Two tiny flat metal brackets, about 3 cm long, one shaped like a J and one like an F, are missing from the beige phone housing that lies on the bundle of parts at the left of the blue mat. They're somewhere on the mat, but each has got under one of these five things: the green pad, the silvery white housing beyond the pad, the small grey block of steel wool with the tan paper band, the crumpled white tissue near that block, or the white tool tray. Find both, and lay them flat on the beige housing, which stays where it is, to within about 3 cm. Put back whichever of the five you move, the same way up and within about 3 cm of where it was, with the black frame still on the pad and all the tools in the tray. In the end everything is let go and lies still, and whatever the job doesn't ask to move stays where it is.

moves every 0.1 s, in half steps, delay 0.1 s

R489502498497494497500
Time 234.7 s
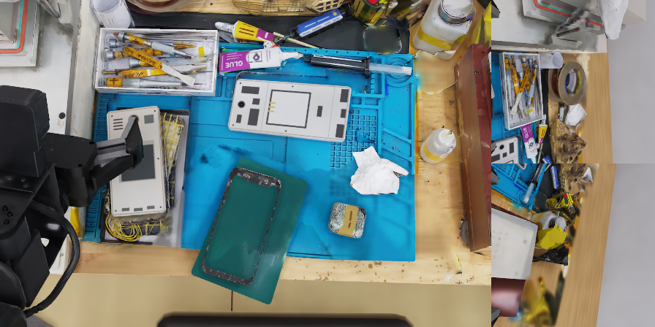C577 R583667305478556579596501526107e579660189 L448670308513558580599500484107e430664195

R478502495492488494500
R459504491487480489494
R444502490484472485494
R436502488484468483492
R438502490484470483495
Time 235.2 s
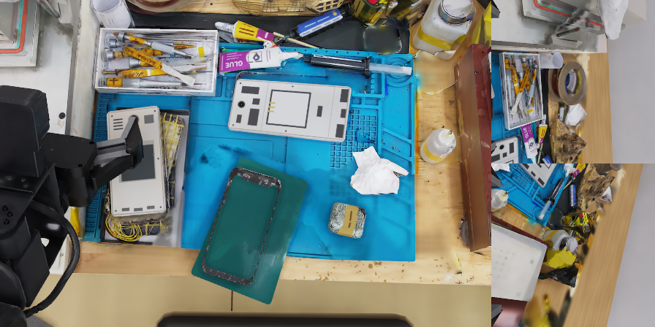C577 R574669303472566569591497541102e589657193 L448670308513558580599500484107e430664195

R438502490484470485495
R436500490484468485500
R440504489489464486494
R462498494491482488500
R464500494487484487500e595410585
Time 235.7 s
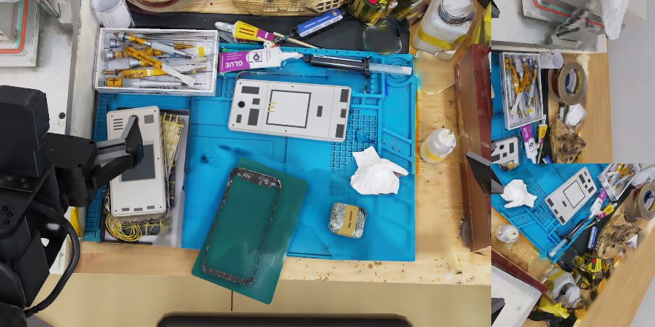C577 R560670300464578552577493564094e605650208 L448670308513558580599500484107e430664195

R452502488480478484500e608378631
R446494488476470477500e606356669
R436498480473464473500e583360682
R435506474471460470500e555366688
R451528474472466469500e528398658
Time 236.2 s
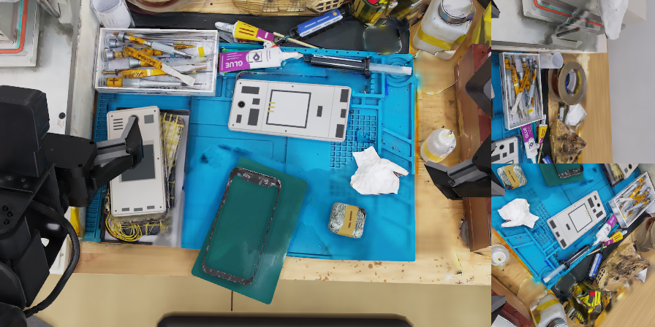C577 R545674298462586535562495578093e615639227 L448670308513558580599500484107e430664195

R469552482479472472500e504432616
R481562496487480480500e489470570
R476562493489484488500
R474556494492486492500
R476548493492488494500
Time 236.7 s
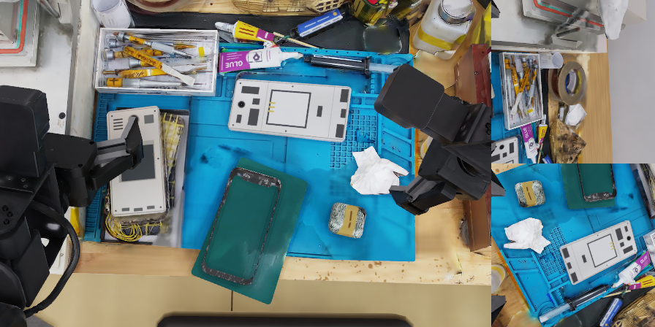C577 R539688295472594518546497589093e615629247 L448670308513558580599500484107e430664195

R482538494493492495500e494486526
R487530497495494497500e498478525
R498516500
R498514498500496498500
R494514499498496498500
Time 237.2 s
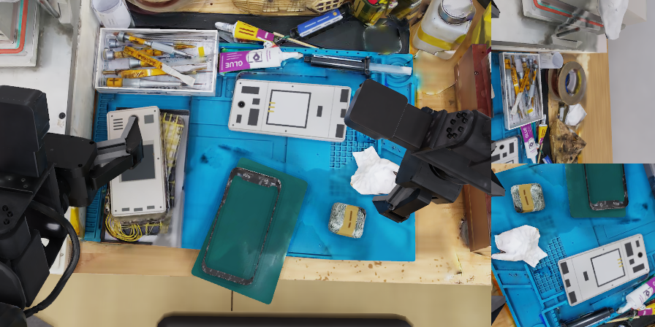C577 R535694294473595514542498591093e613627252 L448670308513558580599500484107e430664195

R493516497e498482519
R494512501500498498500e501478520
R502512502
R498512500498498498500
R496512501
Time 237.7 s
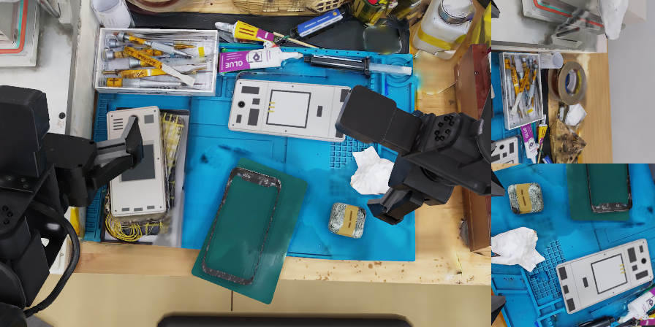C577 R534697294474596512540499592093e613625254 L448670308513558580599500484107e430664195

R496510501500498498500e498486517
R498506500e499484515
R502502502
R503500503
hold
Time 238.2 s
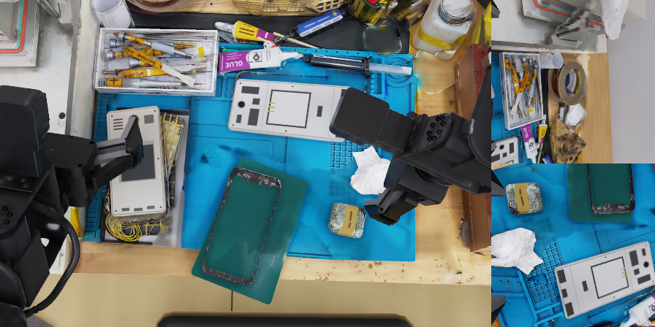C577 R533699294474596511539500592093e612624256 L448670308513558580599500484107e430664195

hold
R503508503500502500494
R501516504500502500494
R501530504498502500495
R498538502
R498538500
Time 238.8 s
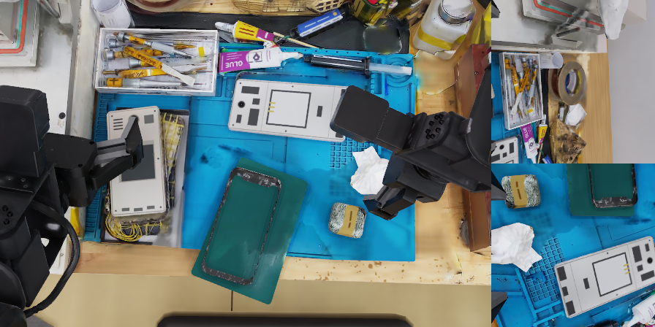C577 R534702295474596512540499592087e612625256 L448670308513558580599500484107e430664195

R495534497
R495530497e494502508
R495530497e494500508
R498522500
R498514500
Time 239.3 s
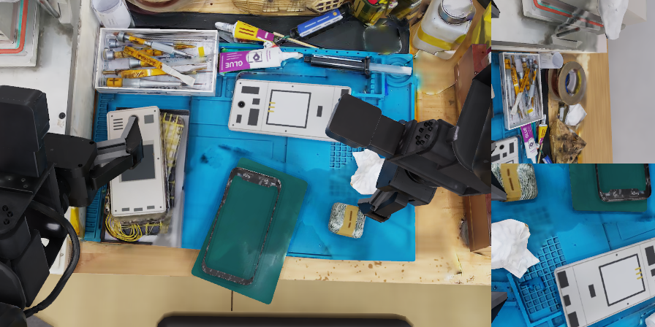C577 R533710295474596511540500592087e610626257 L448670308513558580599500484107e430664195

R498506500500502500460
R500504498500502500460
R498502498500500500460
R498500500500500500467
R498500500500500500479
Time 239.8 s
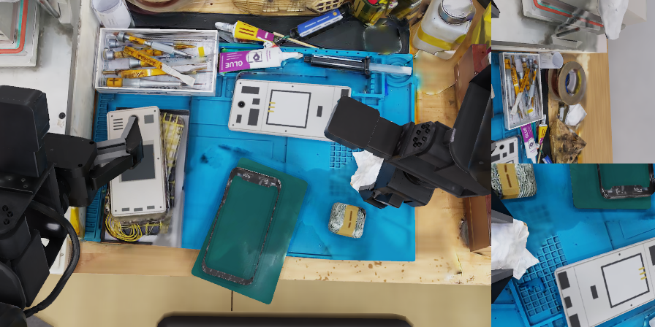C577 R533712295475596511540500591042e610627257 L448670308513558580599500484107e430664195

R500500500500500500489
hold
hold
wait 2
R502486500
R504472499
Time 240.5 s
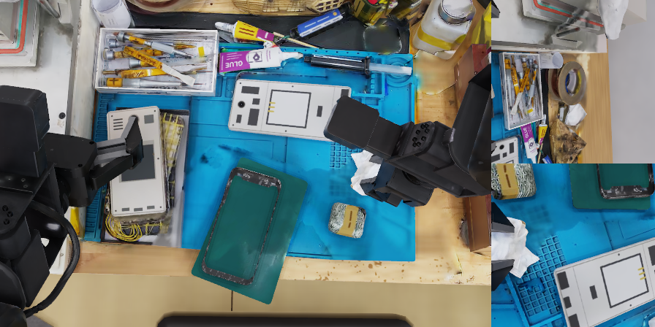C577 R533711295475596511541500591027e610626257 L448670308513558580599500484107e430664195

R513442501
R523422503
R523428509
R518444506
R509470502
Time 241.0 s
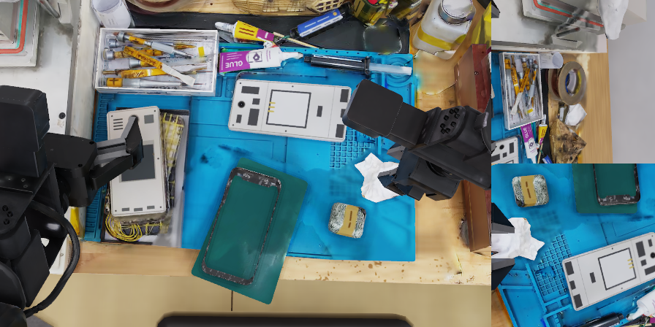C577 R537697295475596511541500591026e614620256 L448670308513558580599500484107e430664195

R502488502
hold
hold
R495504497499494496540
R493510495497490495540
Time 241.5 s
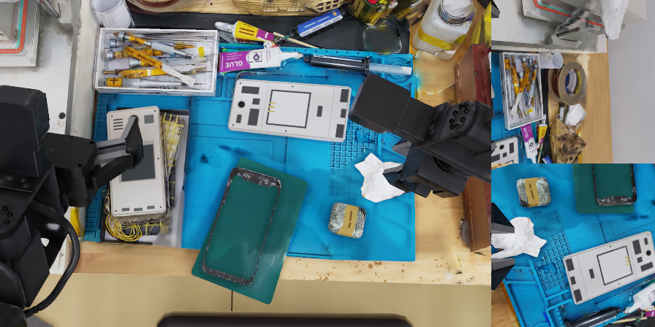C577 R538696295476596511539500592036e614619257 L448670308513558580599500484107e430664195

R488524492496484491535
R490534492495482487516
R490540490496486491506e476496530
R495542495499492496500e488494517
R504538499
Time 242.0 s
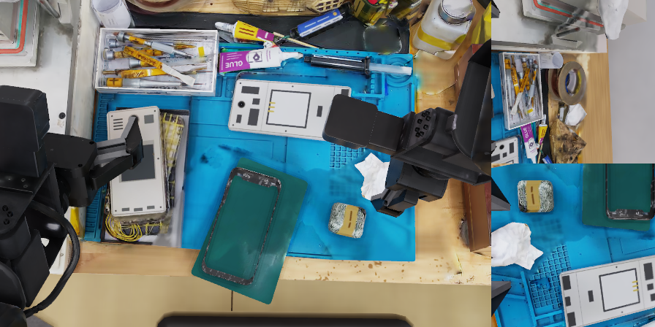C577 R535703294481598506529500596071e610620262 L448670308513558580599500484107e430664195

R502534498
R500532498
R501532496
R501524496
R502518498
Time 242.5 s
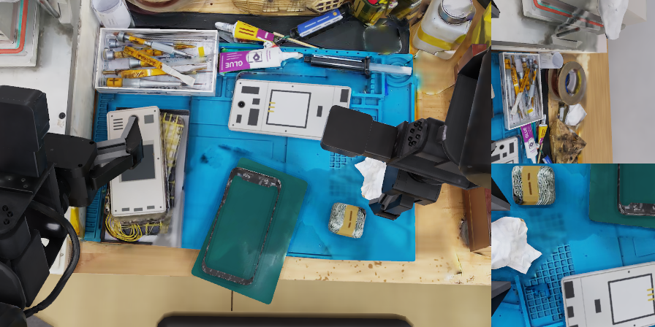C577 R536710294481598506528499596071e609621262 L448670308513558580599500484107e430664195

R498510498500500500460
R500504498500500500460
R500502498498500500464
R500500498498500500483
R500500500500500500493
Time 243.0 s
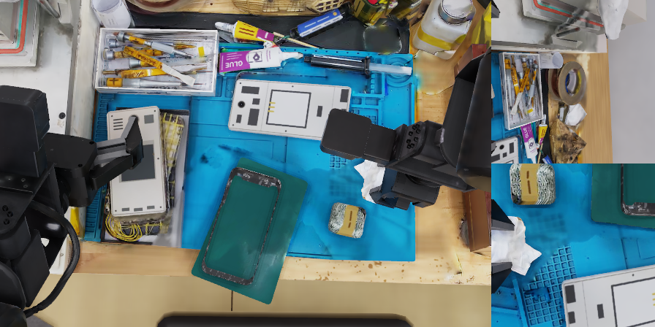C577 R536712293481598505528500596030e608622262 L448670308513558580599500484107e430664195

hold
hold
hold
R500490500500500500506
R500480500
R500464516
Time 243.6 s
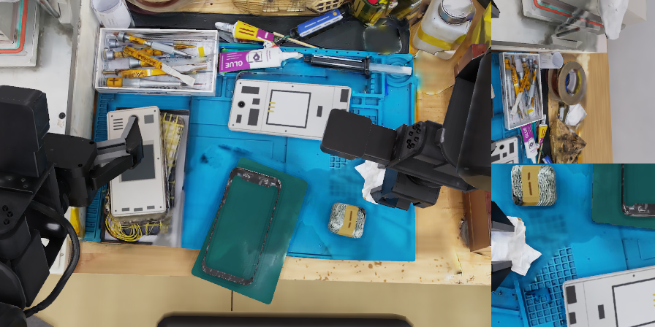C577 R536711293482598505528500596029e608621262 L448670308513558580599500484107e430664195

R500456529e498468519
R499452548e494462526
R504456561
R502458555
R503458542
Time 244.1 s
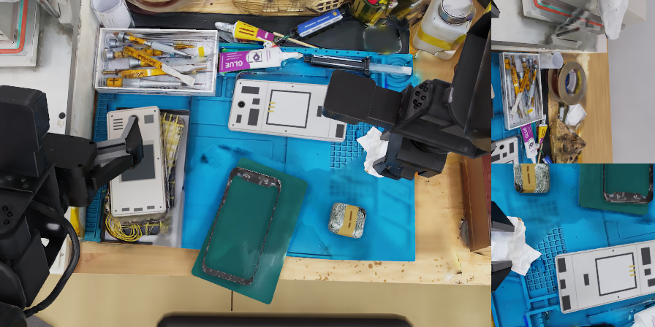C577 R536701301481598505528501596029e608615266 L448670308513558580599500484107e430664195

R499464525
R500470516
R499484504
R498494502
hold
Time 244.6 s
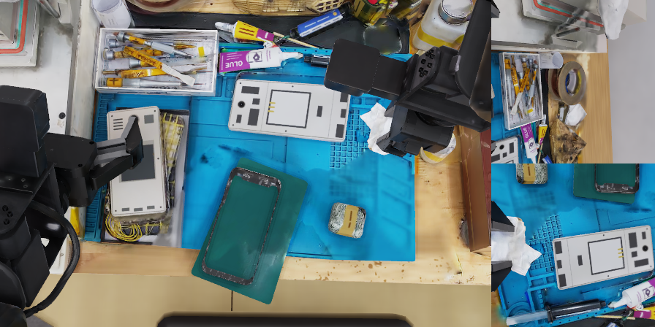C577 R536695306481598505528500596029e607611268 L448670308513558580599500484107e430664195

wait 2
R496512491
R493526479
R489544459
R485554452
R486548456
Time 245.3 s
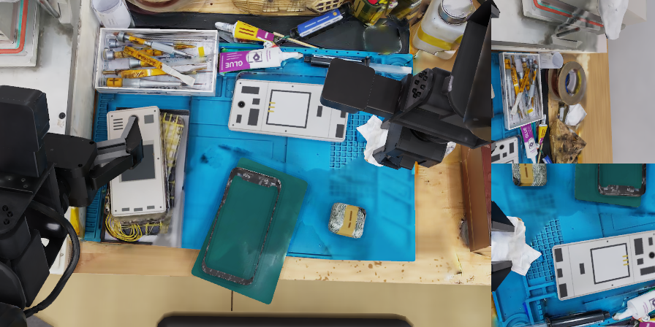C577 R535701302482598507528499596029e607615267 L448670308513558580599500484107e430664195

R490548465
R492550473
R498542482
R500526490
R500510500500502500540
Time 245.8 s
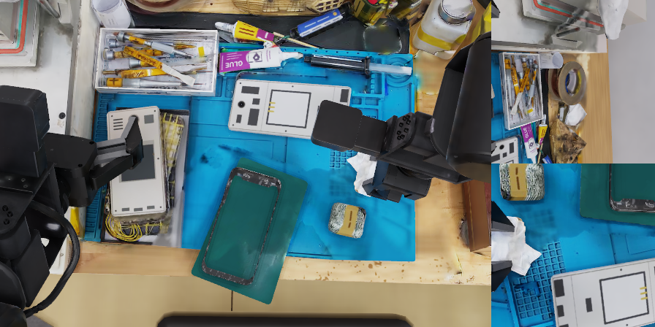C577 R533711296481598506528500596029e606621265 L448670308513558580599500484107e430664195

R500504498500500500540e495494507
R498502500500500500534e497492507
R500500502500500498515
hold
hold
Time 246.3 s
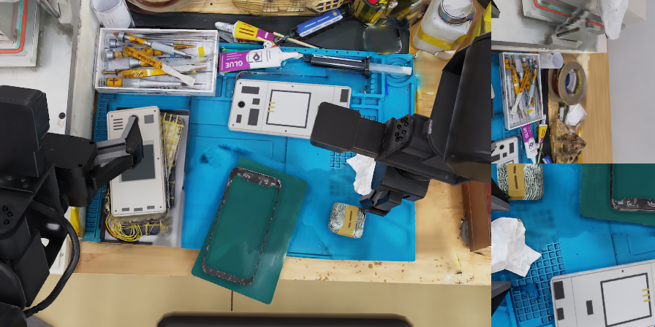C577 R533712295482598505528500596071e606620266 L448670308513558580599500484107e430664195

hold
hold
R500488500
R500476500
R498452502
R498436502
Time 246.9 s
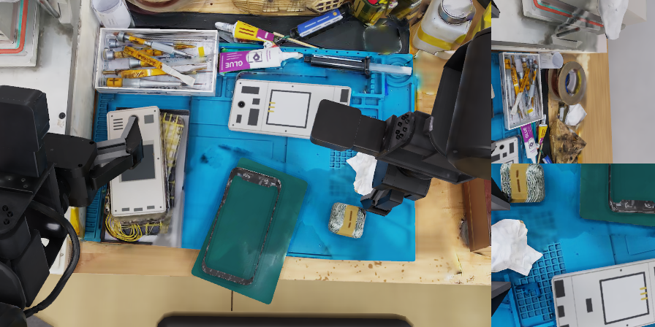C577 R533708295482598504528501596071e606619266 L448670308513558580599500484107e430664195

R499442506
R499458506
R500480502
R498492500
hold
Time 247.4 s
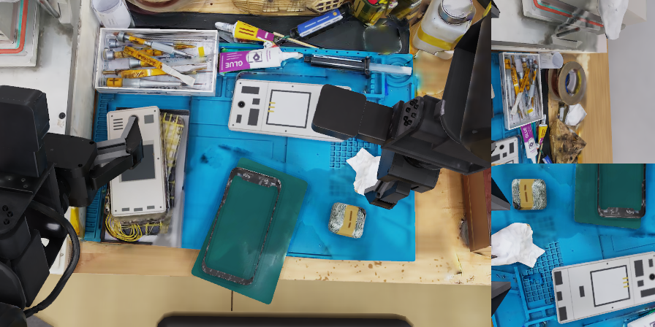C577 R533699296482598506528500596071e606615267 L448670308513558580599500484107e430664195

hold
R483502514500496500506
R465506528500494498506
R453512544500492498510
R449514546499490496507
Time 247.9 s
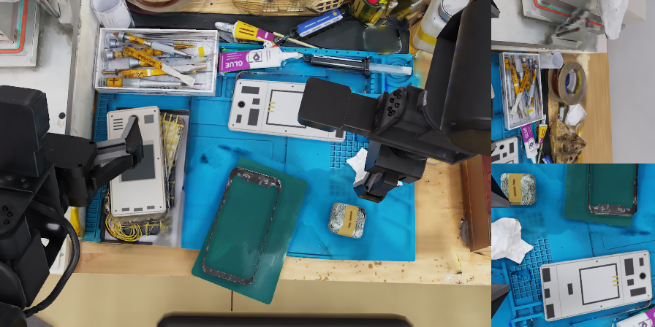C577 R528700299482598505525500597077e602616270 L448670308513558580599500484107e430664195

R448514549501490496500
R465508535500494498500
R469508534500496498506e456480531
R466510539501494496506e448480532
R461508538501492496500
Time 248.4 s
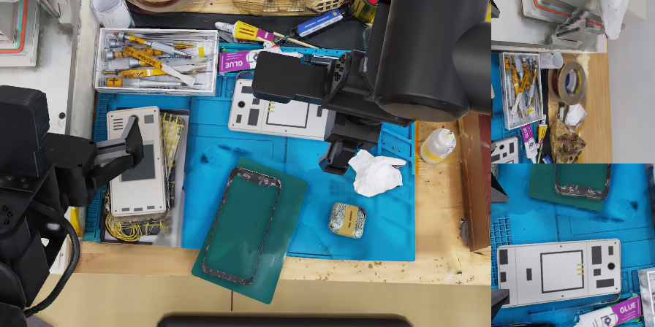C577 R517703309484599503519500598084e590614279 L448670308513558580599500484107e430664195

R470508531500494498500
R477508524
R484506520502498498500
R485504516500496498500
R487504513
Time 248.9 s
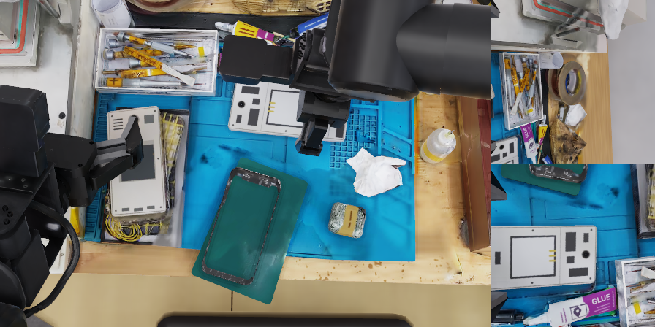C577 R510705316485599502514500599087e580613284 L448670308513558580599500484107e430664195

R492504512
R494504510
R494502510502498498500
R492502508
R492502508
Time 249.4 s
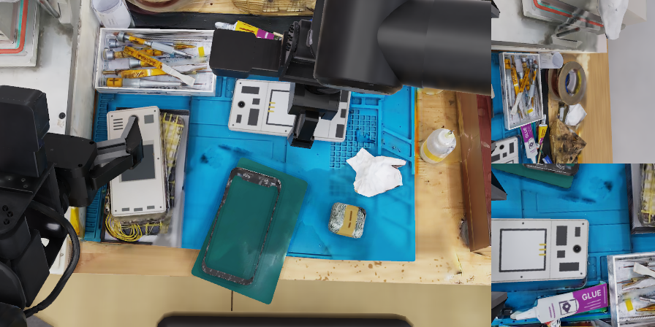C577 R508705318486599502513500599087e576612285 L448670308513558580599500484107e430664195

R495502507
hold
hold
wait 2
R500512500
R498524500
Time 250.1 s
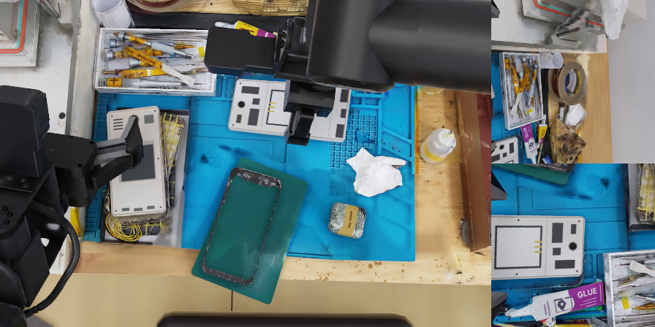C577 R507706319486599503513499599087e574613285 L448670308513558580599500484107e430664195

R500538498
R499546496
R501538496
R501526496
R500512498498498500478
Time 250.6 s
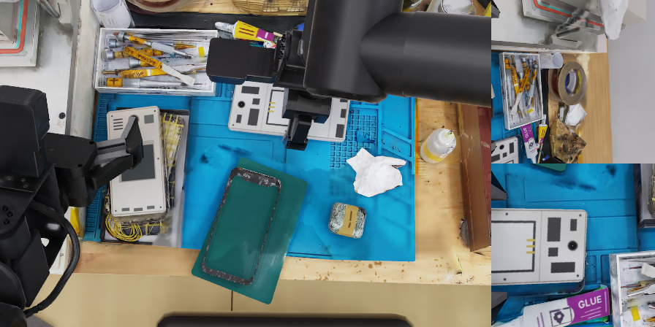C577 R507714319486599502513499599087e573616285 L448670308513558580599500484107e430664195

R500506498498498500478
R500502500500500500484
R500500500500500500488
R500500500500500500488
R502500498500500500488
R502488500
R500476500
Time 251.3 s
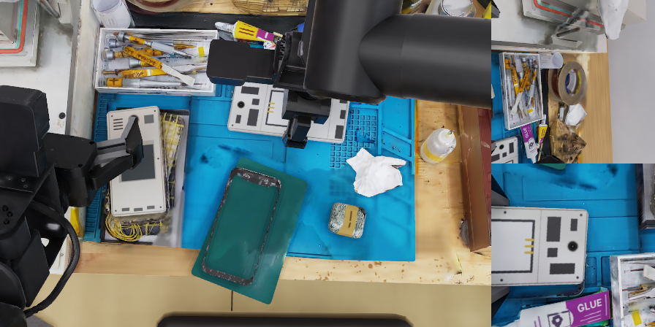C577 R507715319486599502512500599078e573616284 L448670308513558580599500484107e430664195

R506462488
R514454472e537496492
R526468453e552506484
R529482440
R532492435
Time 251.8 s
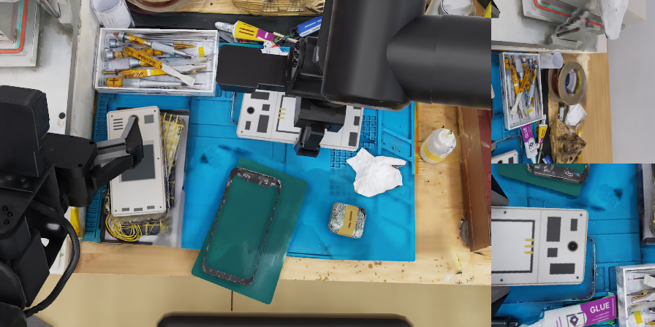C577 R512707311486599502512500599078e582615282 L448670308513558580599500484107e430664195

R533492439
R531492440
R530492444
R518494461
R514490470
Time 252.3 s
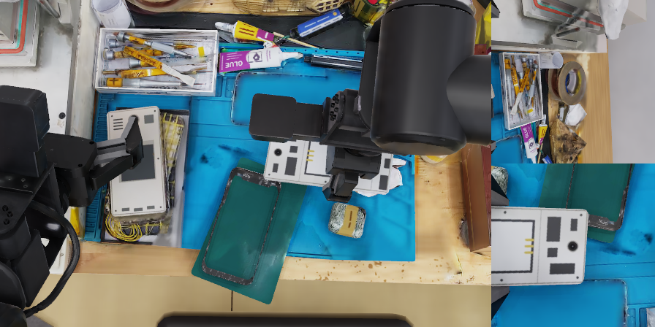C577 R519706299486599502512500599078e592617277 L448670308513558580599500484107e430664195

R512486473e516482498
R513486475e515476501
R513488485
R509490488
R508492488
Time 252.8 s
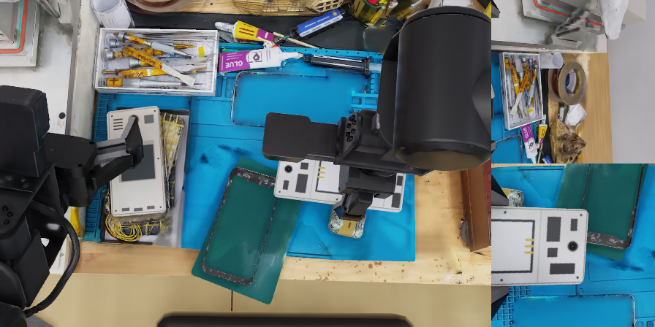C577 R523703292486599502512500599078e596614276 L448670308513558580599500484107e430664195

R504484491
R503476493e504474507
R500482498e500474508
R503492503
hold
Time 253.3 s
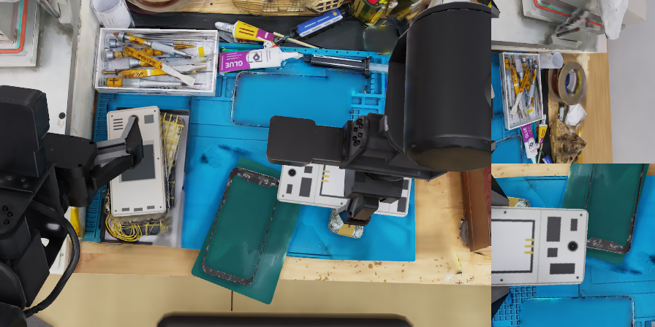C577 R523700291486599502512500599078e597611276 L448670308513558580599500484107e430664195

hold
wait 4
R489504517
R480508531
R471512552
R467516561
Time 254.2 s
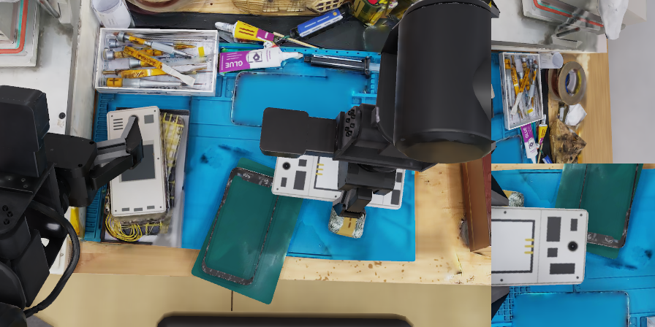C577 R521701295485599501512500599078e594611278 L448670308513558580599500484107e430664195

R470514556
R469514554
R466516559
R468514557
R472520556
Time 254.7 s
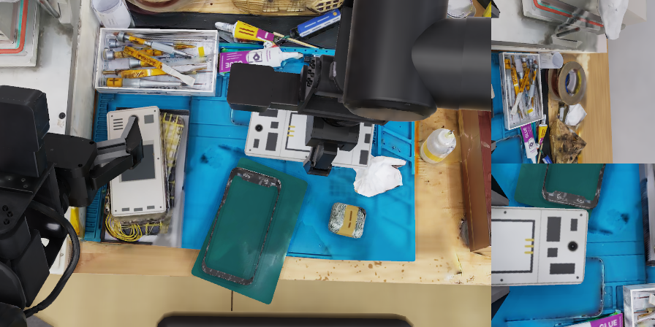C577 R512704309485599501512500599078e583610283 L448670308513558580599500484107e430664195

R468524559
R479518542
R491528523
R497542513
R498540502
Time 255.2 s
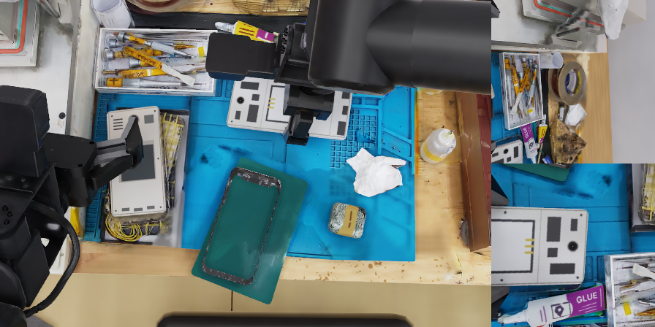C577 R507710319485599502512500599078e574612286 L448670308513558580599500484107e430664195

R500528498
R500512500500500498514
R502506500500500498510
R500502500500500500508e501510496
Re503510497
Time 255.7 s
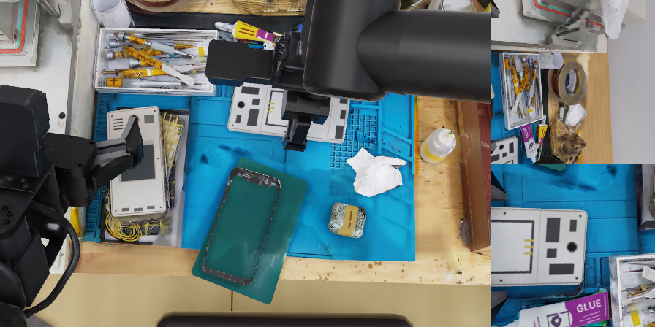C577 R506714319486599502512499599088e571614285 L448670308513558580599500484107e430664195

hold
hold
hold
R502480500
R502462500
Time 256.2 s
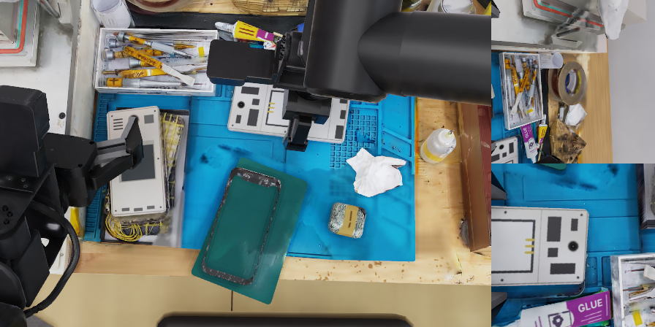C577 R507714318486599501512500599087e572614285 L448670308513558580599500484107e430664195

R501450504
R503450503
R503470503
R501488506
hold
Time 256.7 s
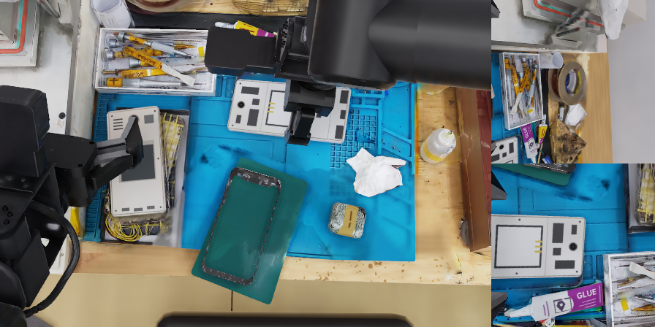C577 R507705319486599502512500599087e575611286 L448670308513558580599500484107e430664195

hold
R487498507501500506500
R476496514501500512500
R456494524501500520508
R444492533502500528508
R460494523503500520506
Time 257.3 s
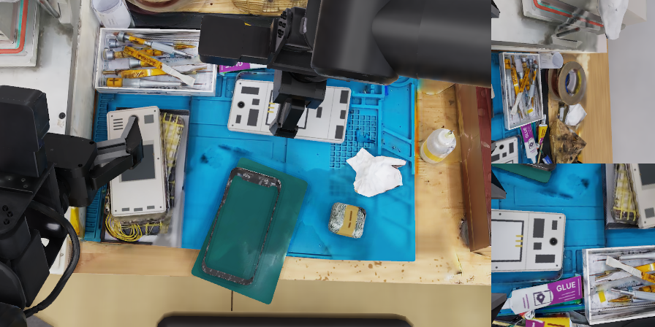C577 R500704322475597502511500599091e575611286 L448670308513558580599500484107e430664195

R462496521502500518506
R445492529502498526500
R458494524503498520500
R460496523503500520505e494532491
R447492527502498526500e490538490
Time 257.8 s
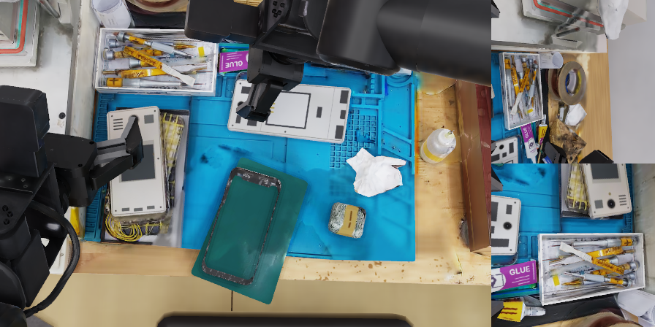C577 R487702329455589504508499600099e574616284 L448670308513558580599500484107e430664195

R455496520499500521500
R465498518500500516505
R465496518502498516500
R473498516501500514500
R478500513501500512500
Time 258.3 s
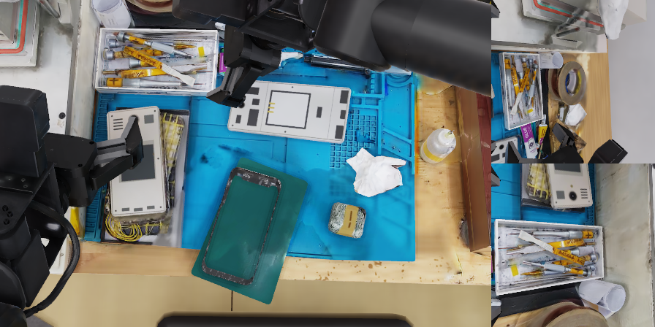C577 R477700334441580504507500600105e571621283 L448670308513558580599500484107e430664195

R482500510500500510500
R487500507
R489500507501500504500
R489498507
R491500506499500504500
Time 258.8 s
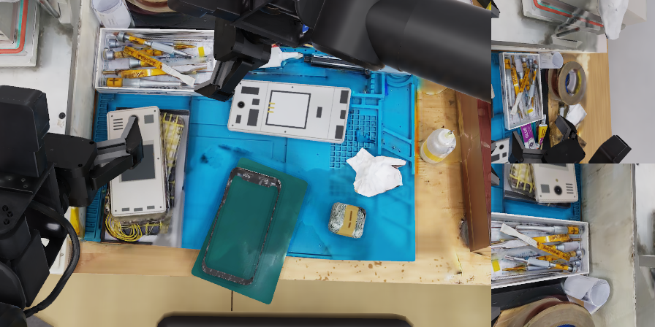C577 R474700335437577504507500600105e569623283 L448670308513558580599500484107e430664195

R491498506499500506500
R493500506
R491500506501500504500
R493500504e497512495
hold
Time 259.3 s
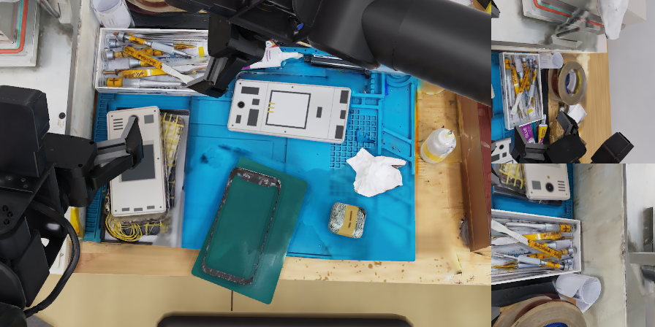C577 R471699337434575504506500600105e567624282 L448670308513558580599500484107e430664195

hold
hold
hold
R498510500
R496520501
R490532500
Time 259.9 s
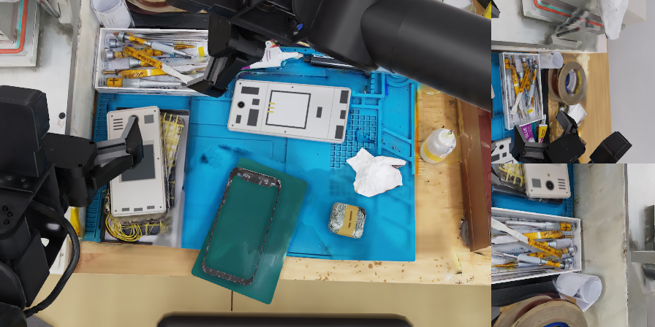C577 R471701337433574504506500600106e565626282 L448670308513558580599500484107e430664195

R488542501
R487540499
R487534499
R487530499
R487530499
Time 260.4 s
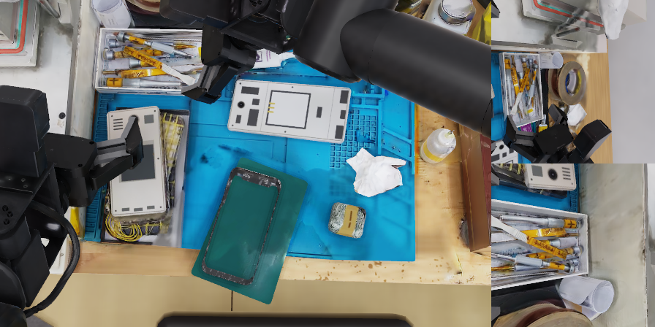C577 R468708337433574504506500600106e560629280 L448670308513558580599500484107e430664195

R494526499
R496518499
R498510498500500500472
R498504498500500500472
R500502500500500500477
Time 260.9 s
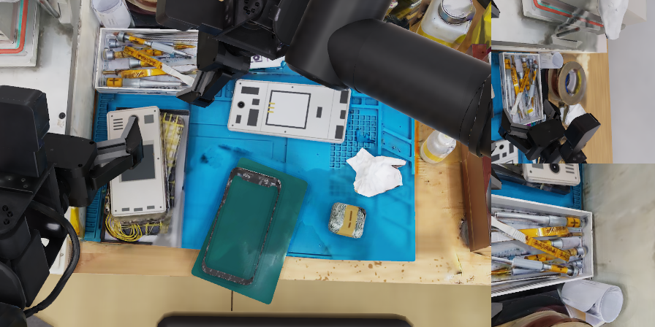C577 R466712337433574504506500600096e555631279 L448670308513558580599500484107e430664195

R500502500500500500488
R500502500500500500488
R502502500500500500488
R502494500
R502486498
R506468499
R506452499
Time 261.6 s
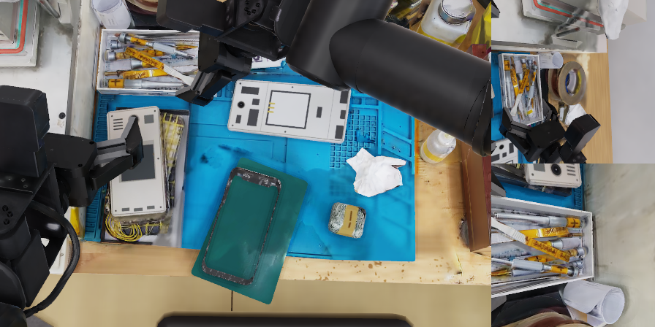C577 R467711336434575504507501600091e559631279 L448670308513558580599500484107e430664195

R524450497
R541460493e567496497
R561476490e573502487
R562484486
R552492486
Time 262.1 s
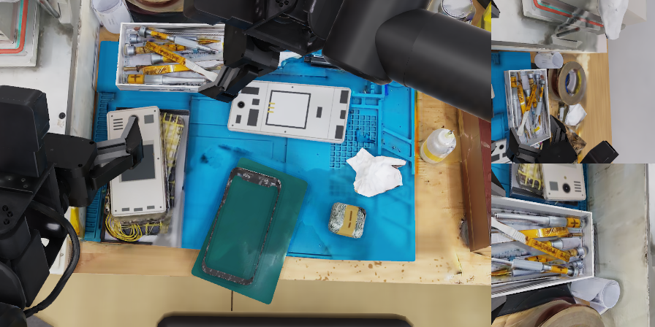C577 R477704335434575504507500600091e572629279 L448670308513558580599500484107e430664195

R555492488
R560490484
R557494487
R548492487
R542490486
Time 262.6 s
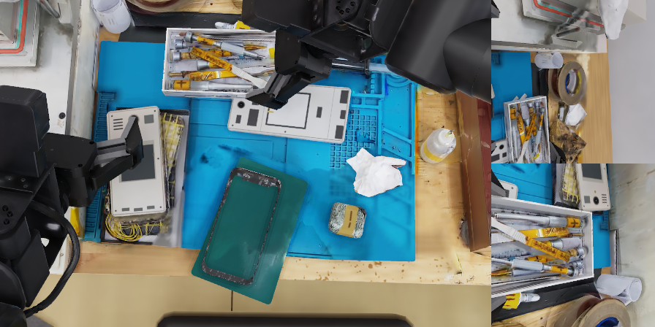C577 R492703332434575505507500600091e586627275 L448670308513558580599500484107e430664195

R541492491e536502479
R531492493e527504482
R524480490
R529470493
R518470498
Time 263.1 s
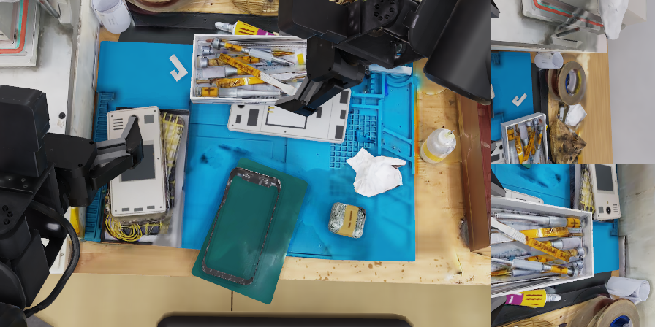C577 R502702329434575504507501600091e594627271 L448670308513558580599500484107e430664195

R507472503
R496482501
R497488503
R496492501
R496492501
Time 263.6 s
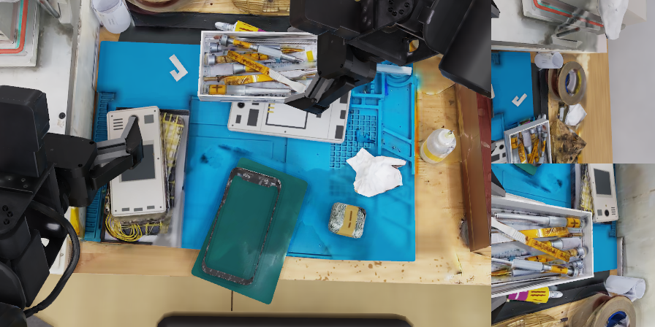C577 R504699329434575504507500600091e597625270 L448670308513558580599500484107e430664195

R496492501
R498494502
R498496502
hold
hold
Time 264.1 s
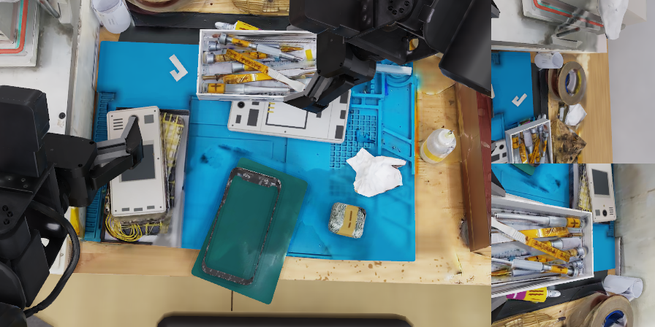C577 R503698329433574504507500600091e597625270 L448670308513558580599500484107e430664196

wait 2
R504500499 L503508505495504503494
R508500500 L507516513491508506494
R512500499 L514524526484516510488
R512502499 L519534530476522514492
R512502499 L515532540477522517489
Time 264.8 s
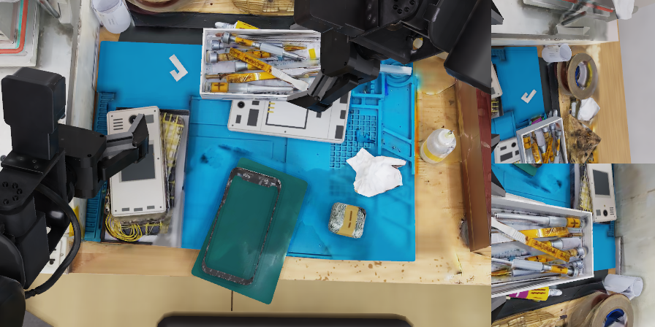C577 R505698329433574504507500600091e598624270 L451674310517566573597502475097e425664206

R512502497 L507540541472522521493e370444642
R516502498 L506544546468526524489e386432655
R518502498 L507546548467528524492e410424656
R522504497 L503542549468524524488e444426640
R524504497 L511538541474522520492
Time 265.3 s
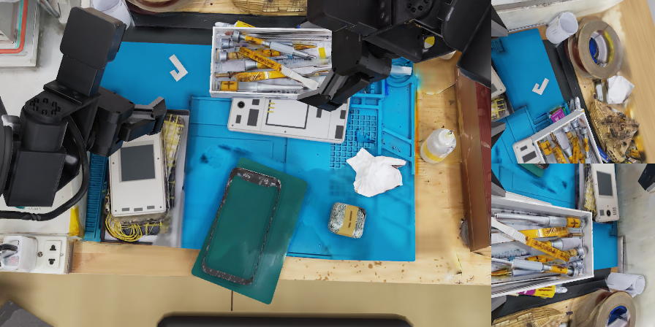C577 R509697329433574505507500600091e600623269 L456685320518585550588508453080e404652238

R526504496 L517538537475522518489
R526506496 L518538535475524516492e497428605
R524506497 L514536536475524518489e505422603
R521506495 L509536539476522520492
R518504496 L513534538476522520489
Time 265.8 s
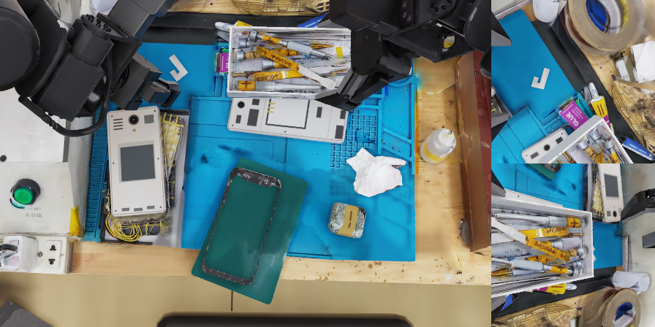C577 R514697329433574505507500600091e603623267 L460694327514595528577507436065e403638261

R514504497 L516530533477520517492
R507504496 L509518523487514513495
R507506496 L506516519490512510493e524448544
R507506496 L506518515488510509494e526444543
R507506496 L500516518490510510500
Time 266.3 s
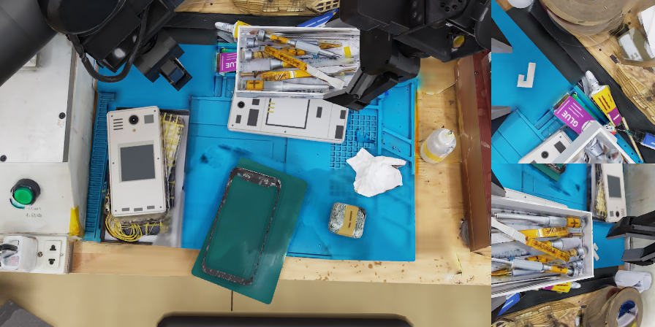C577 R516697329433574505507500600091e604622266 L464702333506599509566502424052e413624278

R505504497 L500512516494508508500
R505504497 L501510512493508506500
R503506497 L502506508497504505500e516472517
R505504497 L502506508497504505500e516470517
R505504497 L496506509495504505500
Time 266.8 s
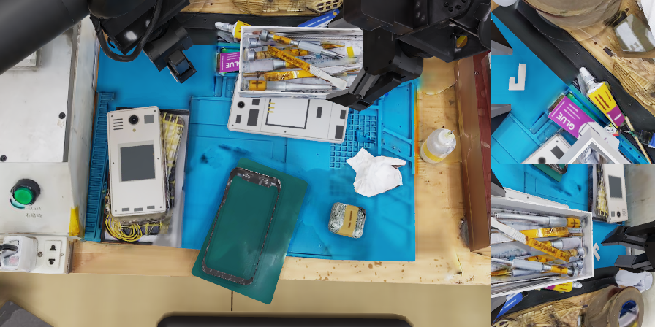C577 R517697329433574505507500600091e605622266 L465704335503600504561501421051e419617283

R507506496 L498506511495504505500
R507506496 L502508508497504505500
R507506496 L501506506497504503500
R503504497 L501504504e510482508
R503504497 L499500504e503484505
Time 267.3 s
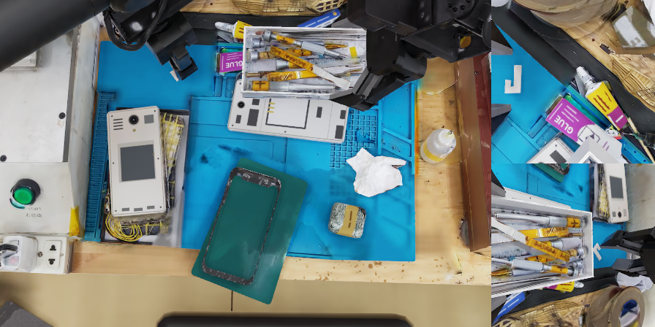C577 R518697329433574505507500600091e605622265 L465706336501600499559499419051e424614286

R503506497 L495498503
R502504498
hold
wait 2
L500510500
L500520500
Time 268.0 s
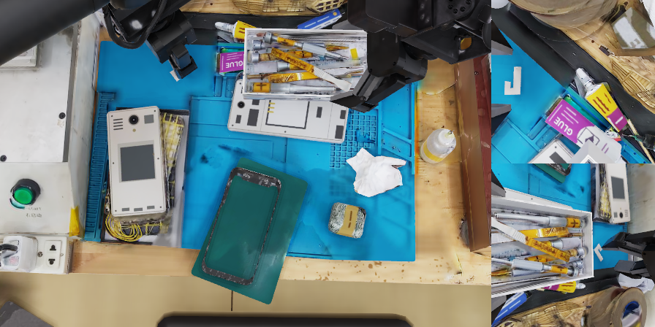C577 R518698328433574504506500600091e605622265 L465705337500600500559500419051e424613287

L500536498
L503546495
L501538494
L501526496
L500514500
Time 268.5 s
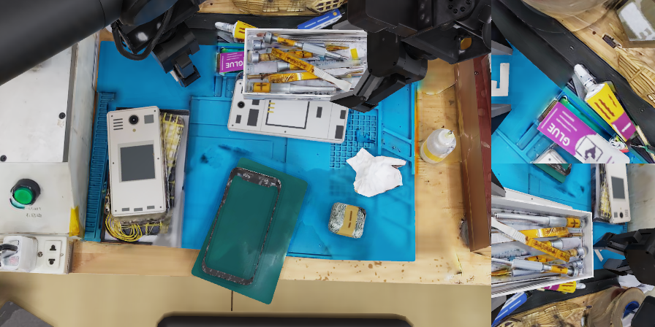C577 R518698328433574504506500600091e605622265 L465713337500600500559500419051e426616286

L502510498
L500506498500502500474e503492503
L500502500500502500474e503490503
L502504498500500500482
L501506494498500500492
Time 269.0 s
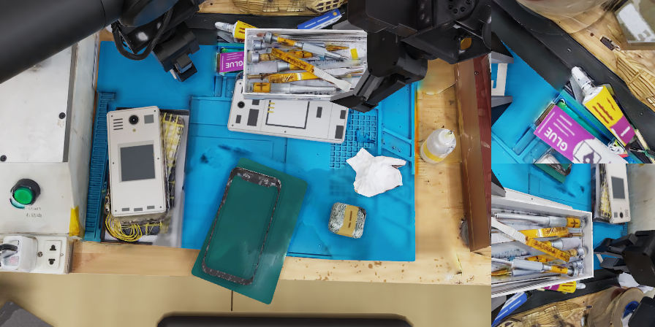C577 R518698328433574504506500600091e605622265 L465714337500600501558501419034e427615287

L501506494498500500492
L501506494498500500492
L501490494
L501474494
L500460500
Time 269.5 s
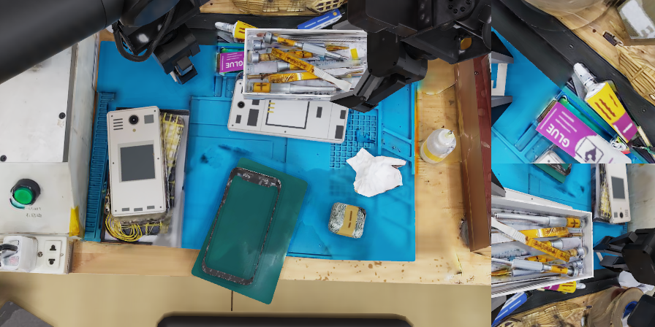C577 R518698328433574504506500600091e605622265 L465713335500600499558499419034e426615287

L502454508
L502470508
L501486506
L501496504
L500496502
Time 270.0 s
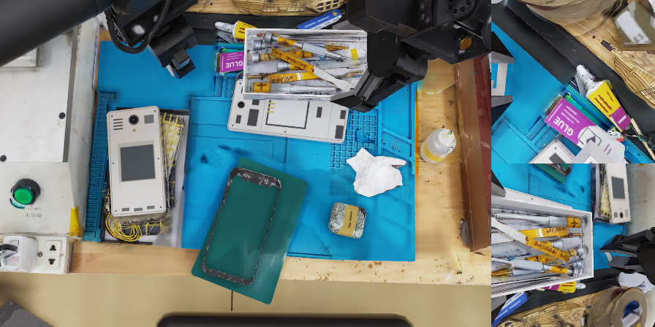C577 R518698328433574504506500600091e605622265 L465707336500600500558500419034e424612287

L501496504
L501496504
L500496502
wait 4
L494486483
L490474463
R492502502 L488476445
R484502502 L487486433
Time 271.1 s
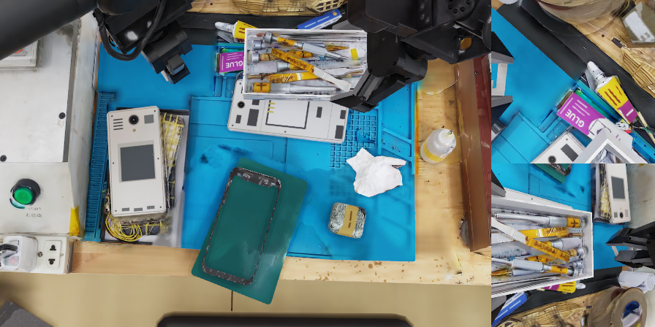C577 R518698328433574504506500600091e605622265 L463703332499600500559501419034e420611285

R481502504 L485492425e443496474
R490502502 L491496453e466484487
R477502505 L486500456
R463504508 L483500442
R448504508 L479504425
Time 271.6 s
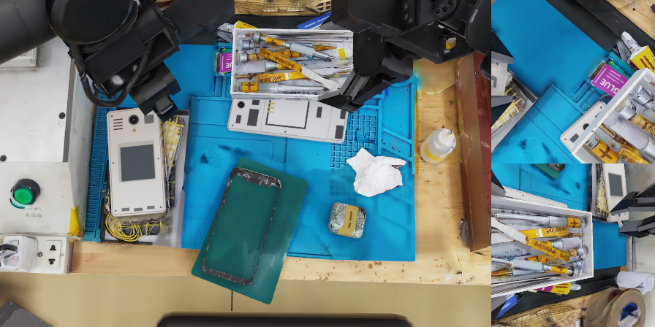C577 R513699329433574504506500600091e602623267 L460701317500600500558501419034e409611280

R467502508 L488504447
R461502509 L490504447e469486482
R450504514 L488502437e464484477
R435502513 L475506426
R463500508 L487506452
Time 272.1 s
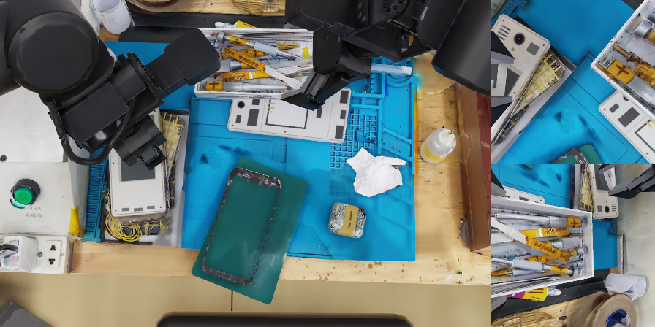C577 R501700331433574504506500600091e593626272 L456702302500600500558500419034e399610274

R459502509e467518508 L494516464
R444506515e449522512 L495524468
R434504507 L490526465
R439506510 L495520477
R438508516 L498516490
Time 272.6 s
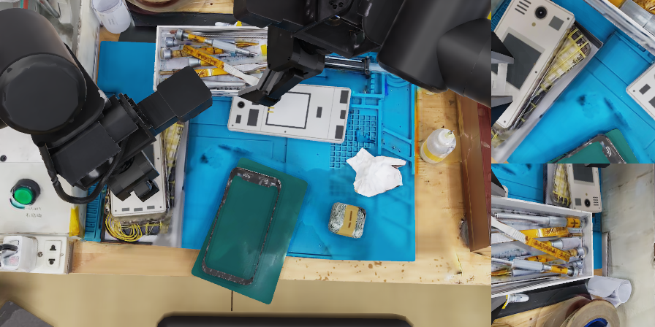C577 R488701333433574504506500600091e582630275 L454705294500600500558500419034e395612270

R439504510 L499514494
R441506511 L499508496
R438512516 L499504496e501490506
R447508512 L500504498e501490506
R459518509
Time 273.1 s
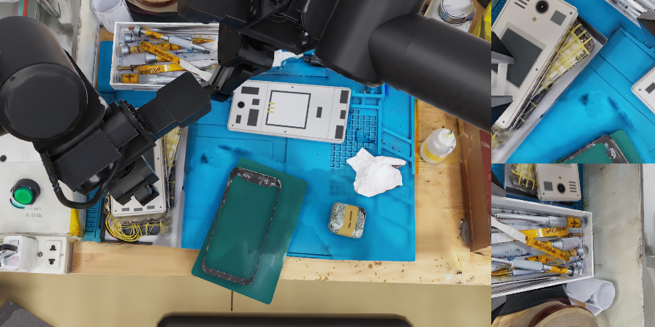C577 R472704335433574504506500600091e567632278 L454707293500600500559500419034e395612270

R468534511 L503502497
R477542505
R490542502
R503532503
R500520500
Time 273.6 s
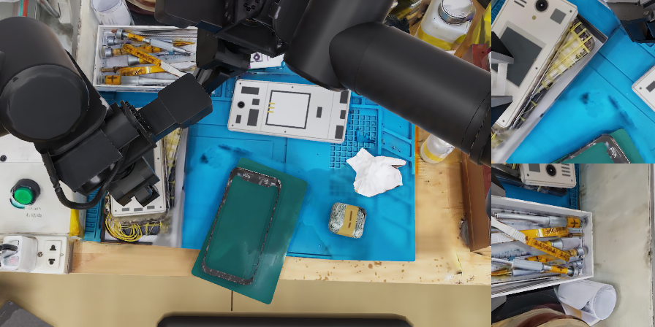C577 R466711337433574504506500600091e556634278 L454707293500600500558500419034e395612270

R500508498500500500516 L500500500500500500514
R500504498500500500516 L500500500500500500513
R502502500500500500514 L500500500500500500510
R502502500500500498505
R502504500
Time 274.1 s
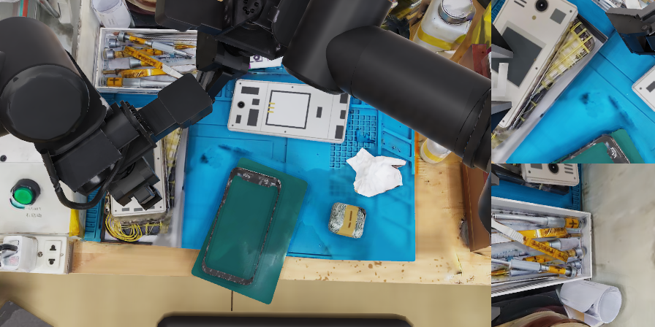C577 R466712337433574504506500600106e555634277 L454707293500600500558500419045e395611270

hold
hold
R508490500 L500486500
R514476499 L500470500
R516464500 L497468503
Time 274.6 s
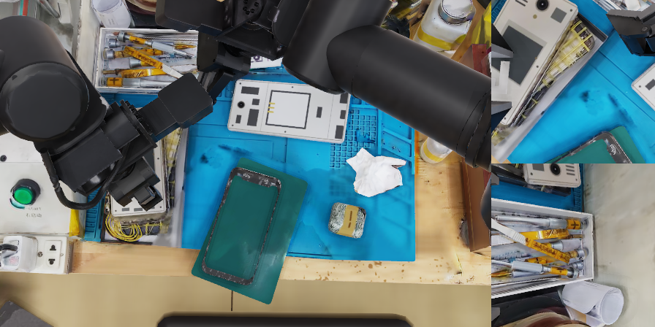C577 R467711337434575504506500600106e557634278 L454705292500600499558499419045e395610270

R513460501 L497474505
R511464502 L498480502
R509470502 L499484504
R509478502 L499488504
R504484501e512502497 L497492503
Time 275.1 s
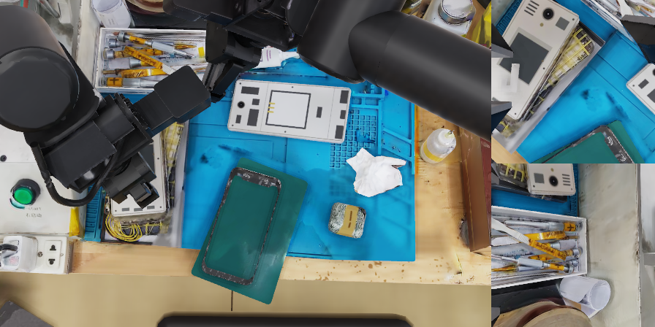C577 R470704337434575504506500600106e564631279 L454701293500600499558499419046e394608270

R504486501 L498496502e498486502
R502488498 L498498502e499486504
R504490499
R504488499
R504486501
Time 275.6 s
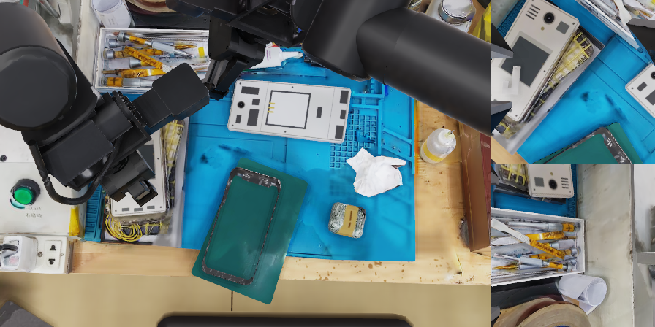C577 R471702337434575504506500600106e566631279 L454700293500600500558500419046e394606271

R502486502
R500492502
R500496502
hold
hold
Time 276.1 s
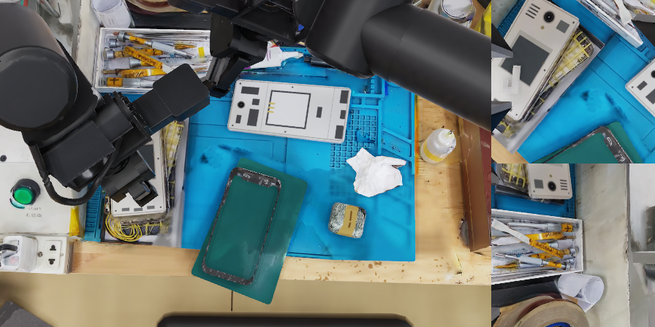C577 R472700337434575504506500600106e568630279 L454700293500600500558500419046e394606271

R521496493502496500489
R540494487502490498489
R561494480503488495481
R566492477505486495487
R570494476505484493492
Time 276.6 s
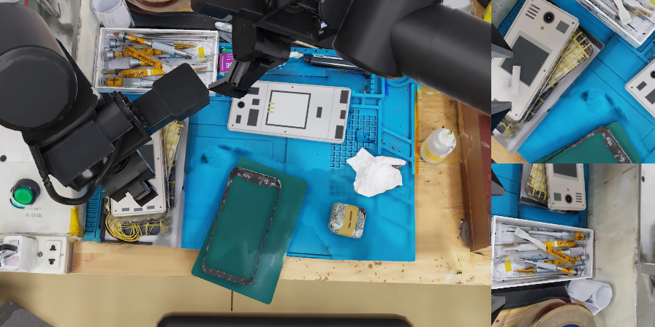C577 R482698333435576500498498600087e576629278 L454700293500600500558500419046e394606271

R544496486503490495500
R542494484503490495488
R554494475505486495488
R573494477506484492491e558492476
R545498483503490495500e535498482
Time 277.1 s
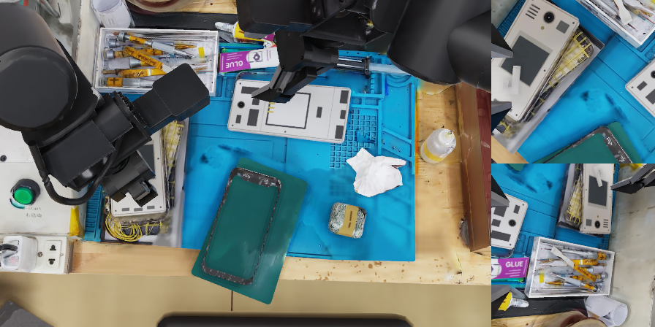C577 R495697329439579496488495599075e587625275 L454700293500600500558500419046e394606271

R539496483502492498490
R554494475503486497490
R575494477505486493492
R544496486503492495500
R533498476505484495500
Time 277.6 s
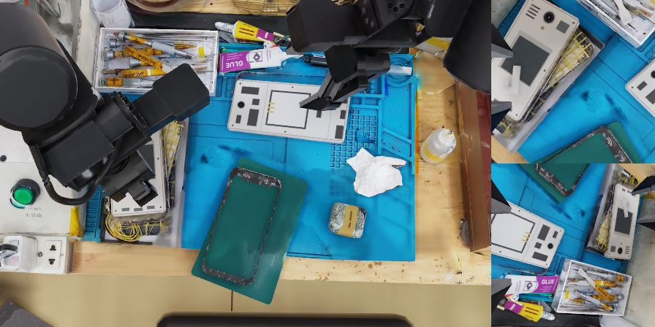C577 R509696324443582493478493597065e598622271 L454700293500600500558500419046e394606271

R542500460506474490500
R540504452507470486500
R519506448509466488500
R506506445509464488500e509500494
R510508446509466486500e507500494
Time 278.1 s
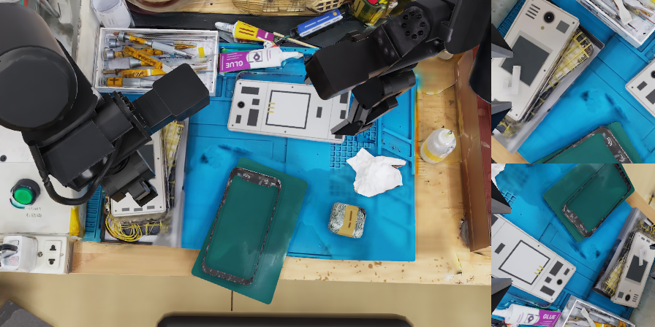C577 R517697313455588485451490586065e603619269 L454700293500600500558500419046e394606271

R506508445509466488500
R510508444509464488500
R510508446509464488500
R511508448509466488500
R510508446509466486500
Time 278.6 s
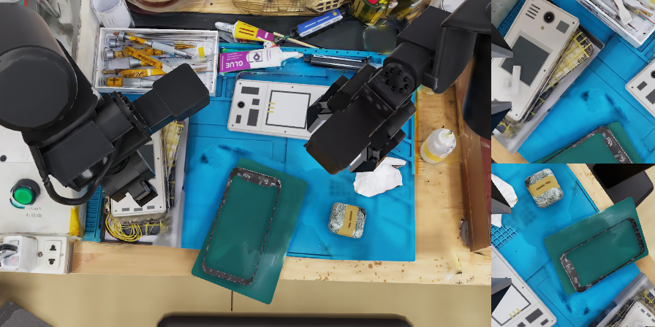C577 R519699300471594482426490566065e604617268 L454700293500600500558500419046e394606271

R510506446509466486500
R508506447509464488500
R507506451508468488500e500506498
R505504466505480493500e500508498
R499504469503484495500
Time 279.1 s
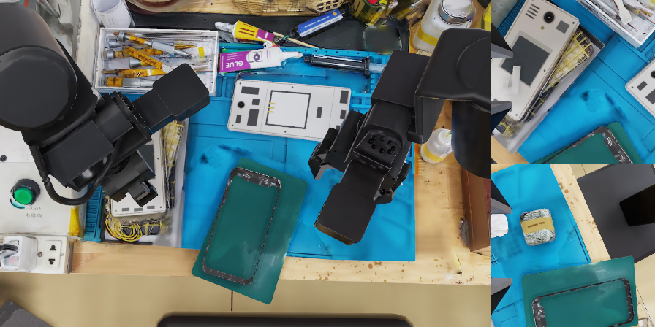C577 R522700289486598483411495545065e605616269 L454700293500600500558500419046e394606271

R502504473505482493500
R502504473503482495500
R501502479503486497500
R503502485503490495500
R502502489502494498500
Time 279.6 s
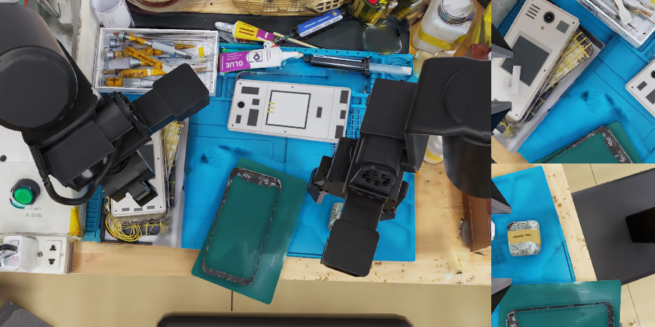C577 R522701284492599485405497533065e604616269 L454700293500600500558500419046e394606271

R500502492502494498500
R502502489502494498500
R501502485502492498500
R501502485502492498500
R500502490502494498500
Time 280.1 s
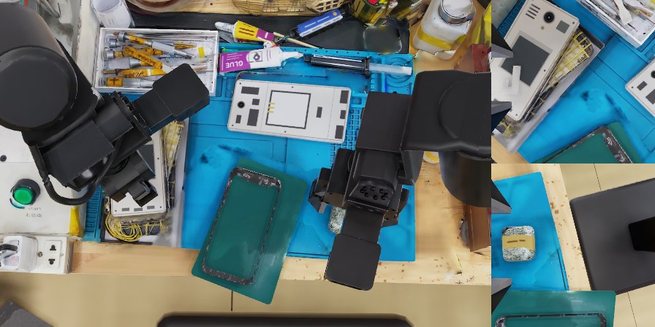C577 R523701281496599486404499527065e604616269 L454700293500600500558500419046e394606271

R499500494
hold
hold
hold
R500510498
R500520498
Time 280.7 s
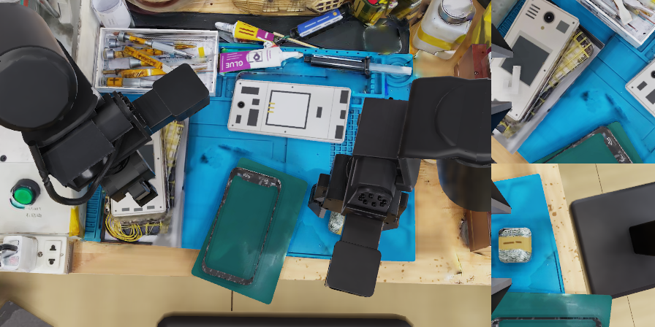C577 R523701280496599487403500526065e603617269 L454700293500600500558500419046e394606271

R501534496
R501542496500504500500
R501540494
R501536496
R502526498
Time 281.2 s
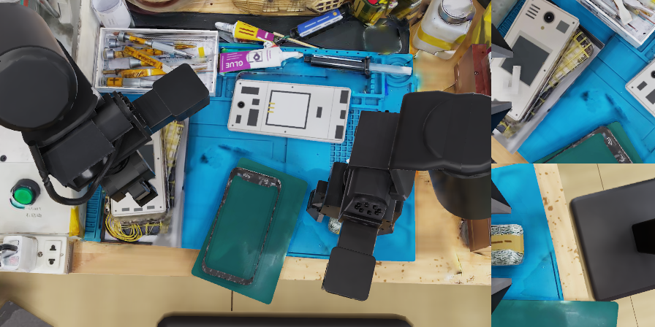C577 R523709280496599487404499527065e602620269 L454700293500600500558500419046e394606271

R502518498
R500510498498500500469
R500506498498500500469
R500502500500500500477
R500502500500500500492
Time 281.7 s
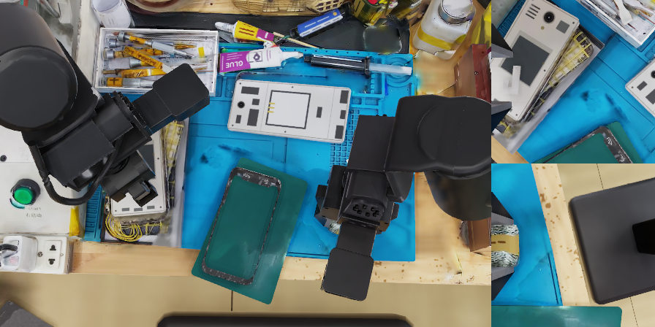C577 R523712280496599487404500527042e601621269 L454700293500600500558500419046e394606271

R500502500500500500492
R500502498500500500492
R502492500
R504484499
R520464499
R533446503
R546438504
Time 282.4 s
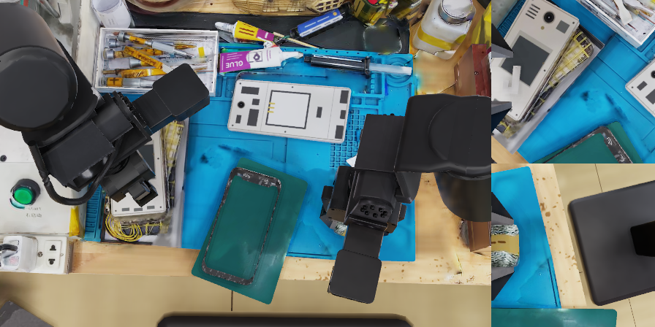C577 R527707279496599486404500527042e605618267 L454700293500600500558500419046e394606271

R550436505
R542452503e540478466
R528464504e527488473
R512482499
R502492502
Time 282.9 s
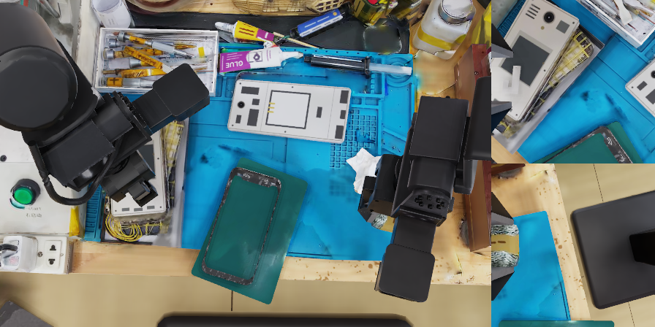C577 R535697279496599487404500527042e613613261 L454700293500600500558500419046e394606271

hold
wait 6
R488512501
R475524499
R463542498
R454552498
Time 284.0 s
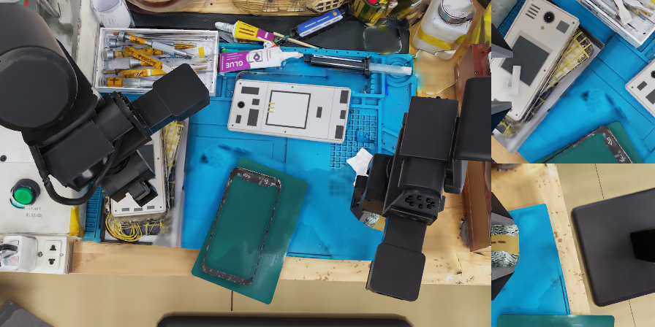C577 R532699280496599487404499527042e611614263 L454700293500600500558500419046e394606271

R461546499
R471546498
R475552499
R487542497
R499526496
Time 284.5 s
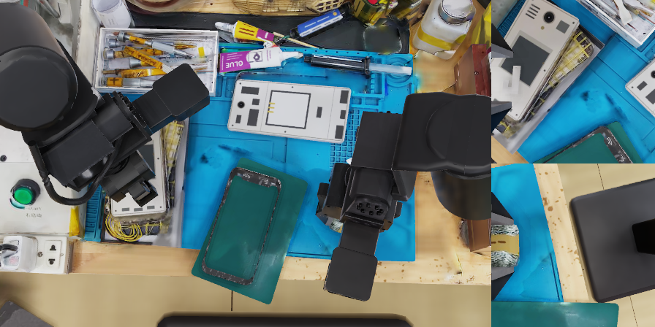C577 R522711279496599487404499526042e602621268 L454700293500600500558500419046e394606271

R504512501500500498523
R502506500500500498523
R502504500500500500518
R502504500500500500505
R504504499
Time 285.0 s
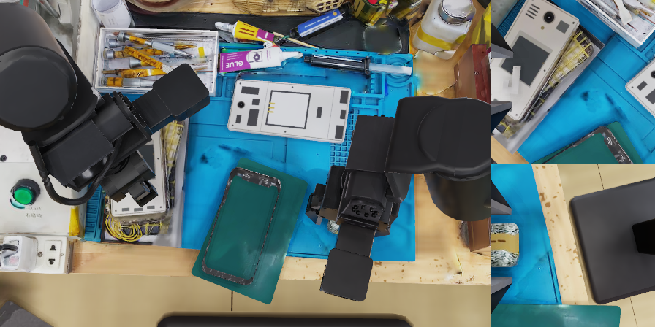C577 R522712279496599487403499526064e602622268 L454700293500600500558500419046e394606271

R504504499
hold
R502492502
R502480502
R499458504
R497442507
R497450507e513492493
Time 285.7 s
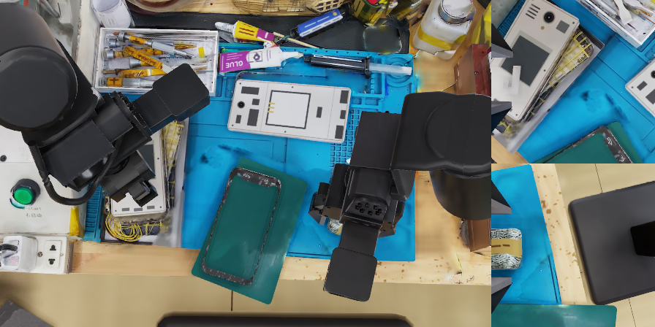C577 R523707279497599486404501526064e603621268 L454700293500600500558500419046e394606271

R497464505e509498494
R496482499
R496492499
hold
hold
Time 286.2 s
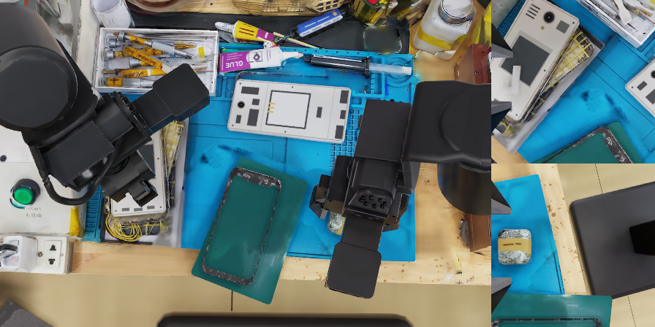C577 R523701280496599487404500526064e605619267 L454700293500600500558500419046e394606271

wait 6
R497500495504502507500
R493500489507504515500
R491502477512506524494
R485504471515508531494
R487504462516508533491
R489506459516508533494
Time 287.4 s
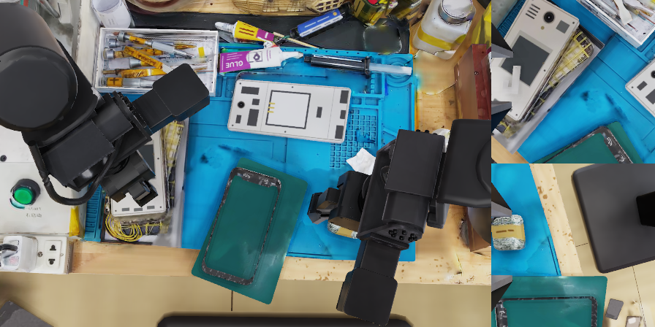C577 R520701278476597499407477530059e612620259 L454700293500600500558500419046e394606271

R489506459516508533493
R489506459513508532495
R487506460513508532493
R487506460514510534495
R488508458513510532493
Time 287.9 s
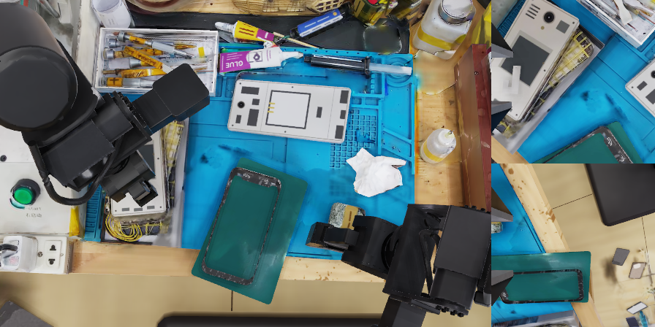C577 R515700270445581520424441529048e622620243 L454700293500600500558500419046e394606271

R489508459515508531495
R488508458514508534493
R491512459513508532500
R493514461515508531494
R491512459513508532500e495530462
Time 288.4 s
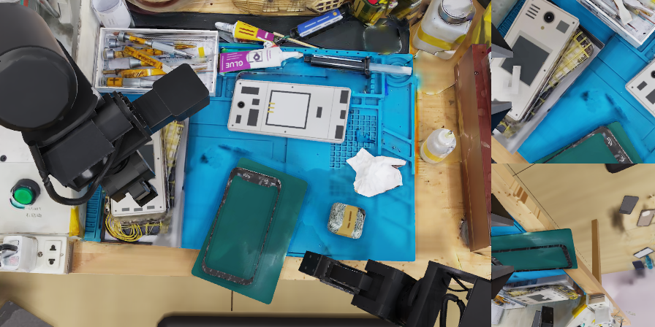C577 R511700264426558535447419523040e624623233 L454700293500600500558500419046e394606271

R488512458513508532493e490538465
R487510462515510531495
R487512462515508531493
R487512460515508531495
R487512462515508531493
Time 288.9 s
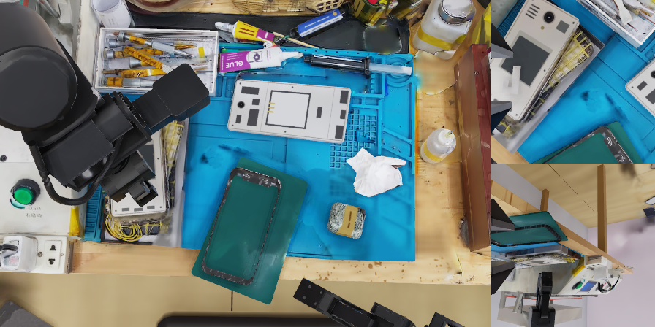C577 R508700256417526548476404511032e620632227 L454700293500600500558500419046e394606271

R484510458516506533495
R485530471512506524500
R486542485506504515500
R488540492504502509500
R492524494
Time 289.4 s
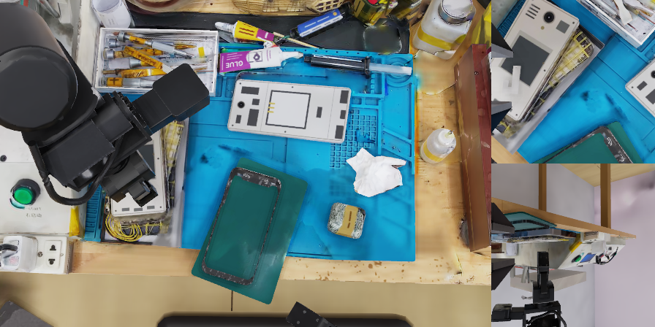C577 R504704251416501555499400501026e611644223 L454700293500600500558500419046e394606271

R495520495
R496520499
R496520501
R496516499
R496516499
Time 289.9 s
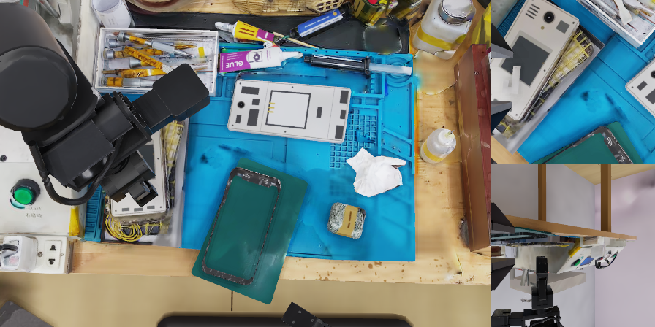C577 R503709251416500555500400500026e608648223 L454700293500600500558500419046e394606271

R496514499
R498514498
R498514498
R498510498
R498506498
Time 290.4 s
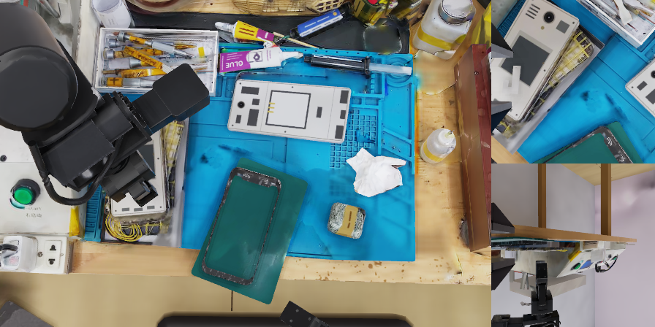C577 R502712251416500555500400500026e606649223 L454700293500600500558500419046e394606271

R500504498
hold
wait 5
R493500504
R484500510
R473500516
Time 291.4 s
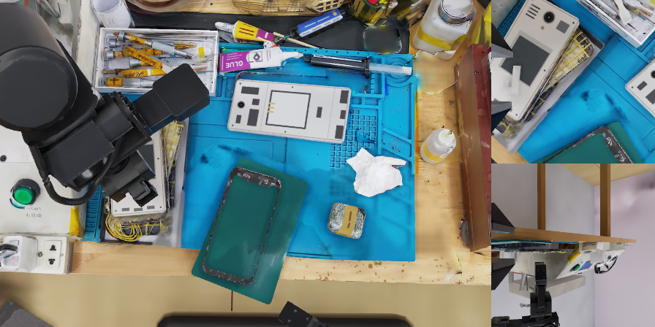C577 R501712251416500555500400501026e605650224 L454700293500600500558500419046e394606271

R468500524
R470498523
R474498520
R483500514
R488500511
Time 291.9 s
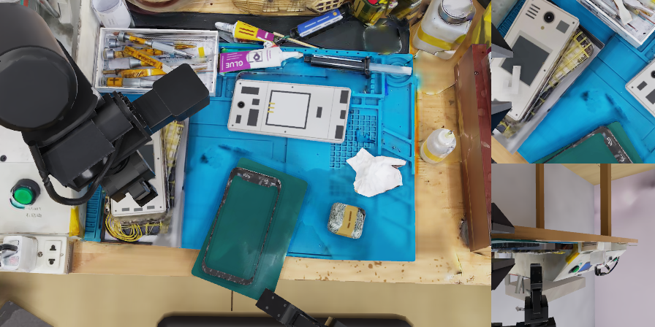C577 R494712255416500555500400501026e601653226 L454700293500600500558500419046e394606271

R495500505502500500473
R497500503502500500473
R500500502500500500483
hold
hold
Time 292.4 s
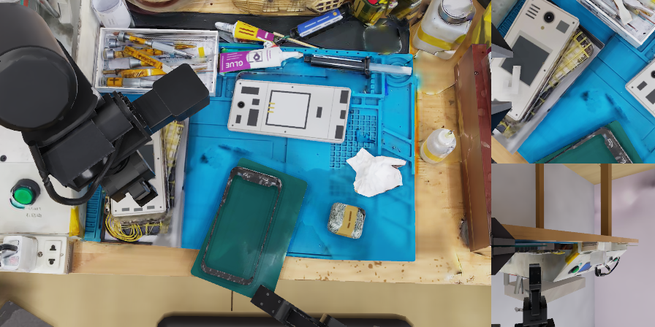C577 R493712256416500555500400500002e600653226 L454700293500600500558500419046e394606271

hold
R500490502
R500482502
R506468501
R512458497
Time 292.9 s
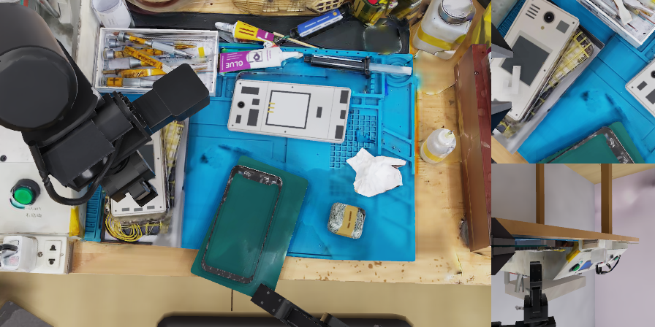C577 R494709257416500555500400500002e603651226 L454700293500600500558500419046e394606271

R536464494
R557476491
R572490492
R572496492
R560500492
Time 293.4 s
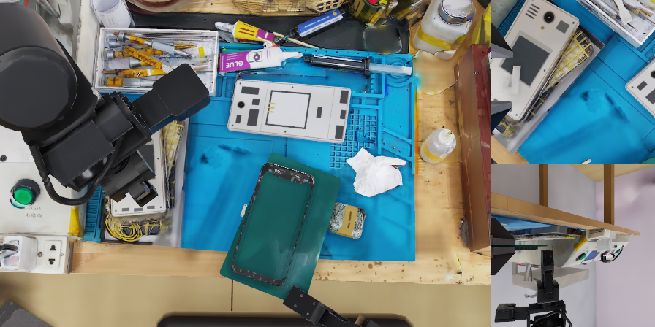C577 R507703255416500555500400500002e612643225 L454700293500600500558500419046e394606271

R555498491
R550496493
R548498495e523474483
R534498496e517482484
R534488496
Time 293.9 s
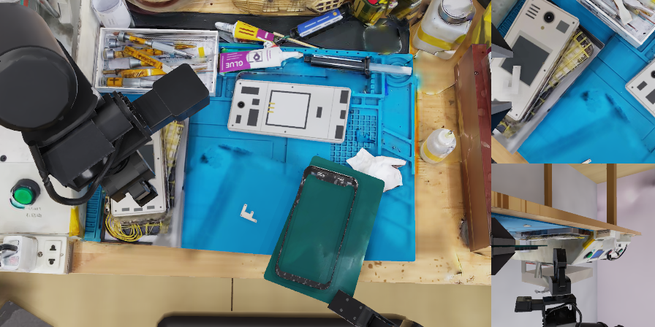C577 R518703254416500555500400500002e618636222 L454700293500600500558500419046e394606271

R537480493
R526478496
R510480498
R500488498
R500496498
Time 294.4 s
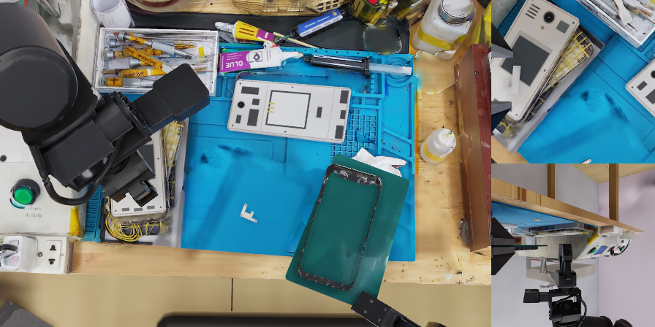C577 R524699254416500555500400500002e622631220 L454700293500600500558500419046e394606271

hold
hold
R505500497 L517496494500494500500
R512500497 L534492488500486500500
R514500499 L552490484500478500495
R514502499 L562488482500474500495
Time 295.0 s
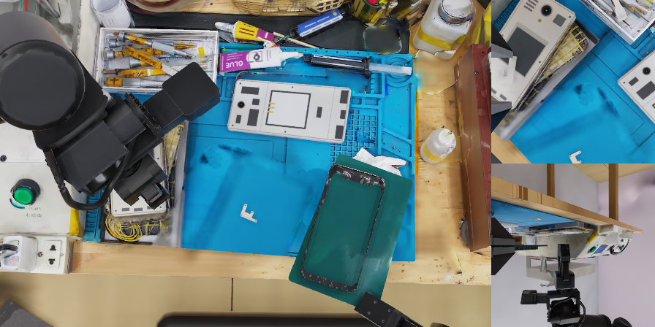C577 R526698253416500555500400500002e623630220 L459698292500600500564500423045e396607272

R512502499 L557490481500478500500
R512504499 L558496476498478500500
R512502499 L564500475498474500500
R512502499 L560502476498478500500
R510502500 L552516476498482500500e524538507
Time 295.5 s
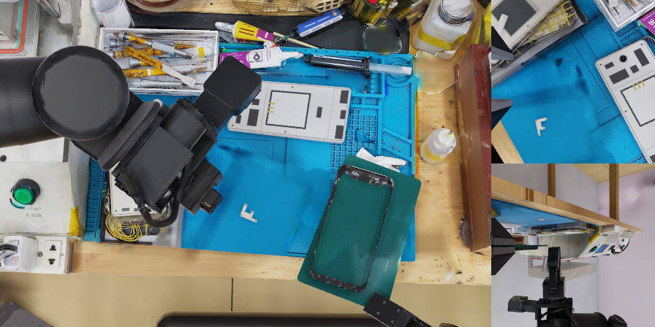C577 R528698253416500555500400500002e624628220 L475696288500600500580500440041e402610276

R510504500 L547526481500482500500e526542504
R508504500 L543526480498484498500
R508502500 L534518486500488498500
R506502501 L526516490500490500500
R504502501 L515510494
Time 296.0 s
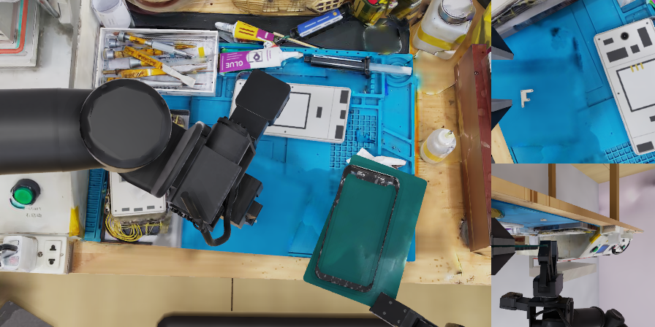C577 R530698253416500555500400500002e624627220 L485701284500600500588500452041e407617278

R504502501 L513508495498496500500
R506502501 L512508497500494500500
R508502500 L513508495
R506502499 L511508495500496500500e510494508
R504502499 L511506495e512492509
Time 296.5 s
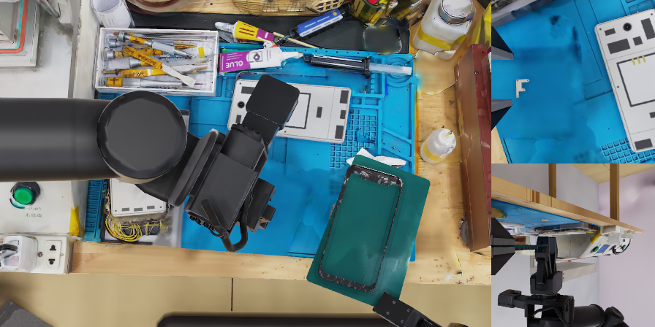C577 R531698253416500555500400500002e624627220 L488703283500600500590500456041e410619278

R504502501 L507506496500496500500
R506502501 L509506496
R506502501 L509506494
L505504497
hold
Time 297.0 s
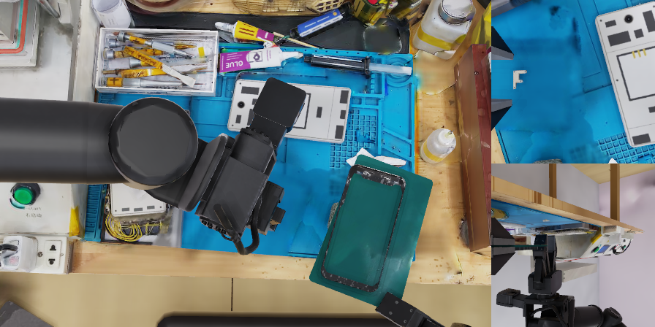C577 R532698253416500555500400500002e625627220 L490704282501600500591500458041e412620279

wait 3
L498512500500498500500
L498522500
L500534498498496500500
L502542498
L500536498
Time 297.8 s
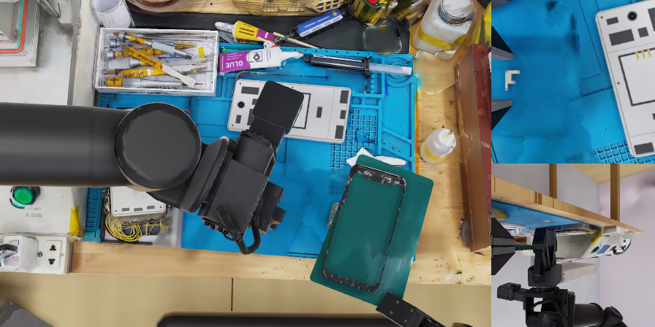C577 R532698253416500555500400500002e625627220 L490710283500600500592500460041e413622279

L499526496
L500514498
L500508498
L500504500500500500473
L502502500500500500473
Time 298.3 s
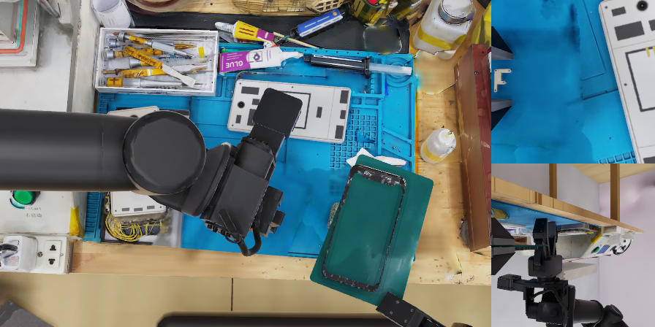C577 R532698253416500555500400500002e625627220 L490714282500600500592500460038e414624278

L502498498500500500481
L499498496500500500492
L499500496498500500492
L499500496498500500492
L500484498
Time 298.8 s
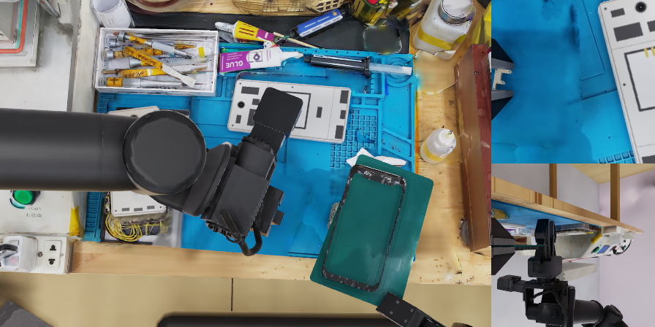C577 R532698253416500555500400500002e625627220 L490713282500600500592500460023e414623279

L500468498
L501456504
L501456506
L503472503
L503488503
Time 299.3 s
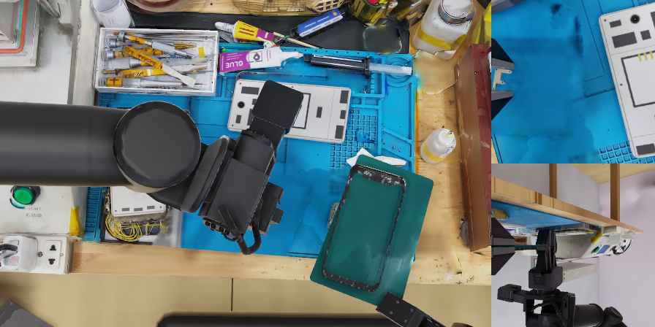C577 R532698253416500555500400500002e625627220 L490706282499600499592501460023e412620279

L500496502
hold
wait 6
L482488510
L466476520
R492502500 L450478534
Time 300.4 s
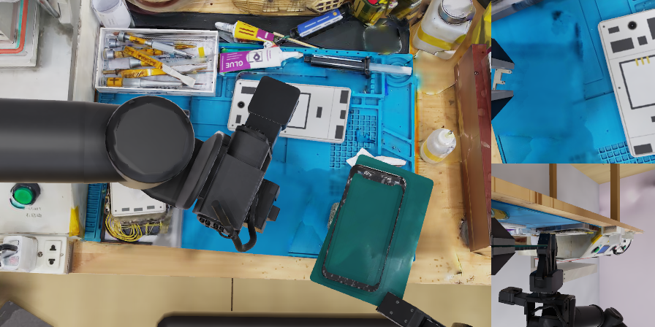C577 R532698253416500555500400500002e625627220 L488704283499600499592500460023e410619279

R482502500 L443486540
R476502501 L436492543
R482500500 L458496530
R467502499 L457500528
R451504501 L448502532
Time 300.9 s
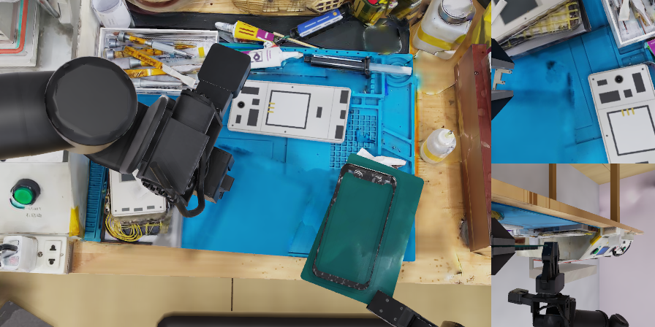C577 R528700254416501555499400500002e623630221 L475701291500600499591500459023e401612275

R439504502 L432502544
R457502502 L454500531
R453502502 L453502529
R444508505 L446504533
R429506504 L432506542e477498481
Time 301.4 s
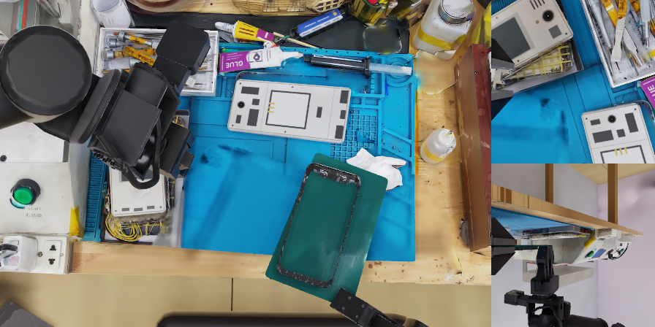C577 R516701255416501555499400500002e618636222 L463701299500600499591500459023e397609272

R457504502 L459504526e487504487
R455504502 L475514516
R442510505 L476522514
R431504503 L473524514
R439518504e457540493 L483522508
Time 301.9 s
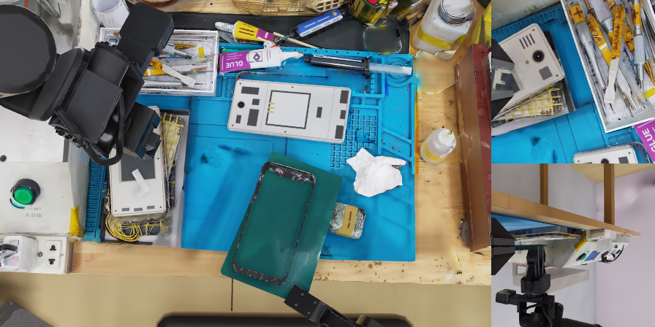C577 R501703256416500555500400500002e610646223 L453704305500600500592500460023e394610270

R446530504e453542490 L492520502
R466538502 L498512498
R484542500 L500506498
R496534499 L500504498
R496518499 L500504498
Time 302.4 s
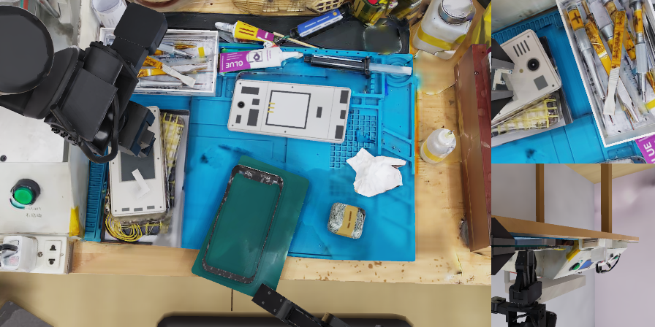C577 R494712257416500555500400500002e602653223 L452706306500600500592500460023e394610270

R498506498500500500524 L499504496500500500514
R498502500500500500524 L499504496500500500513
R498500500500500500519 L500504498500500500510
R498500500500500500506
R498498498
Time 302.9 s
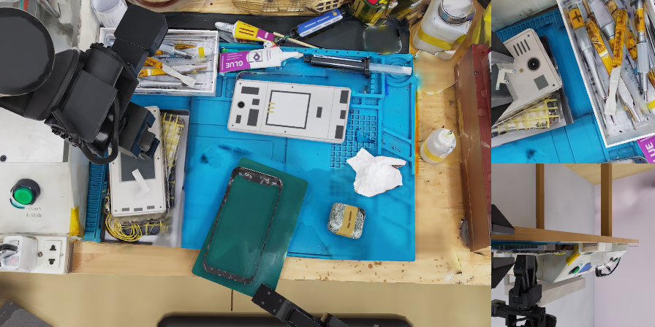C577 R494713257416500555500400500024e601653223 L452706306500600500592500460034e394610270

hold
hold
R509498494 L500486500
R518498488 L500470500
R530500479 L500444502
R535500474 L501430504
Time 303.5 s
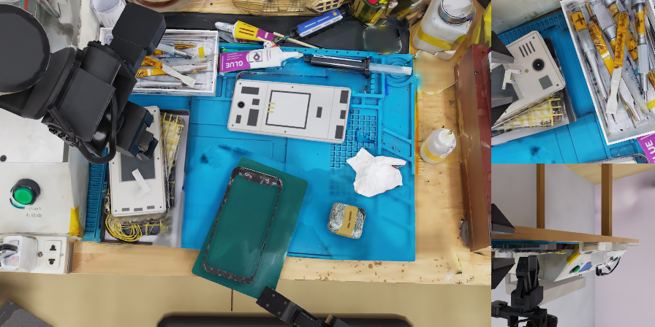C577 R496712255416500555500400500025e603652222 L452703305499600499592500461034e394609270

R535500474 L502434508
R533478476 L501442506
R535456474 L501442504
R524462480 L501462504
R512478489 L501484506e497504497
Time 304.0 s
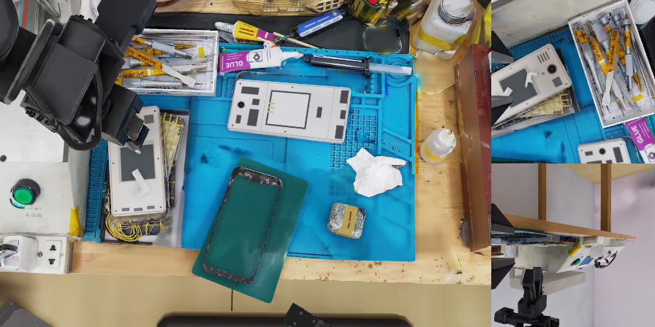C577 R505707249416500555500400500025e610647219 L452688306500600500592500461034e391603268

R503484495 Le499508496
R503488497
R503488497
R505490497
R505490495
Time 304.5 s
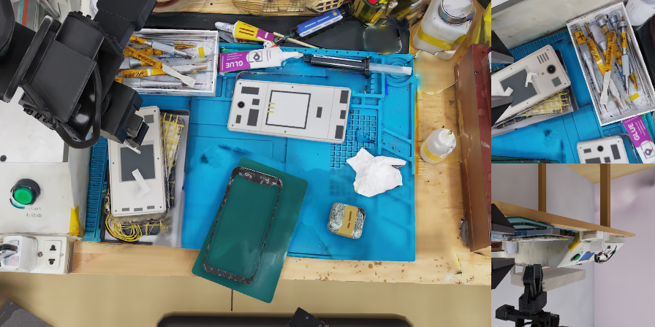C577 R505703249416500555500400500025e612644219 L452688305500600500592500460034e391604268

R503494497
hold
hold
hold
hold
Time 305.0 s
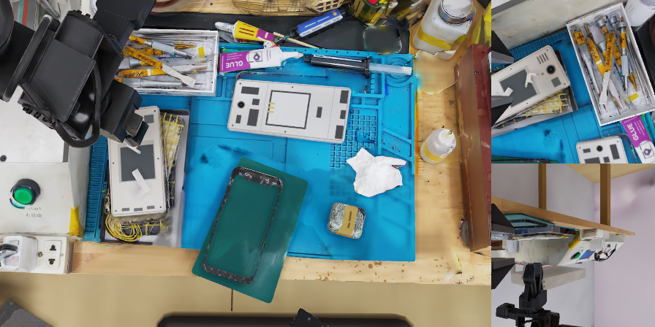C577 R506703249416500555500400500025e613644219 L452688306500600500592500460034e391604268

hold
hold
hold
hold
hold
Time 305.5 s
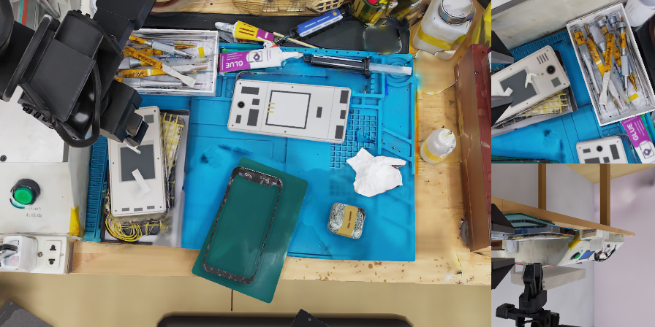C577 R506703249416500555500400500025e613644219 L452688306500600500592500460034e391604268

hold
hold
hold
hold
hold
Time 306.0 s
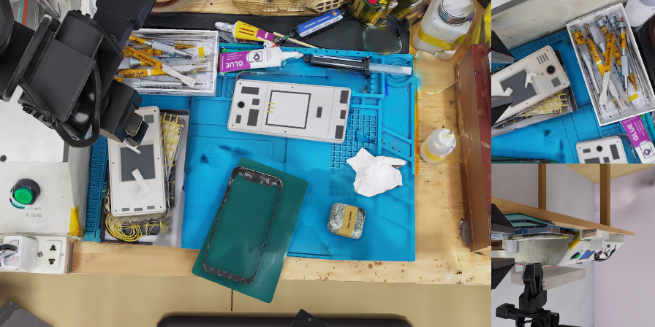C577 R506703249416500555500400500025e613644219 L452688306500600500592500460034e391604268

done
